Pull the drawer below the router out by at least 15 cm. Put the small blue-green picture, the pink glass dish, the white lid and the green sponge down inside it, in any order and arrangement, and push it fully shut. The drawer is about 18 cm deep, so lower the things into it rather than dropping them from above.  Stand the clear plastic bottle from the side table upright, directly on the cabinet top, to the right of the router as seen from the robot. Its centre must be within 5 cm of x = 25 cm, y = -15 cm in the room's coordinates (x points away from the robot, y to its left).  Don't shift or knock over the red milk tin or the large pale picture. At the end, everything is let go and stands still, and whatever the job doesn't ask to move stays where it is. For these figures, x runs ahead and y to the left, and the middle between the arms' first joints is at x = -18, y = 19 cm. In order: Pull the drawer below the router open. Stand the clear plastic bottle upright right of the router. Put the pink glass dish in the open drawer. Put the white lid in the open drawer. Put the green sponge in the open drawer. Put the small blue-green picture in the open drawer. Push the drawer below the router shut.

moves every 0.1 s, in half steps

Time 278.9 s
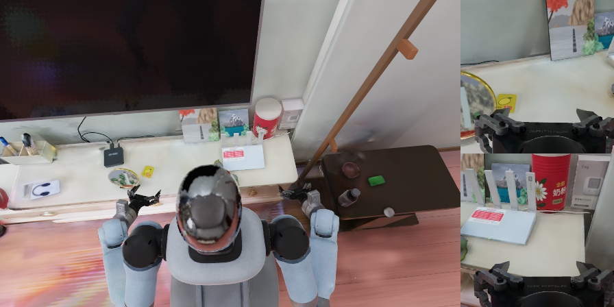C563 R565783358474560576595501532104e562742212 L404782354519557580597499477104e421747209

R489520488498502500500
R477540477496504498500
R454580460494508498500e480452461
R437606449492510500500e482442459
R425632450486508503500
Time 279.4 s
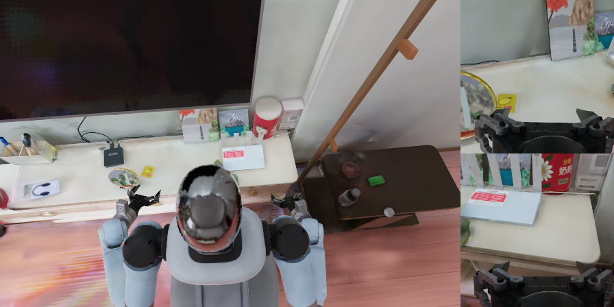C563 R556800350480563575597500526104e557736207 L404782354519557580597499477104e421747209

R428636467486510501500
R430636495488512501489e495540524
R431634515490512500489e508560542
R435636529490508498484
R438636539490510500490
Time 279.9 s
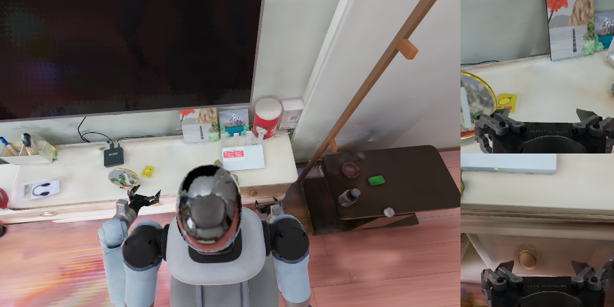C563 R541834352489571570599500516090e553747214 L404782354519557580597499477104e421747209

R446626541490510500487e489580573
R450616536490508498492e501568572
R465584524492504498493
R475554515
R492526506e517512519
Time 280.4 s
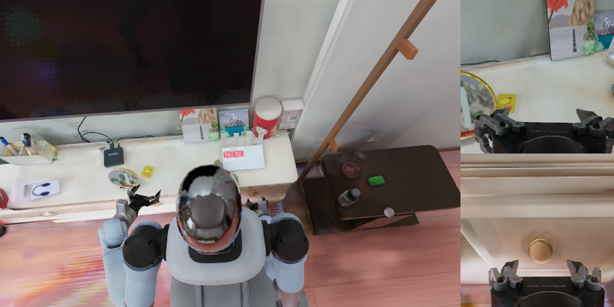C563 R532855359493575566600501510078e550761227 L404782354519557580597499477104e421747209

R498508504e523504511
hold
hold
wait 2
R499514514
R495530526
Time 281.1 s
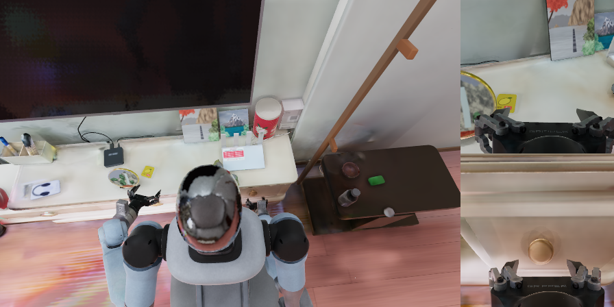C563 R532857361493575566599500510078e553762230 L404782354519557580597499477104e421747209

R494542538
R492550542e533532562
R494544536e545526560
R497536528
R495520514500500498462
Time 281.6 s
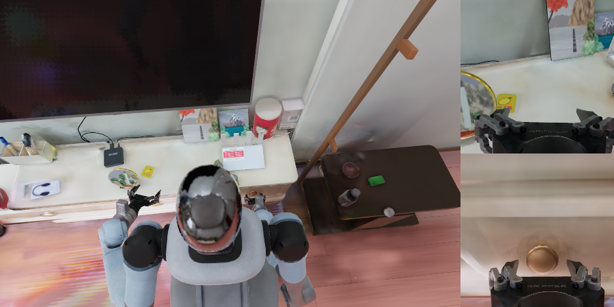C563 R531866370493575566599500510073e557768241 L404782354519557580597499477104e421747209

R498508506500502500462e525502519
R498502500500500500473e529498513
R500500500500498500489
R500500500500500500489
R500500500500500500489
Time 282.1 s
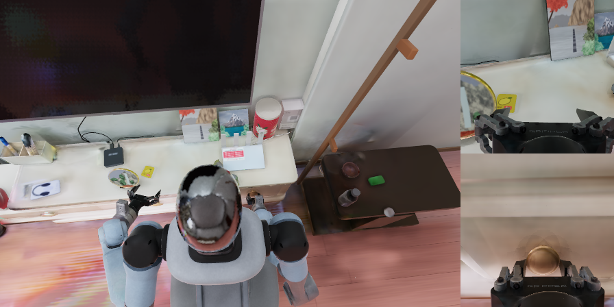C563 R530867370494575566600500509052e561768242 L404782354519557580597499477104e421747209

R503500474
R503500448
R508500410
R511500387e541446436
R510502375e543438434
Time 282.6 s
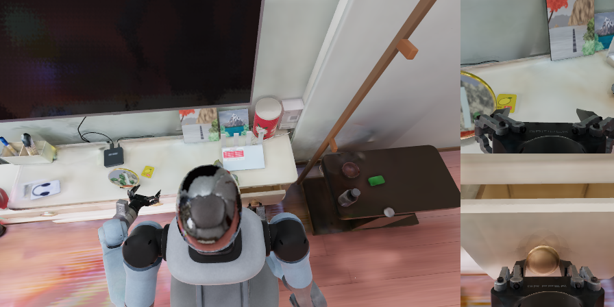C563 R532867355494574567600500509052e564762233 L404782354519557580597499477104e421747209

R510502375
R510502377
R510502379
R508502410
R505502436
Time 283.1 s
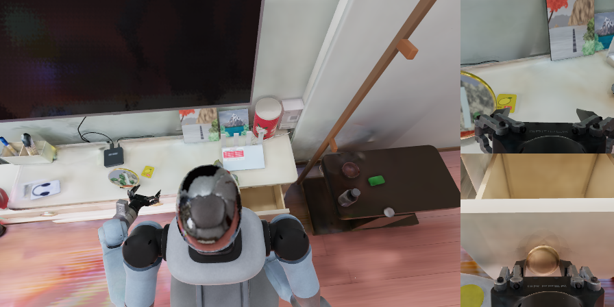C563 R534867328494574567600500509052e568748219 L404782354519557580597499477104e421747209

R502502468498500500516
R501502482498500500516e518492501
R500500492498500500513e516498505
hold
hold
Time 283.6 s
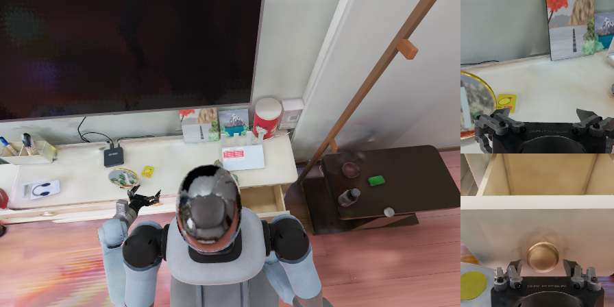C563 R534867324494575566600500510066e570746218 L404782354519557580597499477104e421747209

hold
hold
hold
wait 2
R502478500
R502456500500498500500
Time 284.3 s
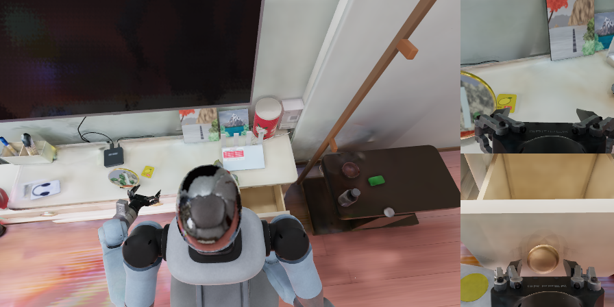C563 R534864324493575566600500510067e572743218 L404782354519557580597499477104e421747209

R512412499502496500500
R522380499502496500500
R554380503508498500500
R582394508512502501500
R610416507514504499500e537410480
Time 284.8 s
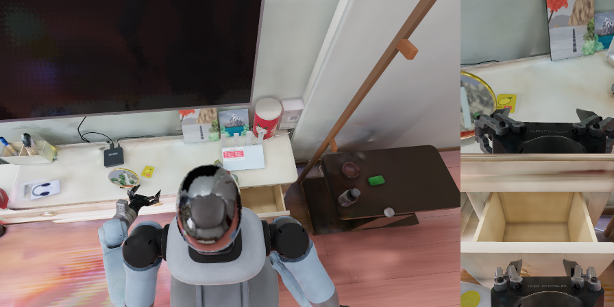C563 R548839325492571570599500511067e584725212 L404782354519557580597499477104e421747209

R618426506514506499500e527416483
R628434504514508499500
R628432506514510499500
R628434504514514497500
R626436504512516495500e487450481
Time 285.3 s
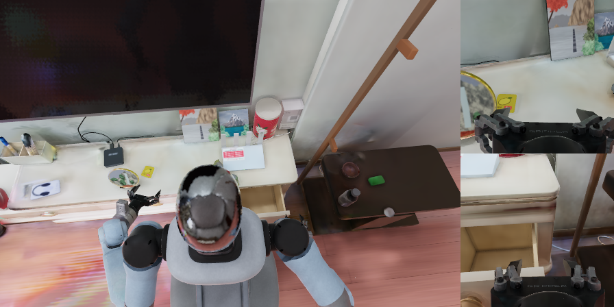C563 R578821328499561579600500501067e588707209 L404782354519557580597499477104e421747209

R626436504512520495509e475462477
R630432506514526495509
R628434506512528495516
R626434506512530495512
R627432508514532495517
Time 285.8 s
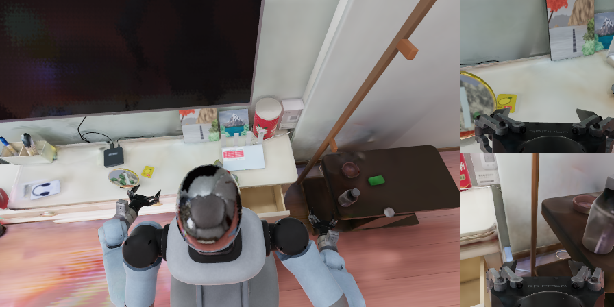C563 R610804330521551583597499476085e583701205 L404782354519557580597499477104e421747209

R627430508514534495512e465514482
R613436509512532495514e467520486
R601440511512528495509
R567458509508518498507
R544472504504512498500
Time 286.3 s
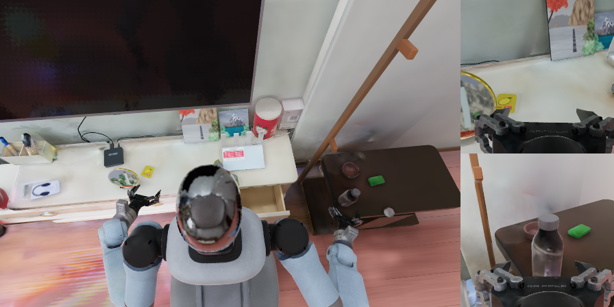C563 R634791332541544580589500454102e579705203 L404782354519557580597499477104e421747209

R520488501502506498500
R508494502
hold
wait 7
R507508512
R515516525
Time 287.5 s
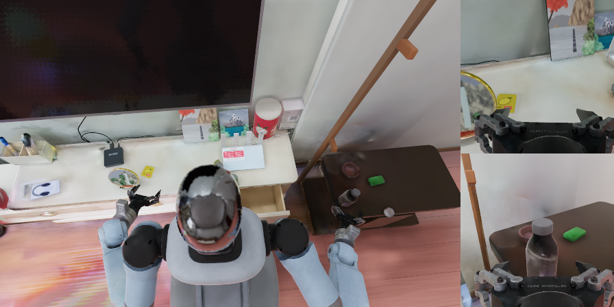C563 R637791334543542580588499453103e580707204 L404782354519557580597499477104e421747209

R520522533
R522526535
R520524533500500502490
R518520531500500502490
R513516523498500500484
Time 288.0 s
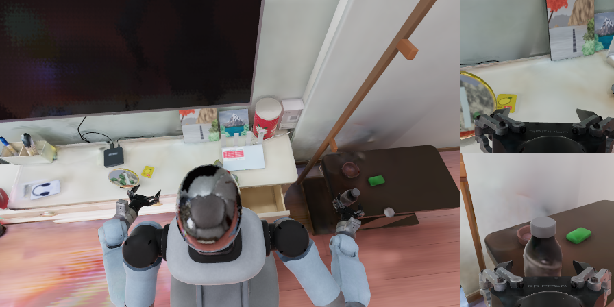C563 R642796342543542580588500453093e586714209 L404782354519557580597499477104e421747209

R511512519498500500490
R507508512500500500460
R504504504500500500464
R500502500500500500475
R500500500500500500490
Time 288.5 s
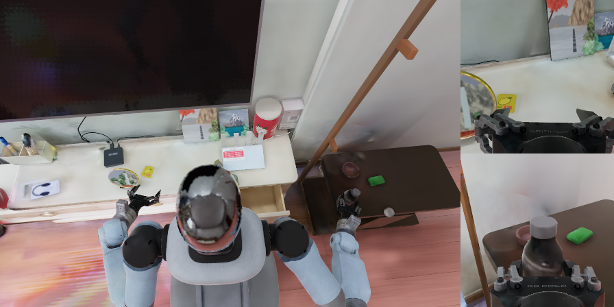C563 R643797344543543580588500453062e587715211 L404782354519557580597499477104e421747209

R500500500500500500490
R500500500500500500490
R500476500
R500450500
R483430511500496500490
R461426518500492500490
R416444534502484498490
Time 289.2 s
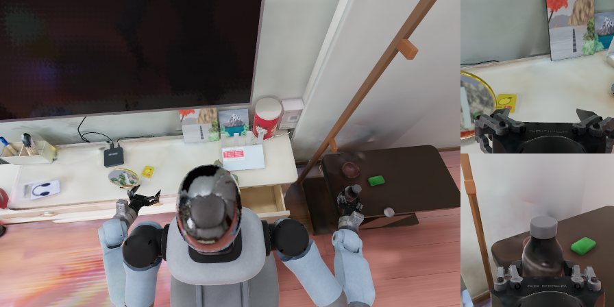C563 R640787345541544580589500455062e587709209 L404782354519557580597499477104e421747209

R380462548502478498490e492496494
R359480567502474502490e506516508
R364482581502474502490
R366488593502472502490
R370492594502472502490
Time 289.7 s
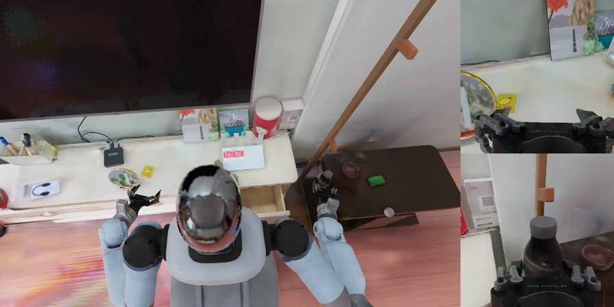C563 R606783363521544587597499477062e593714215 L404782354519557580597499477104e421747209

R374496596502472500490
R375498598504472500490e548568578
R379498598504474502490e540574586
R384498596502476502490
R413506574502480500490
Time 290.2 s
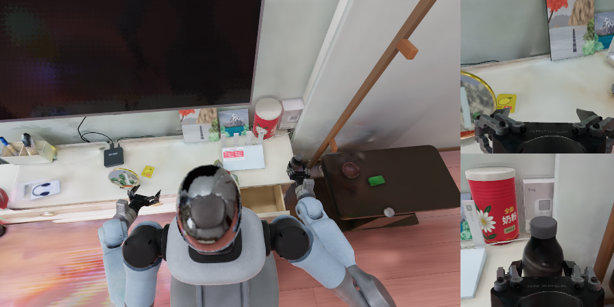C563 R576785386501543590600500499062e604728234 L404782354519557580597499477104e421747209

R438516553502486500490
R465538530500494500490
R479544521
R492538510
R498524506e486520501
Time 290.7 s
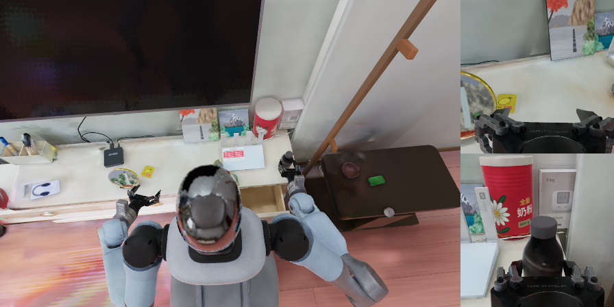C563 R569794392497544590600499504062e606736244 L404782354519557580597499477104e421747209

R500508504502500500532e490514496
R500502502502500500532
R500500502500500500524
R500502500500500500508
hold
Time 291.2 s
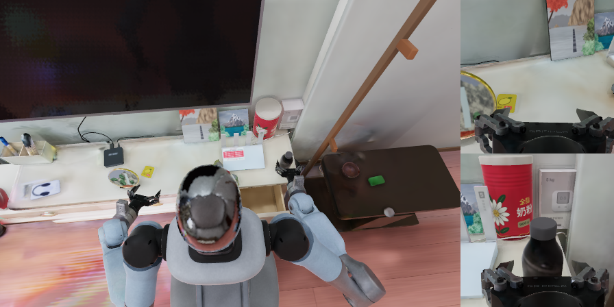C563 R569794393497543590600499504092e604737243 L404782354519557580597499477104e421747209

hold
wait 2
R499492482
R500484466
R503470438
R506460420500502502500
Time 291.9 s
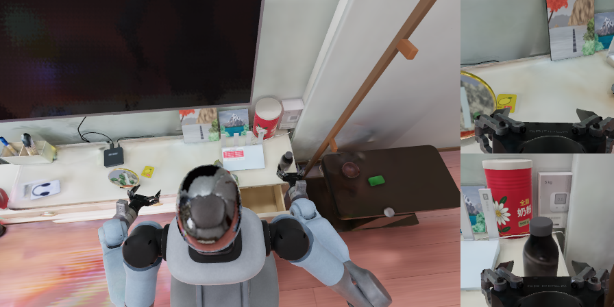C563 R570790384497542590600500503092e603731236 L404782354519557580597499477104e421747209

R528470423495516514500
R551478437491528524500
R574486450490538533500e439494431
R584492458488546537500e431514439
R586492464488546537500
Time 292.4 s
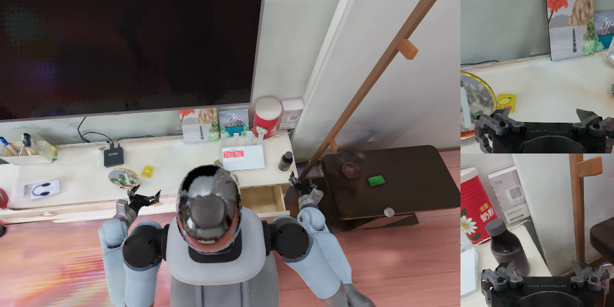C563 R586788369511553584592525471092e592726219 L404782354519557580597499477104e421747209

R583488468490544535500
R581490472492542532500
R577490476492540532500
R575492484491540530500
R578494490491538528500e487552527
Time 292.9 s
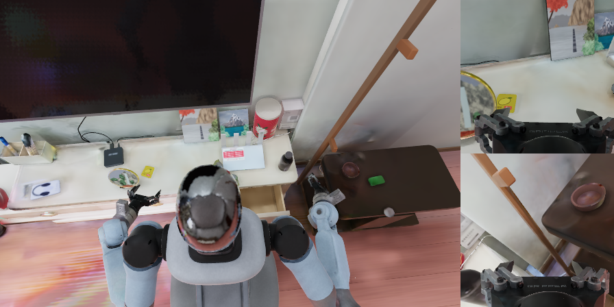C563 R605788362522567571563546437092e584734218 L404782354519557580597499477104e421747209

R576500494491538530500
R582502498491542530500
R584506506490544533485
R591508510490546537485
R595512517490548537475
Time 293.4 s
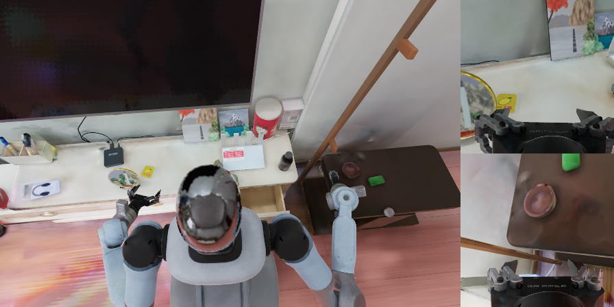C563 R622791361523580556523551417081e589745231 L404782354519557580597499477104e421747209

R597516521488550537483
R594520530488550539475e581482596
R596524533488550541483e587460594
R585526524486542535480
R575524522487536529487
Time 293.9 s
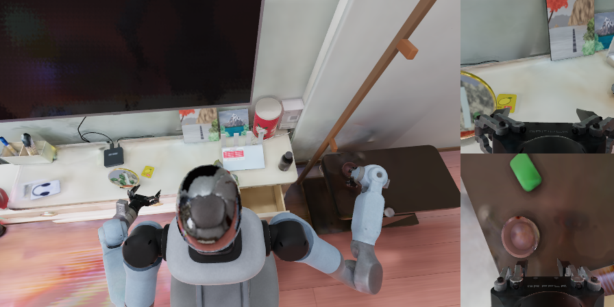C563 R645796368512592537466538414045e607742255 L404782354519557580597499477104e421747209

R549516516493526520489e538468548
R532508508497516512494e527470525
R516506499496506504500
R506504500
hold
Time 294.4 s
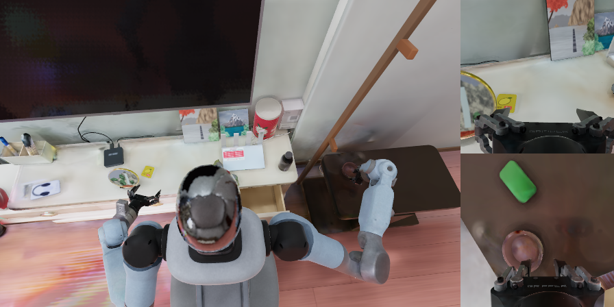C563 R651799370508594533455533417037e612737262 L404782354519557580597499477104e421747209

hold
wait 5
R502516506494500504500
R506532510486500507500
R511548514486502507500
R511560514490502506500
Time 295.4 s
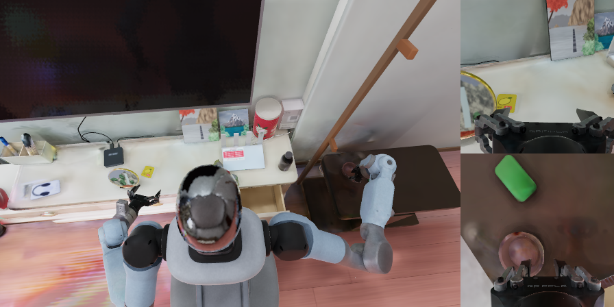C563 R651803372505596527454526415037e615735268 L404782354519557580597499477104e421747209

R506552510494500504500
R504532506
R502512504500500498464
R500506502500500498464
R498504502500500500476e494512502
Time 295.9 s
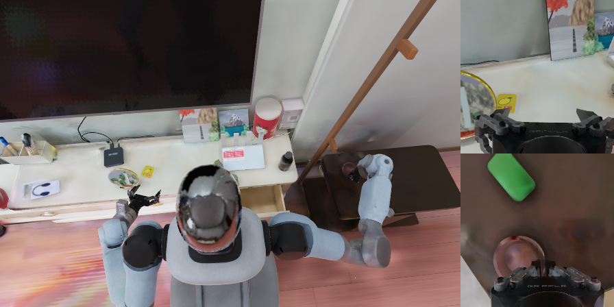C563 R652811373503597524453523415009e615736272 L404782354519557580597499477104e421747209

R498502500500500500493e494512502
R498502498500500502493
R498502498500500500493
hold
hold
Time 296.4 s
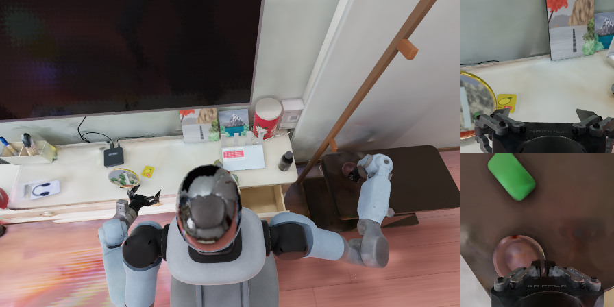C563 R652811374503597524453523415008e614737273 L404782354519557580597499477104e421747209

hold
hold
R500478498
R500454498
R490440490506498496493
R477440479510496492493
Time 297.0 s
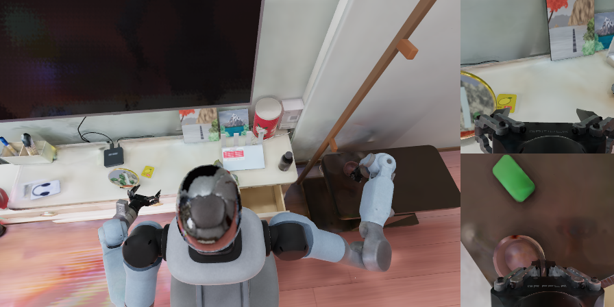C563 R651803371505597525454525415008e613736267 L404782354519557580597499477104e421747209

R451472448509494486493
R435490431513492481493
R414504418515490481493e435512359
R408502416515490479493e427492353
R390510425509486480493
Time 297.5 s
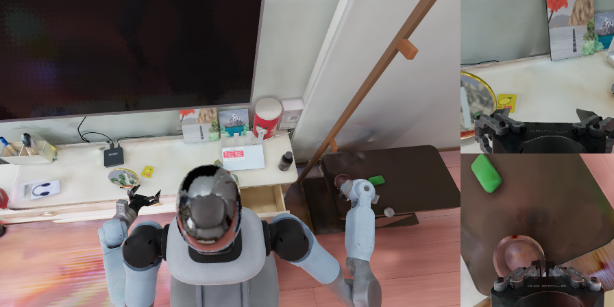C563 R633804351518592535464540416008e600739239 L404782354519557580597499477104e421747209

R371522436505482484493
R358532459498480490493
R354540471492480496493e487480471
R353542493490478498493
R356548497486478501493
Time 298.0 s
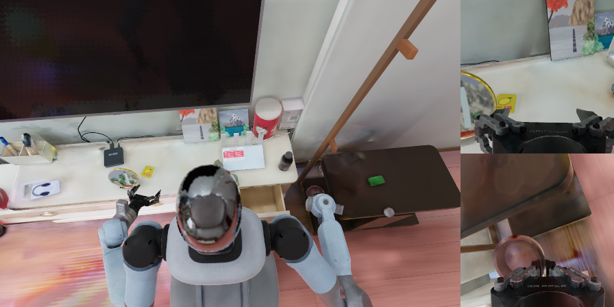C563 R599815341519593532480536409008e592738228 L404782354519557580597499477104e421747209

R356548507484478503493
R358550511484478503493
R358550513484478503493
R360550513484478503493
R362550513484480503493
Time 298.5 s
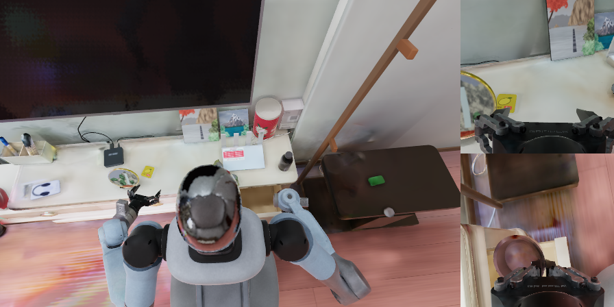C563 R565829341513597519497520402008e597749247 L404782354519557580597499477104e421747209

R364552511484480503493
R373552516486482505493e437580569
R387552519488484507493e462556582
R395568531495488512493e449552561
R396582541497490516493e424556538
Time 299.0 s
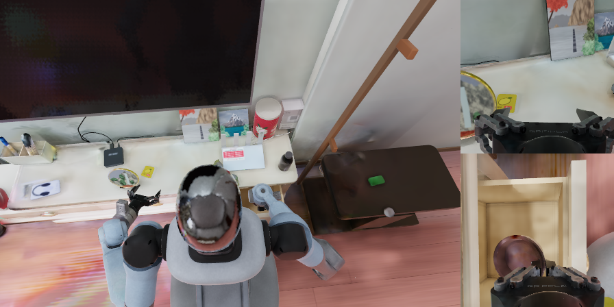C563 R533845345503599511510510401008e586765266 L404782354519557580597499477104e421747209

R414604546501496518493
R437618557507500520493
R472634545509502514493
R490640541510502506493
R503632530510500502493
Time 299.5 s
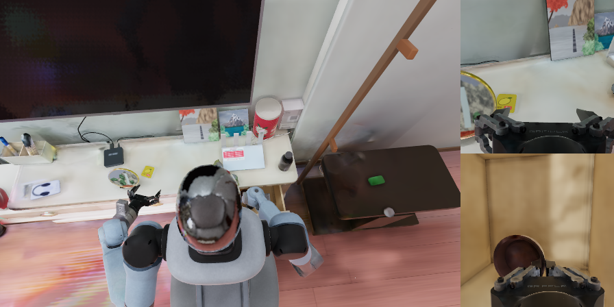C563 R520875357490598519510520403008e570773268 L404782354519557580597499477104e421747209

R505620522510500500493e453518512
R509586514506502500493e465514512
R504554510
R507530516
R501520516
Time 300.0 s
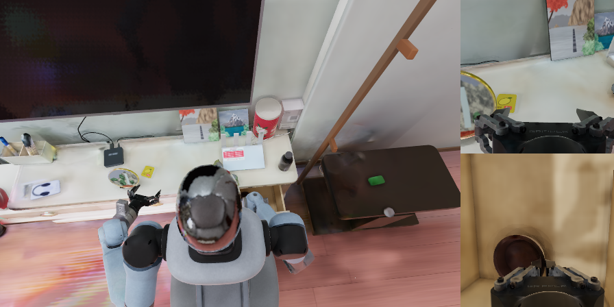C563 R521892359490597523509523403008e563776271 L404782354519557580597499477104e421747209

R500510510502500500519
R500504510502500500520e513498513
R500502506502500500516e515496511
R506498508502498498505
R504498506
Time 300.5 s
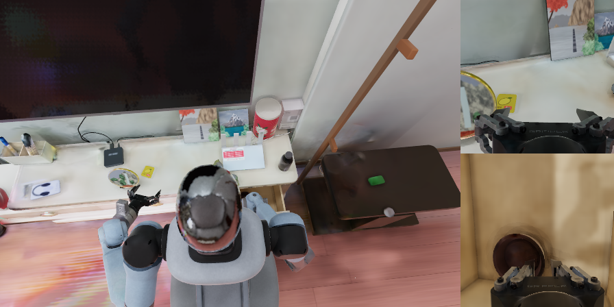C563 R520894360490597523510524403026e564776273 L404782354519557580597499477104e421747209

R504498508
R502498508
R502498504
hold
hold
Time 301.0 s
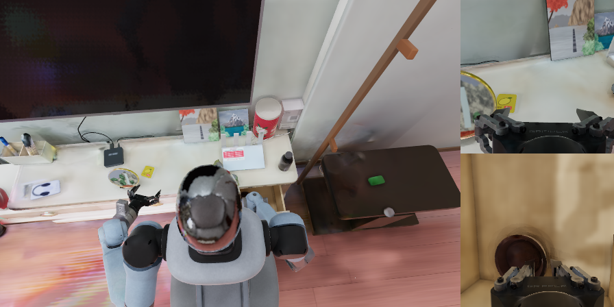C563 R521893361490597523510524404026e565776273 L404782354519557580597499477104e421747209

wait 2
R502478496
R504458492
R501412482500502500500
R497376476500502498500
R489354479
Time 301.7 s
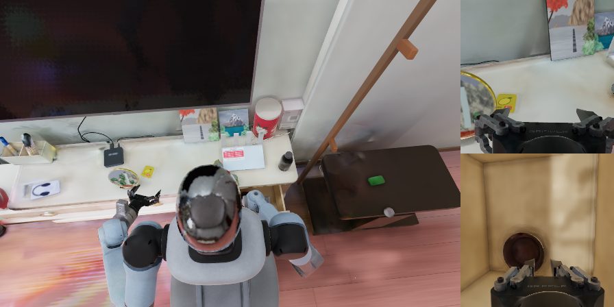C563 R522874356493597522509523403026e572772267 L404782354519557580597499477104e421747209

R483350479502500500500
R488352469504504500500e515482447
R486350465506506504500e505482434
R512366459506512506500
R539374474510514506500
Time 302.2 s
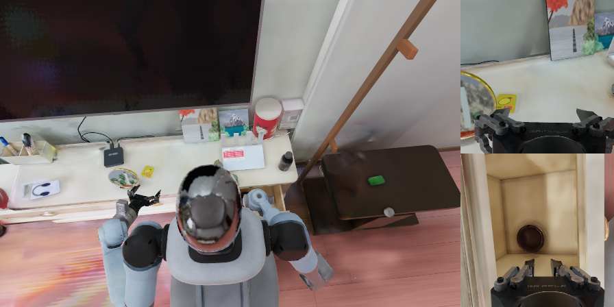C563 R524839348494596526502526404026e578766254 L404782354519557580597499477104e421747209

R585400486512520501500e518458421
R612418497512526499500e502460416
R634442504510530498500
R641452513510530496500
R647458515508530494500e492478456
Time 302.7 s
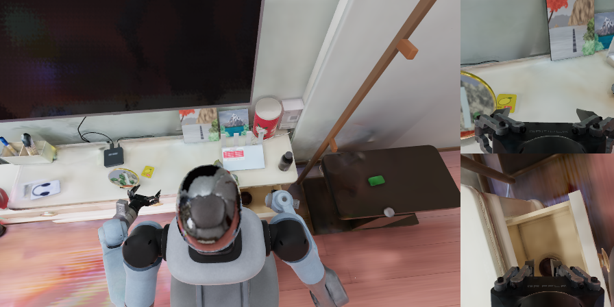C563 R554822350502593536480535409026e582756239 L404782354519557580597499477104e421747209

R645460515508530496500e482486463
R645462513510532496500
R649462513510530494500
R647464509506530496500
R650464507506530496500
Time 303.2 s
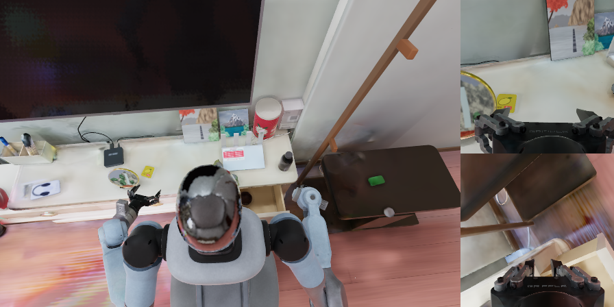C563 R586813353514591540461542418026e580754234 L404782354519557580597499477104e421747209

R652466501506528498500
R650470493504526500500
R651474483500524502506
R649476475498522504506e549470510
R650480463494520504512e560456505
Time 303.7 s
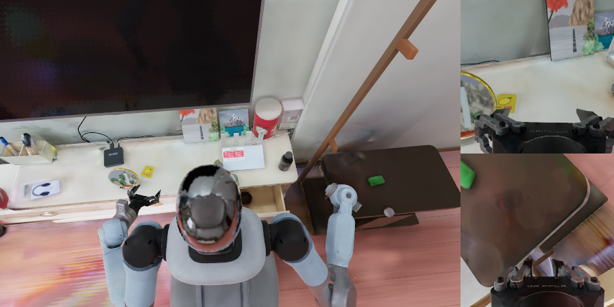C563 R626804351521590538443543430032e587751237 L404782354519557580597499477104e421747209

R652486451492520504509
R647492441490518508513
R645494435489516513509e559446509
R645494435489516513513e565438515
R647496431488514511509
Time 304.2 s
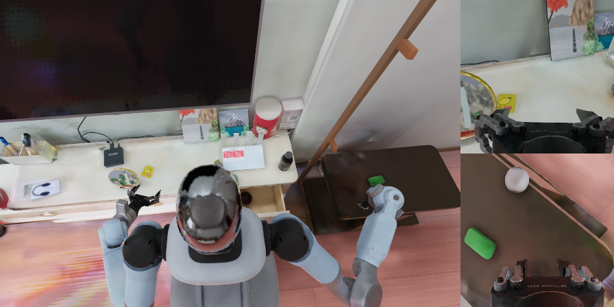C563 R661801339517594529431532435050e601740241 L404782354519557580597499477104e421747209

R639498431489514513512
R637496433489516513508
R615496444492514510510
R598498451494512508507
R564502463494508506505
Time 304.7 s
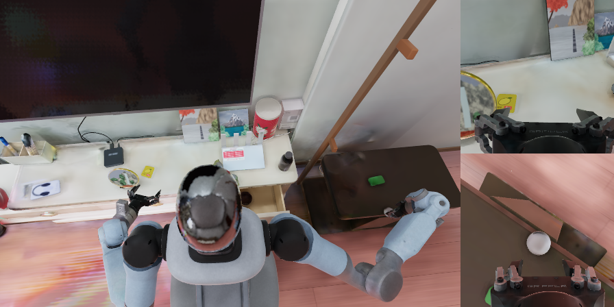C563 R690799326512597520423522440065e612731251 L404782354519557580597499477104e421747209

R541500476496506504500
R515504487
R504502494
hold
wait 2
R500508500498500506500
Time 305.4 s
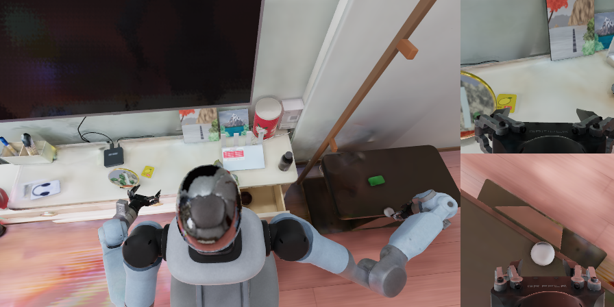C563 R693800324510598519422519441066e615728255 L404782354519557580597499477104e421747209

R502516502494500508500
R506536506489500513500
R506552506487500519500
R506552500491502512500e511508572
R506546494494504506500e496528546
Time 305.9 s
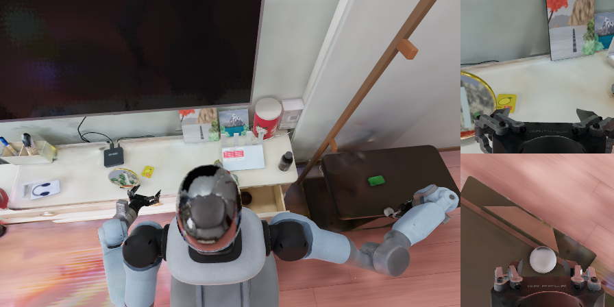C563 R695809325500599511421507440066e619725268 L404782354519557580597499477104e421747209

R494536504
R500522502
R500514500500500500470
R498508498500500500470
R500504498500500500479
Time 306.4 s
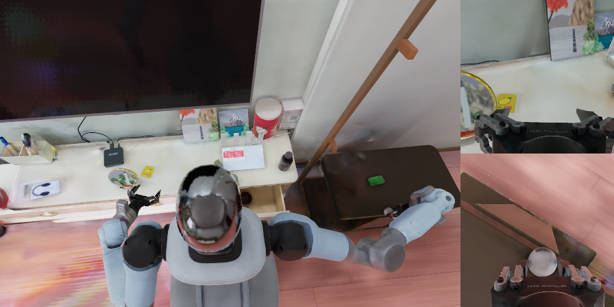C563 R694813326499599511420506440047e619728271 L404782354519557580597499477104e421747209

R500502498500500500490e496510504
R500502498498500500490e496510504
R498502502500500500490
hold
hold
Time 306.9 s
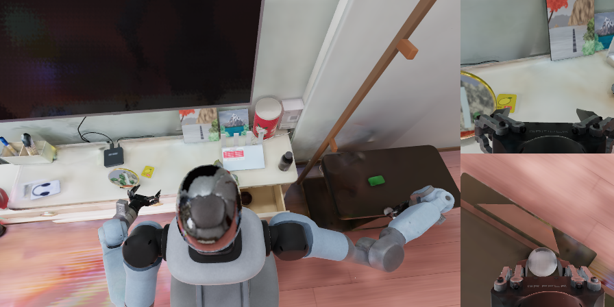C563 R694813326499599511420506440047e618729271 L404782354519557580597499477104e421747209

hold
R500480498
R498458500
R486442511504498496490
R473440519506496494490
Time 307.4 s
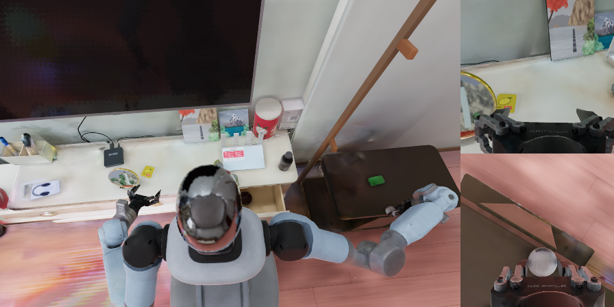C563 R692805326500599512420507440047e617729267 L404782354519557580597499477104e421747209

R443466525506494492490
R427486532505492488490
R408498538509488488490
R402494547511486485490
R392494551513486483490e459524434
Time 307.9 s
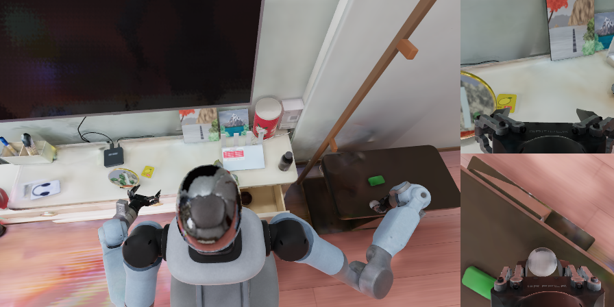C563 R674804333507598518424517437047e609737253 L404782354519557580597499477104e421747209

R382494554513486483490e459516436
R370498550511484483490
R365498557513484483490
R359500557513484483490
R358502553513482485490e470504463
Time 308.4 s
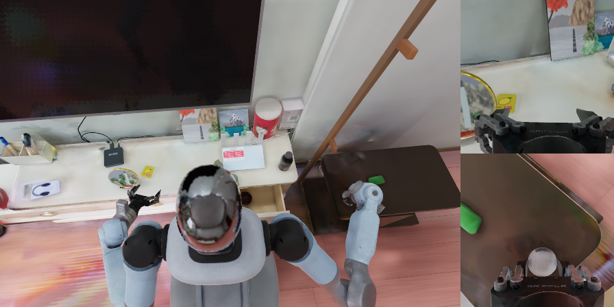C563 R640805347520593532436537433047e597743239 L404782354519557580597499477104e421747209

R354508543512478489490e478496467
R355514533508478490490
R353520523504476494490
R351524519502472496490
R358530507498470498490
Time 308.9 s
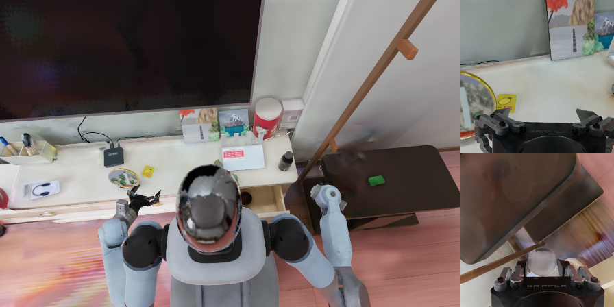C563 R604810353519590540453543423047e593744234 L404782354519557580597499477104e421747209

R354534499496468500490e480522501
R359538493492466502490e478528505
R353540491492466506490
R363538491492466504490
R361542487490464506490
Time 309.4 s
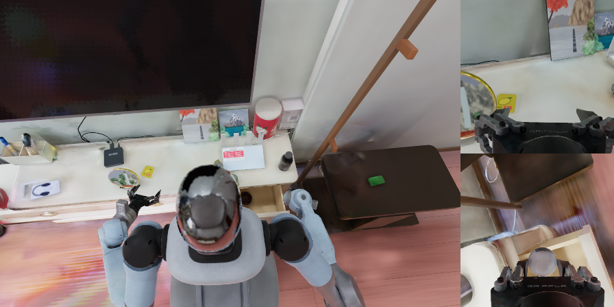C563 R569821350505593536477536410047e590749237 L404782354519557580597499477104e421747209

R365544488490464504490e490536537
R367550490490464504490e480546543
R380568500490468504490
R398584509490470502490
R437606523490480498490
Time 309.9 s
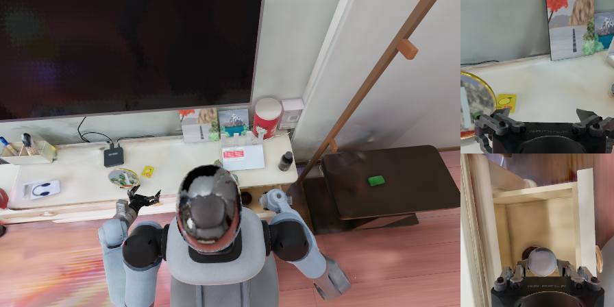C563 R539838349493596527503527404047e586759249 L404782354519557580597499477104e421747209

R470622537492486496490
R496634540494492496490
R506638536496494496490
R509644530
R509644526e440538537
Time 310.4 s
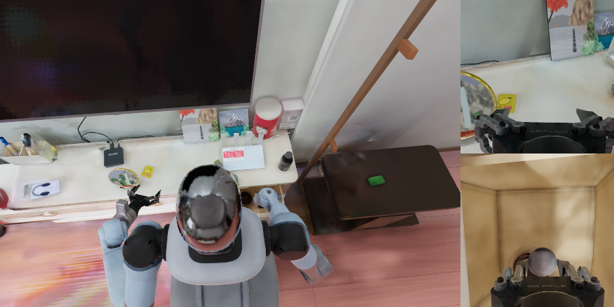C563 R536872359492597524510525404047e576769262 L404782354519557580597499477104e421747209

R511626517e444532533
R511608514498502500490
R513572511
R508548506
R502528508
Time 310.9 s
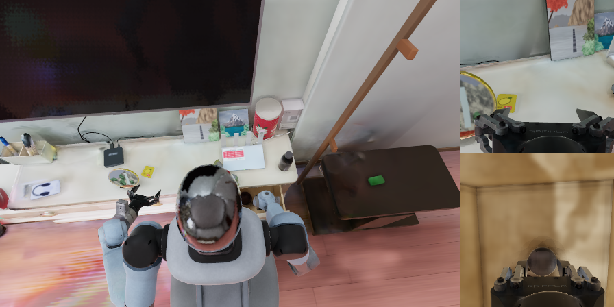C563 R537892362493597524509524403047e567774269 L404782354519557580597499477104e421747209

R502522508
R502512506500498500515
R502504504500498500515
R502500504502500500511
R502500504
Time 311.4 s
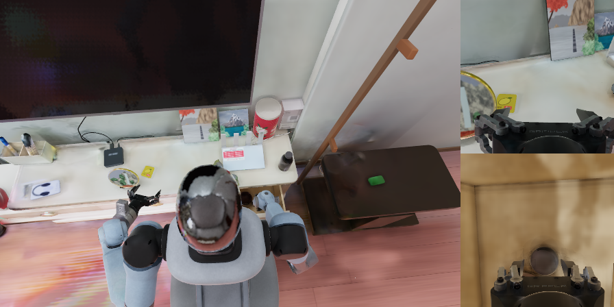C563 R537894363492597524509525404060e566775270 L404782354519557580597499477104e421747209

Re508498504
Re508498504
R504498504
R502498504
hold
hold
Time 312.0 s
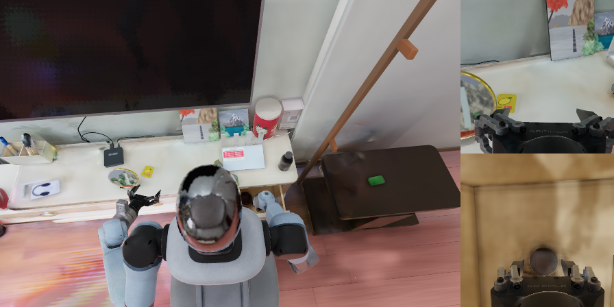C563 R538894362492597524509525404060e567775270 L404782354519557580597499477104e421747209

hold
hold
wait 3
R502480496
R502458492
R501416482
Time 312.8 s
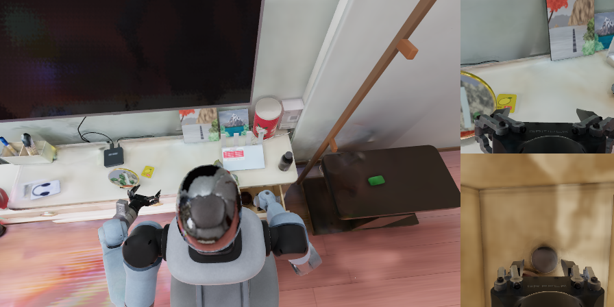C563 R538888361493597524509524403060e570773268 L404782354519557580597499477104e421747209

R497382474498500500500
R493358476500500500493
R487352479502500500493
R491354470504502502494e519474441
R492356466506504504500e515472435
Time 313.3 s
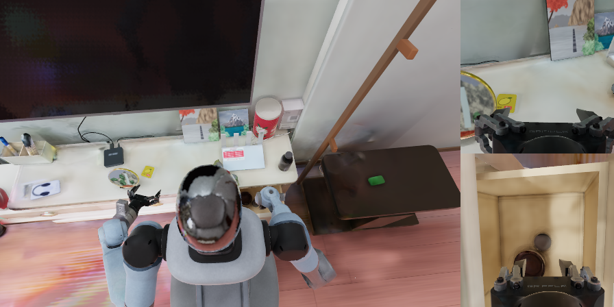C563 R538857355494597523508523403054e579767257 L404782354519557580597499477104e421747209

R512364463508508504500
R533370468510508502500
R573392480510508500500
R604408495512510497500
R633430508514510493500
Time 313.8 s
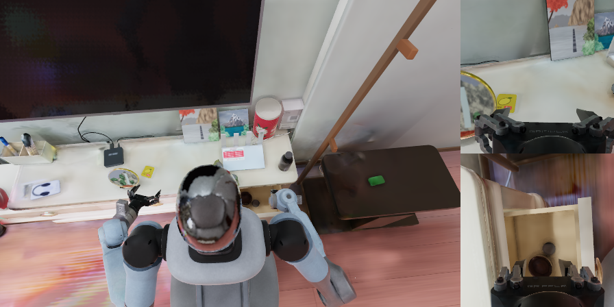C563 R554826350495594532500533405053e589753241 L404782354519557580597499477104e421747209

R637444511512508491500
R643454511510510490500e528446465
R643454515512510491500
R647458511510508492500
R649460511508508490500
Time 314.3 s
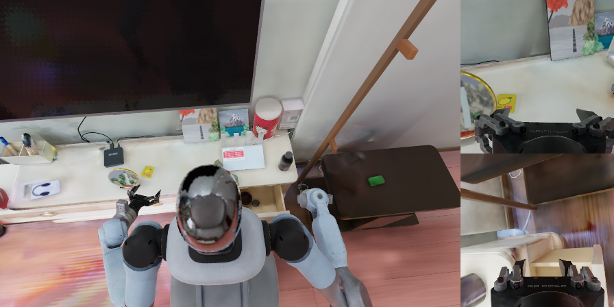C563 R588813354503591542496542409053e594741233 L404782354519557580597499477104e421747209

R649462511505508488500
R649466511503506488500
R651472511499502488500
R653476511497500486500
R655480511493498484506
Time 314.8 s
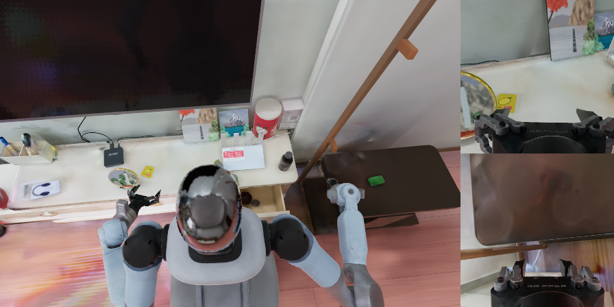C563 R624805358513589543500544410054e601735236 L404782354519557580597499477104e421747209

R653482511491496484506
R655484511487494483509e547476552
R653490509485494483506e547472558
R655492511485492483507
R655494509485492481505
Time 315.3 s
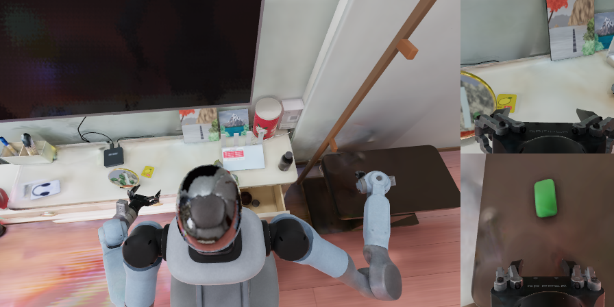C563 R657801362522590536513534407063e613728249 L404782354519557580597499477104e421747209

R642496503485494483506
R626498502485494485500
R592500500490496490500
R560500495494498494500
R528504493e511474512
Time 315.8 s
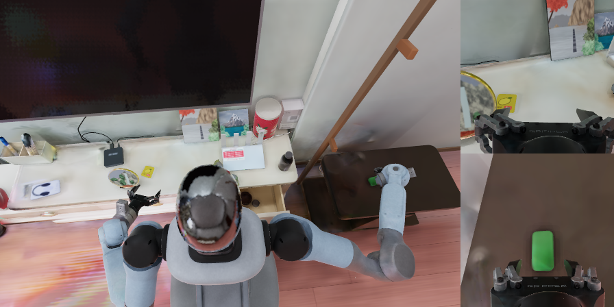C563 R683800364531590530522524405069e621718261 L404782354519557580597499477104e421747209

R510502496e506480504
R504504492
R504504492
R504504494
R504502494
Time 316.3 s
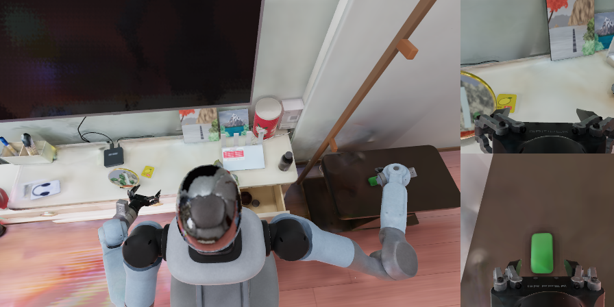C563 R684800364531590529522523405069e622715263 L404782354519557580597499477104e421747209

R502502496
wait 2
R502508502494500498500
R504516506488500497500
R511528517484500497500
R517542521480500495500
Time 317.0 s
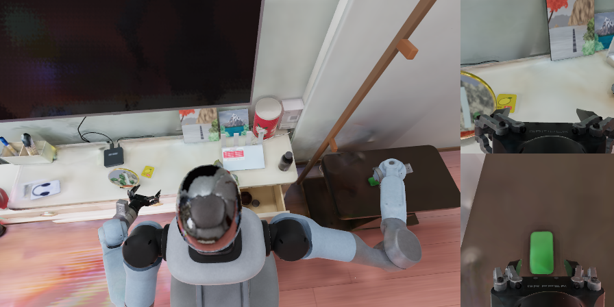C563 R685805366532592521523515404069e624711270 L404782354519557580597499477104e421747209

R523542511484500495500
R526536505492500496500e500508544
R516526505
R508514508
R504504506502502500462
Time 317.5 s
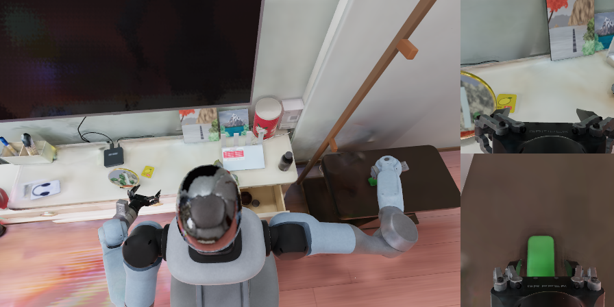C563 R689813367534593516523509403064e625709280 L404782354519557580597499477104e421747209

R502502504500502500462
R500500504500500500472
R500500504500500500490
hold
hold
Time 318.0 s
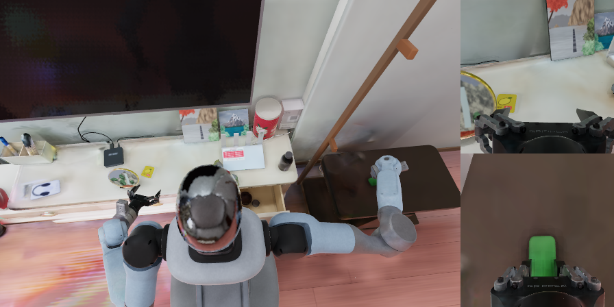C563 R689813368534593516522509403034e625710280 L404782354519557580597499477104e421747209

hold
R500498500500500500507
R500486500
R500472500
R494452502
R488444499502500500500
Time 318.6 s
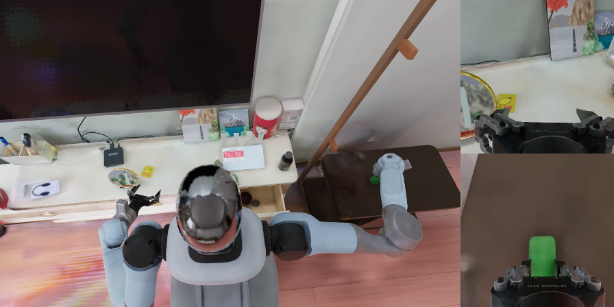C563 R688806368533593516521510403034e626705278 L404782354519557580597499477104e421747209

R470458497504500502500
R451480490506502504500
R433498487510504510500e485570431
R428500495512504509500
R398500495517506513500
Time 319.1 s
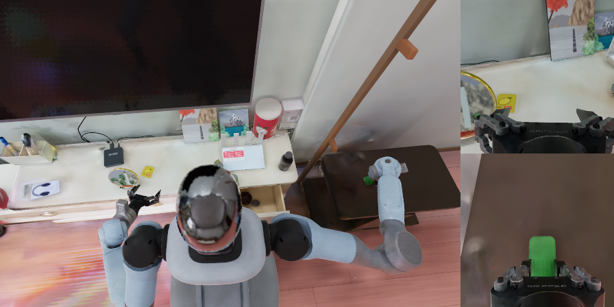C563 R677802365530593521518516403034e624711267 L404782354519557580597499477104e421747209

R367504486521510517500
R353504483523510517500
R349500487523508517500
R349502485521508517500
R351508483519508515500e437556429
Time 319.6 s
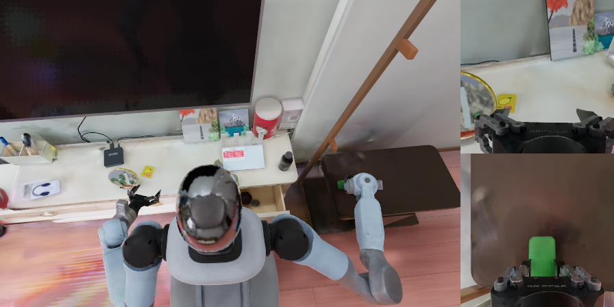C563 R643804360519592535503535407034e612727245 L404782354519557580597499477104e421747209

R351514483515506511500e439548441
R349520483511504512500
R349524485506500508500
R353532481502500506500
R353540481496498504500
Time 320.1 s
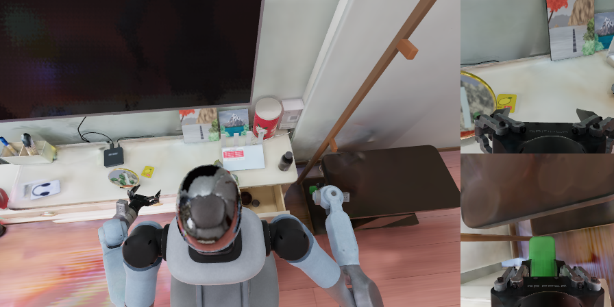C563 R608811355515590541496542410034e599736234 L404782354519557580597499477104e421747209

R355544483494496502500
R361546487492494498500e493536530
R369548486490494498500e494544544
R375548490490494498500
R385550491488494499500
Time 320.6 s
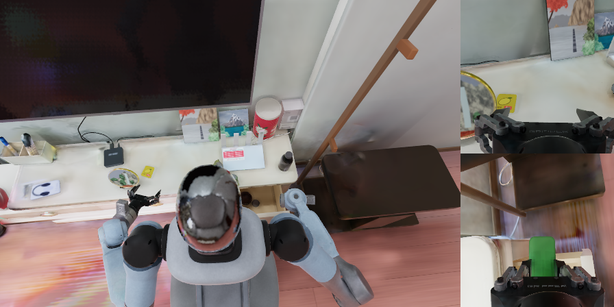C563 R573825350516593533500533406034e597747244 L404782354519557580597499477104e421747209

R390570499488492499500
R398590509488492497500e435586555
R431614519488492497500e422584546
R460628534490492496500
R494636538494496494500
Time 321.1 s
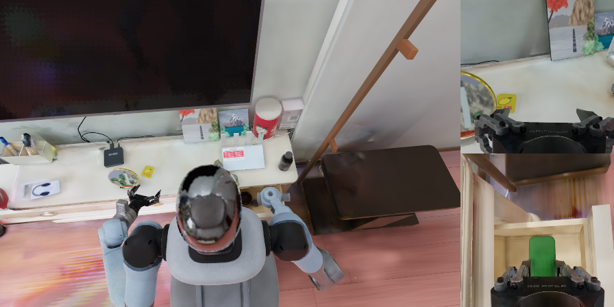C563 R555850356517595527508526404034e583764257 L404782354519557580597499477104e421747209

R500640538496496496500
R504644532500498496500e431544531
R505644528e425542532
R503630518500502498500
R511608517502502496500
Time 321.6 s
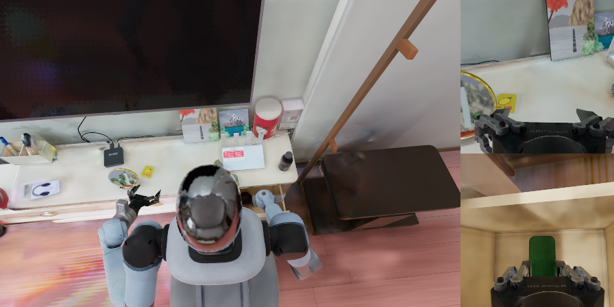C563 R555881364518594529510527404034e569773265 L404782354519557580597499477104e421747209

R506572510
R504548502
R504528508
R502522506
R502512504500502500523
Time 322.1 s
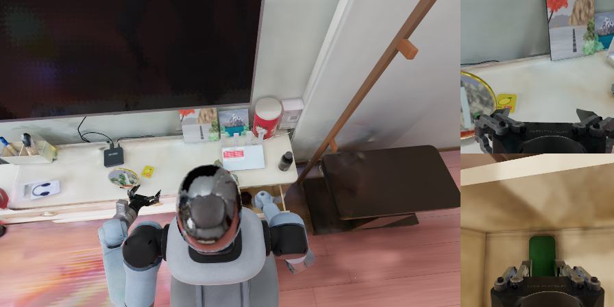C563 R556893366520594529510527404037e564776271 L404782354519557580597499477104e421747209

R502506502500502500523e512498509
R500502502502500500516e514496507
R504500504502498500505
hold
hold
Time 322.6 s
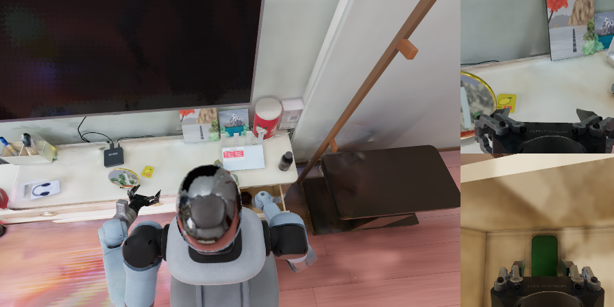C563 R555894367519594529510528404057e566775272 L404782354519557580597499477104e421747209

hold
hold
R498480492
R493460486
R489416481498498506500
R491384476496496510500
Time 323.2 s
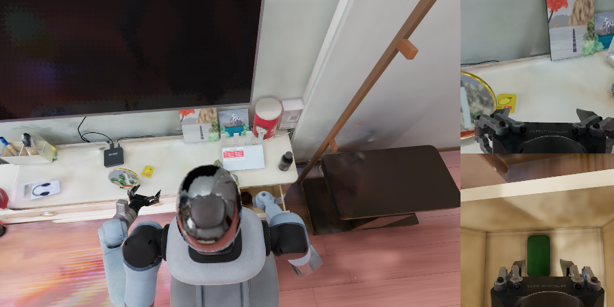C563 R555883361517595526509525404057e571772266 L404782354519557580597499477104e421747209

R497358482499496516500
R493350480499494520500
R497346478507494518500e547452428
R493346476515494517500e534448414
R487350471519494517500
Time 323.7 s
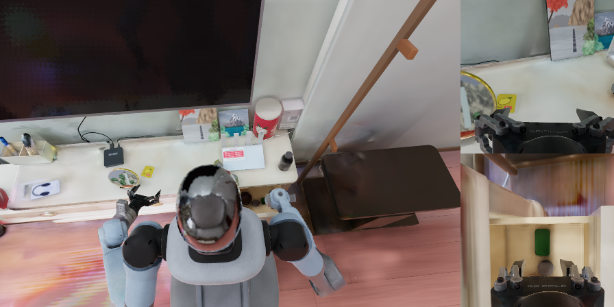C563 R555847354501595530509530405057e584760249 L404782354519557580597499477104e421747209

R491348472523494515500
R481346487529492515496
R480348501531492515500
R473354529533492514492e485460439
R471360553537492514494e476486459
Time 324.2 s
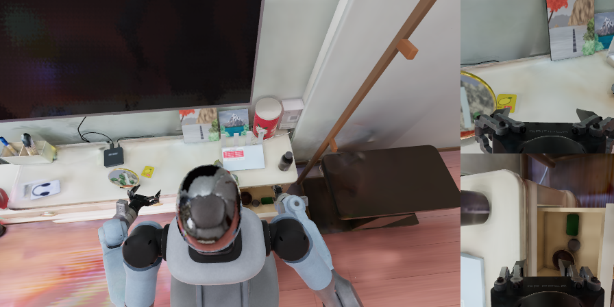C563 R550810356486584553509554416051e589746232 L404782354519557580597499477104e421747209

R464374578537494514492
R462386592533494512495
R455392606529492511495
R453398612524492509500
R449404615520492509500
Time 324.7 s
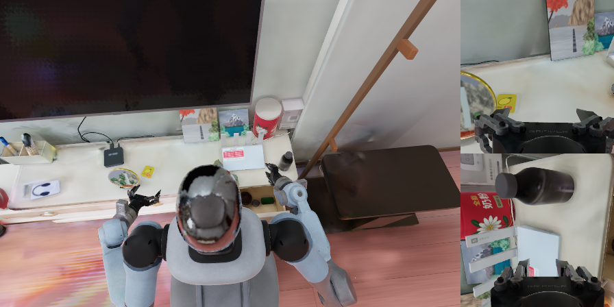C563 R540786377476568569507572431043e588754242 L404782354519557580597499477104e421747209

R450410617516490509500
R450416617512490509500
R452418616512492507500e489542655
R450420619510492508500e479530655
R446420621508492510500
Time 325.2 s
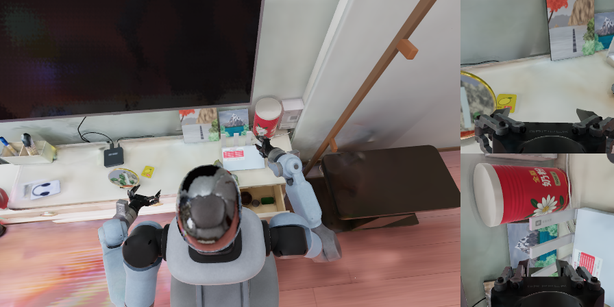C563 R526764408464558573507580440043e586765282 L404782354519557580597499477104e421747209

R444444629504494506500
R440470629498496502500
R440518625486502499500
R444552621478506495500
R447574603476506493500e449466615
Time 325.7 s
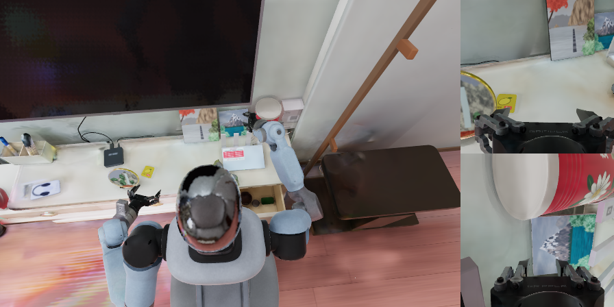C563 R512766438465565568507574433043e575763318 L404782354519557580597499477104e421747209

R458574588478506491500e455464598
R475556559484506493500
R482534537488504497500
R495514516
R498500508e504490510
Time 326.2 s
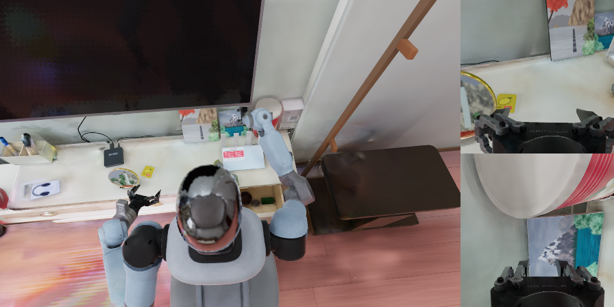C563 R507776449470573561507566425043e568758331 L404782354519557580597499477104e421747209

Re510494504
R500496502
hold
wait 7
R501508520
R500518538
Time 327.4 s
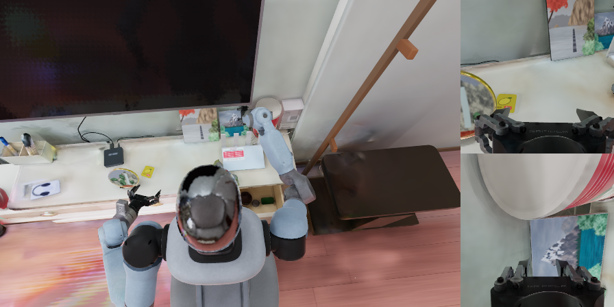C563 R507776452470573562507566426043e568757332 L404782354519557580597499477104e421747209

R500528536
R497532528
R499530516
R498524506e508496502
R500520500e512496499
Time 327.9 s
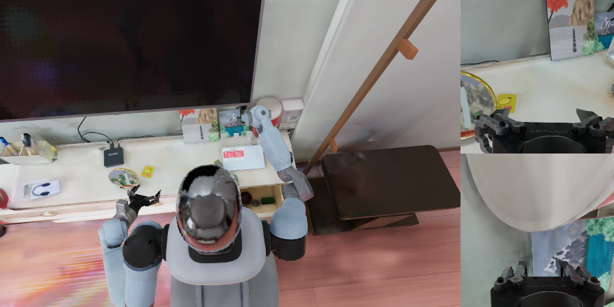C563 R506781457469573562507566425043e566756334 L404782354519557580597499477104e421747209

R504516500
R502510498
R502508496
R504504490
R503500484
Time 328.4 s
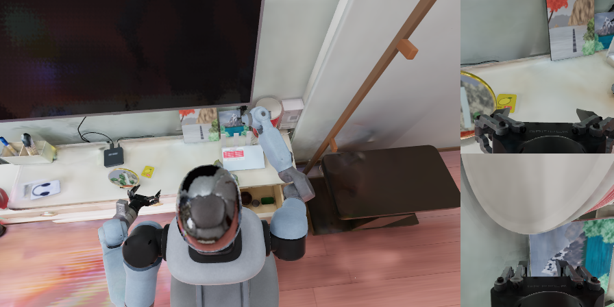C563 R506782456470573562507566426043e568756333 L404782354519557580597499477104e421747209

R503498478
R503498474
R506494468496500498500
R508488464490500498500
R508486460488500499500e528482507
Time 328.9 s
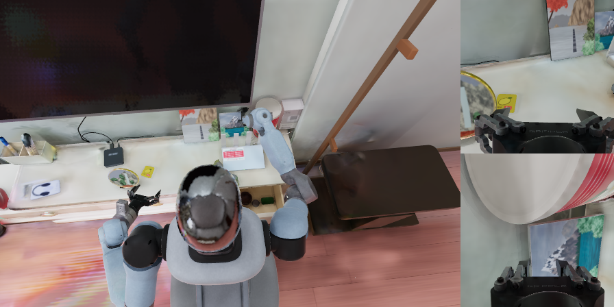C563 R507779450470574560507565424043e570756332 L404782354519557580597499477104e421747209

R506486460486500499500e532476508
R506486460488498497491
R504488458488498499491
R504490460488500499490
R504494462488500499494e536472506
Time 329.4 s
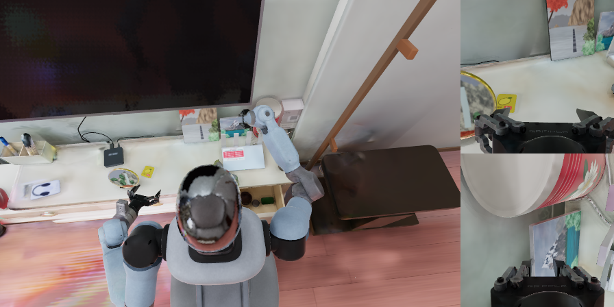C563 R508774439471581551507555417033e576751334 L404782354519557580597499477104e421747209

R502498466490500498495e542466506
R505502472494498496500
R501504478496498498500
R499504484496500500500
R500500490e526472507
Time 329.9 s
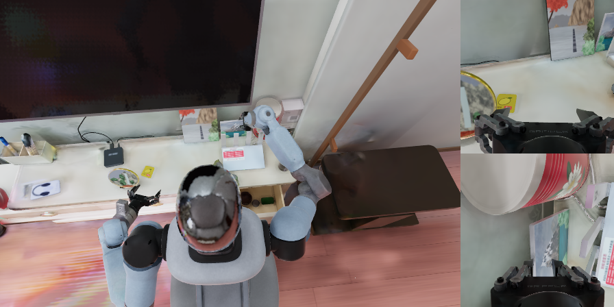C563 R509774434471583547508551414030e582747334 L404782354519557580597499477104e421747209

R500496494e531466511
R504490500
R498486500
R500490500
Re506490504
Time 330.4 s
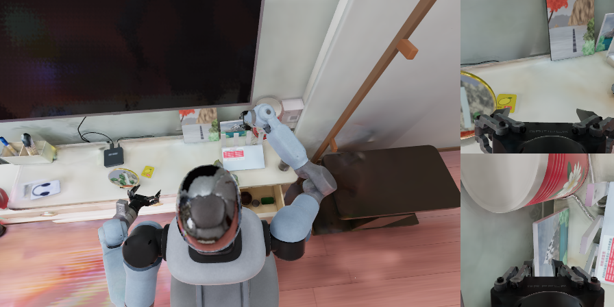C563 R509771434471583547508551414030e585742336 L404782354519557580597499477104e421747209

Re506492502
hold
hold
hold
R500502504500500500506
R500504506500500500506
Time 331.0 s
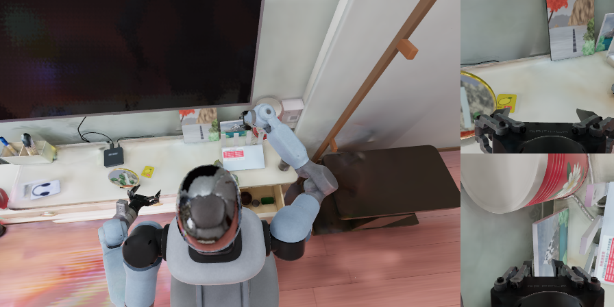C563 R509772434471584547508551414032e586741337 L404782354519557580597499477104e421747209

R499508516498500500513
R497510522496500500510
R497522520490500498507e489484523
R499534514486500499500e487482525
R503532512490500498500
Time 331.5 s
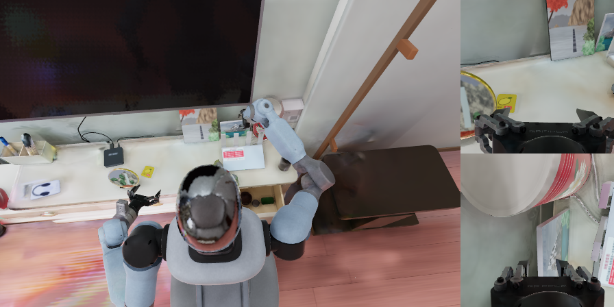C563 R508776438471587541508545411044e583739340 L404782354519557580597499477104e421747209

R502526506492500498500
R500514502496500500460
R498506502500500500460
R500502500500500500468
R500504500500500500481
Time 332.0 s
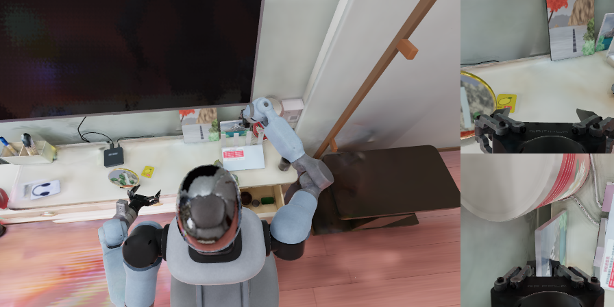C563 R509778439472588539508543410021e582739341 L404782354519557580597499477104e421747209

R500504500500500500481
R500504500500500500481
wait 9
R501502488
R503502474
R506492464502500500490
R506480462504500500483
R506462466510500502485
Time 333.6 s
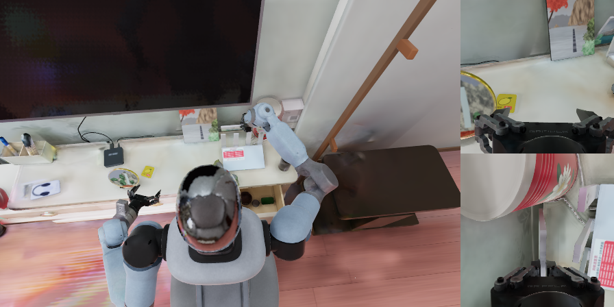C563 R510778433472587540508544411009e586740337 L404782354519557580597499477104e421747209

R502450468514498503493
R504432456526496507493
R503414442536494508493
R507412432545488512493
R507418430547482514493
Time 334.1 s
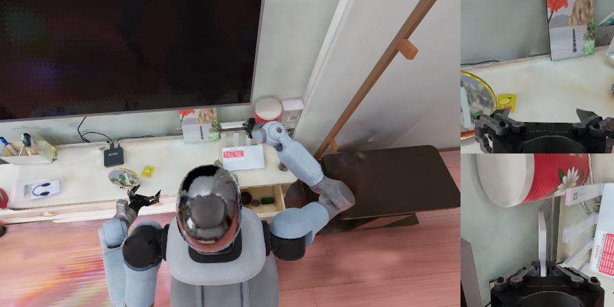C563 R512759421463569563508570429009e600742317 L404782354519557580597499477104e421747209

R515442435543480514493e539540356
R513454445539478514493e521542355
R520470455533478514493
R524472463533478512493
R528480465533478512493e500510382
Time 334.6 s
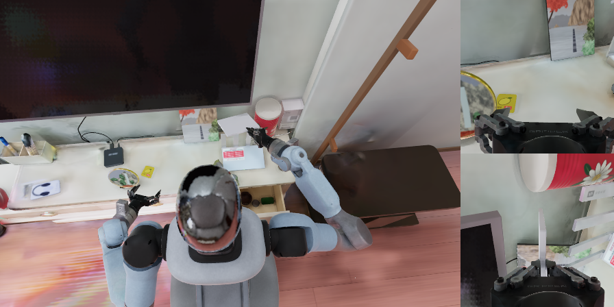C563 R516747409441538571510591460009e608745284 L404782354519557580597499477104e421747209

R528486463531478513493e483522393
R538494456527484513493
R544496450525486511493
R543508436516490507493
R549516430510496504493
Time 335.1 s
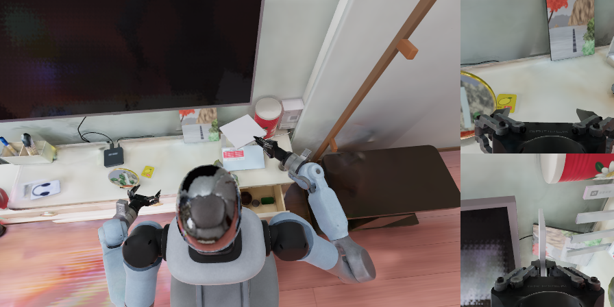C563 R524746395428517568506598482009e604745257 L404782354519557580597499477104e421747209

R548524416502504500493
R548530408494510496493e482438373
R549540392486516493493e473412359
R550550383480520491493
R552552377478524491493
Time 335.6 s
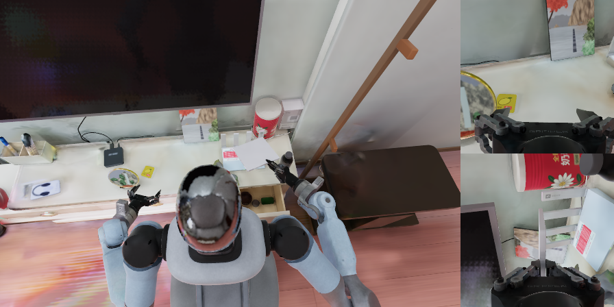C563 R538757369439527574507595471009e594729224 L404782354519557580597499477104e421747209

R552552375480524491493e420372368
R552552377478524491493e425348389
R554560375473522489493
R549574388469524487493
R539590400465524488493e461388472
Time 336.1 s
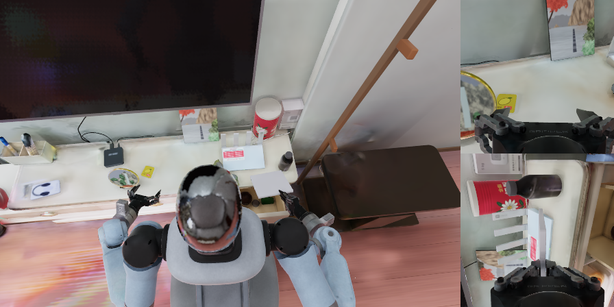C563 R552774340460550577508585449009e574702200 L404782354519557580597499477104e421747209

R517610433461518488493e526438507
R498628456455512490493
R478620495460508492493
R469610520464506494493
R464602534468502496493
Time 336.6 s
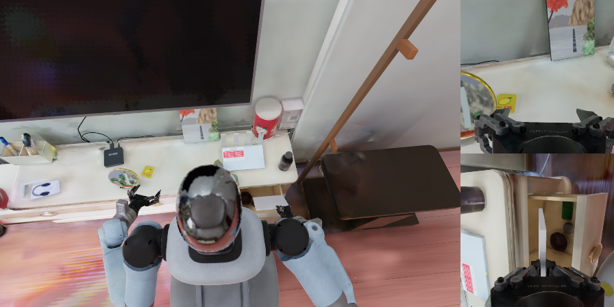C563 R552803332474577558508561421009e586707207 L404782354519557580597499477104e421747209

R464600538468500496493
R468600540468500496493
R472596541470500495493
R478602543470500497493
R480606545470500499493e487616615
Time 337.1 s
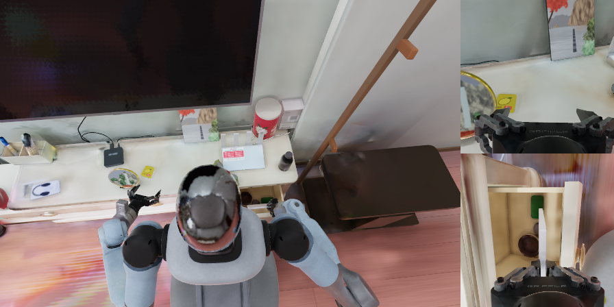C563 R544833340477593529510532406009e597741238 L404782354519557580597499477104e421747209

R488612547468500502493e471608614
R492616550468500504493
R500598546474500503493
R502578536478500501493
R501552520486500501493
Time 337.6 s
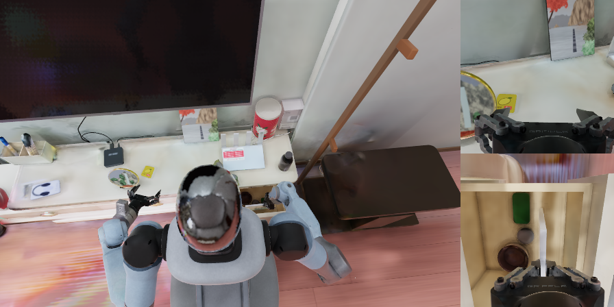C563 R543857349475597506510509401009e591760262 L404782354519557580597499477104e421747209

R501534514
R500524506
R498520504
R498512504500500500514e509496512
R500504504500500500514e513494511
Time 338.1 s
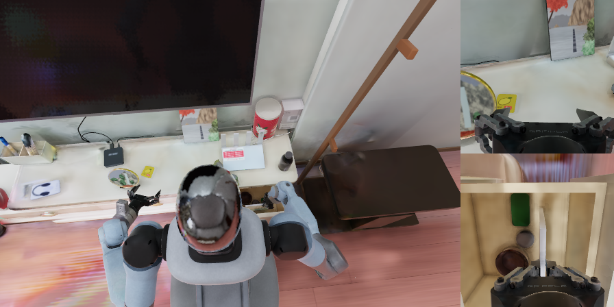C563 R542862350475597505509508401010e590762265 L404782354519557580597499477104e421747209

R502500504500500500511
R502500502
hold
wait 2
R500494498498500500500
R502490496496500500500
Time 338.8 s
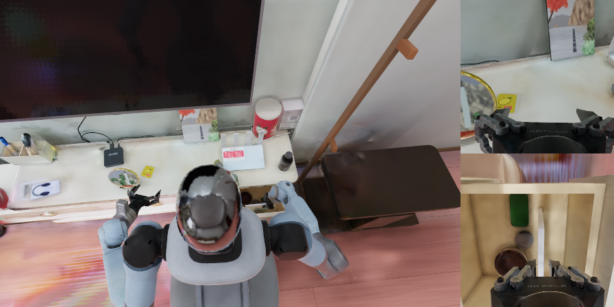C563 R543862350475597504510507401021e591762266 L404782354519557580597499477104e421747209

R501486488488500499500
R501484482482500499500
R501486478484500499500e521488529
R505494472486500499500e527482525
R505476482496498498500
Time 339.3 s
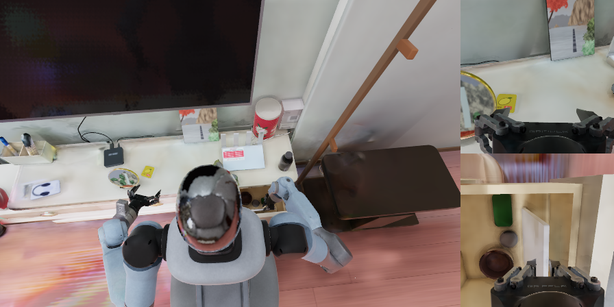C563 R543859344476597492509494401021e595758269 L404782354519557580597499477104e421747209

R500454498508500500500
R498416498524500501500
R496390490536500500500e558422421
R493390478538498500500e554408407
R492402468538498500500
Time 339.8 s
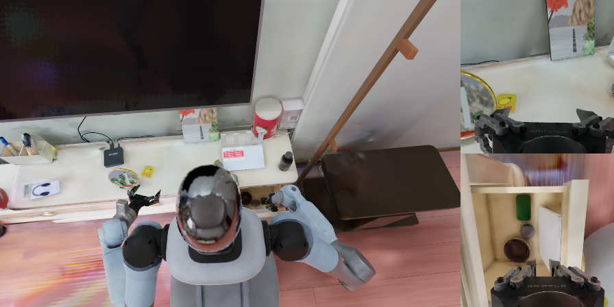C563 R544839344477596514508516402021e604746257 L404782354519557580597499477104e421747209

R498434452536500498494
R501460438532500496494
R500490424526500497490
R502506424524502497493
R503536428522504497494
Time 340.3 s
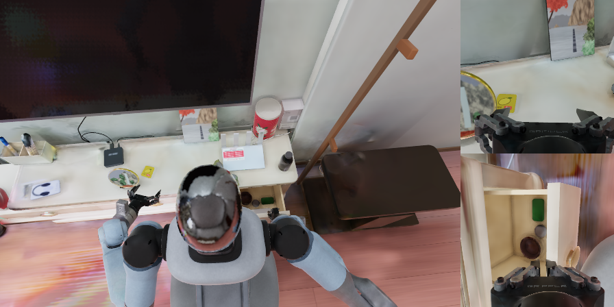C563 R546831331480587545509548413010e602725229 L404782354519557580597499477104e421747209

R503558438522504497500e445482429
R504600456516504495500e438532455
R503626478510504496500
R502610504508504496500
R503586512506504498500
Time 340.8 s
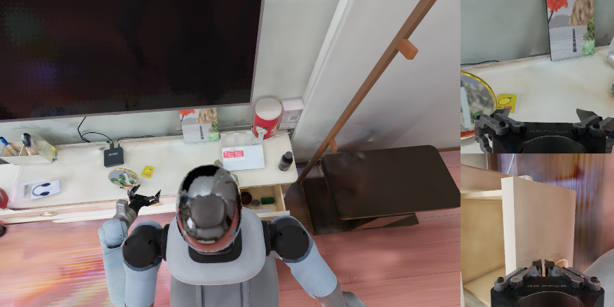C563 R546854326485580557508559420006e590733222 L404782354519557580597499477104e421747209

R499552526508502500500
R500532536508500500500
R495514564510500500500
R493500594516500501500e469554524
R490488621520500501500e465562532
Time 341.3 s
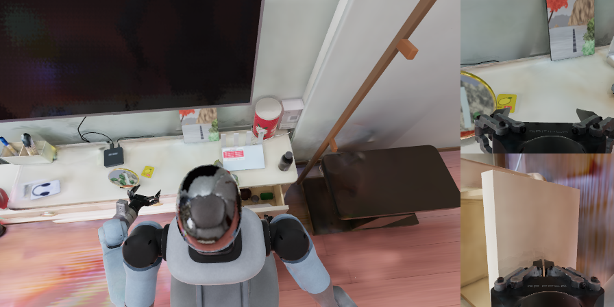C563 R544861338485576563508565424004e584745227 L404782354519557580597499477104e421747209

R492488623522500501500
R492490625522500501500
R492492623520500501500
R493492598516500501500
R496492576512500501500e473536531
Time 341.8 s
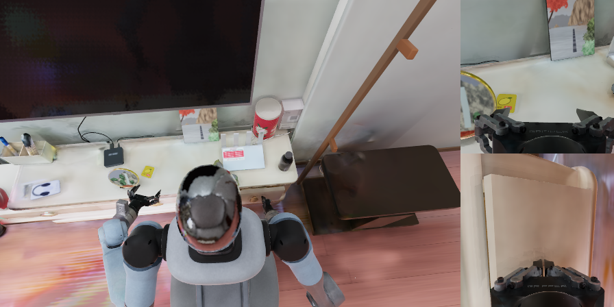C563 R542860364484565574507575435004e579758238 L404782354519557580597499477104e421747209

R495496552506500502500e477526521
R498496544
R500494538
R498492536
R497494524
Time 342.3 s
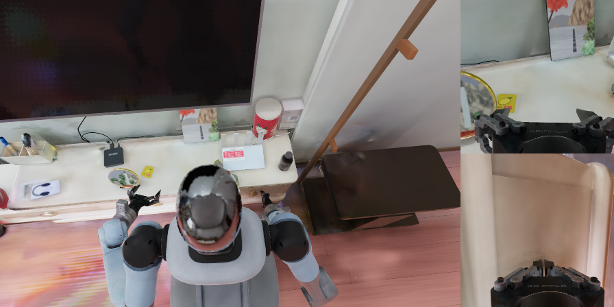C563 R542860372484565575507576435004e576762242 L404782354519557580597499477104e421747209

R499494514
R498492508
R498492508
R498492510
R498492508
R498492508
R498494508
R498494508
R498494508
R498492508
R498492508
R498494508
R504484494502500500509
R507476480502500500509
R519458447502500500529
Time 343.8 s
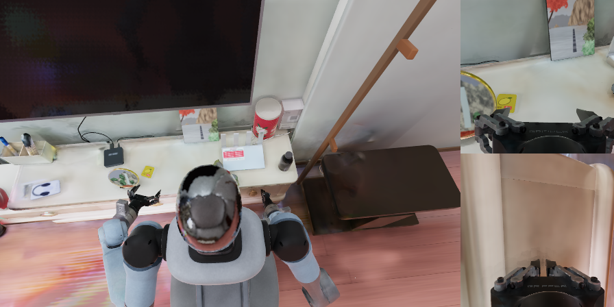C563 R543856371484563576506578437014e577760240 L404782354519557580597499477104e421747209

R528452415500500500524
R528458407496500498532
R522462419496500498520
R513472445498500500517e502456454
R510488459498500500509e496472466
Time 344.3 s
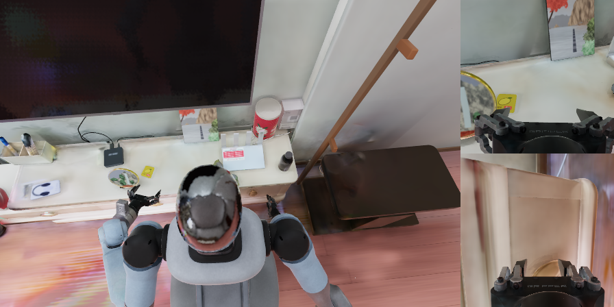C563 R548846355484563576506578437052e582747226 L404782354519557580597499477104e421747209

R505498478498500500505
R503504486
R500506490
R499506488
R499508488
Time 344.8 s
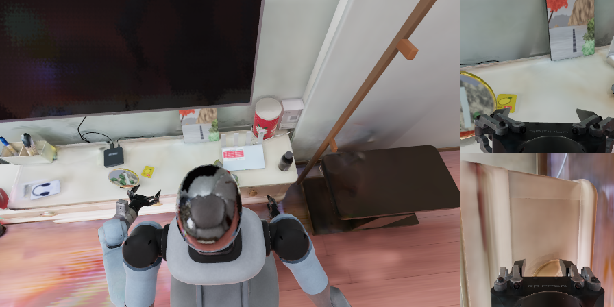C563 R548845354484563576506578437055e581745225 L404782354519557580597499477104e421747209

R499508488
R500506492
R500504494
R500502496
hold
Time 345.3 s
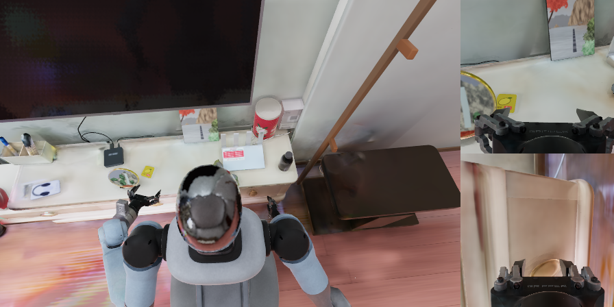C563 R549846353484564576506577437055e581745225 L404782354519557580597499477104e421747209

hold
hold
hold
hold
hold
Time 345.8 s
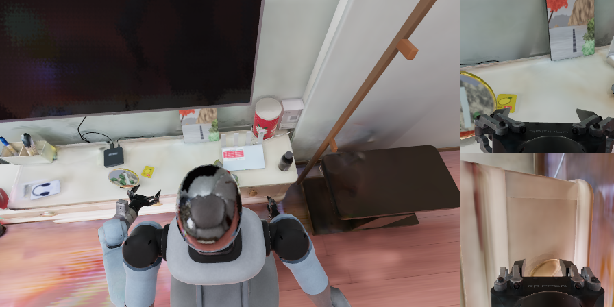C563 R549846353484564575506577436055e581745225 L404782354519557580597499477104e421747209

hold
hold
hold
hold
hold
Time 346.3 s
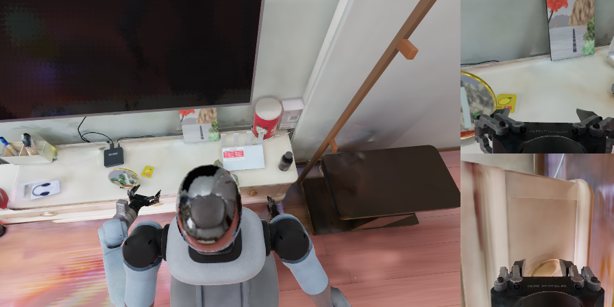C563 R549846353484564575506577436055e581745225 L404782354519557580597499477104e421747209

hold
hold
hold
hold
hold
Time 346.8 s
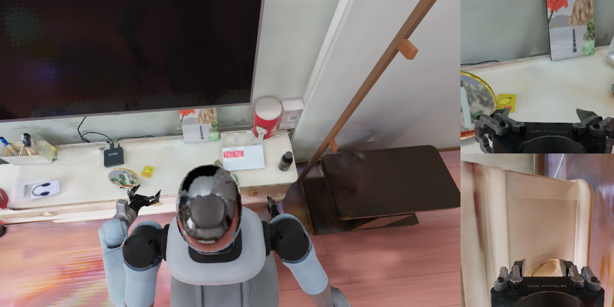C563 R549846353484564575506577436055e581745225 L404782354519557580597499477104e421747209

done
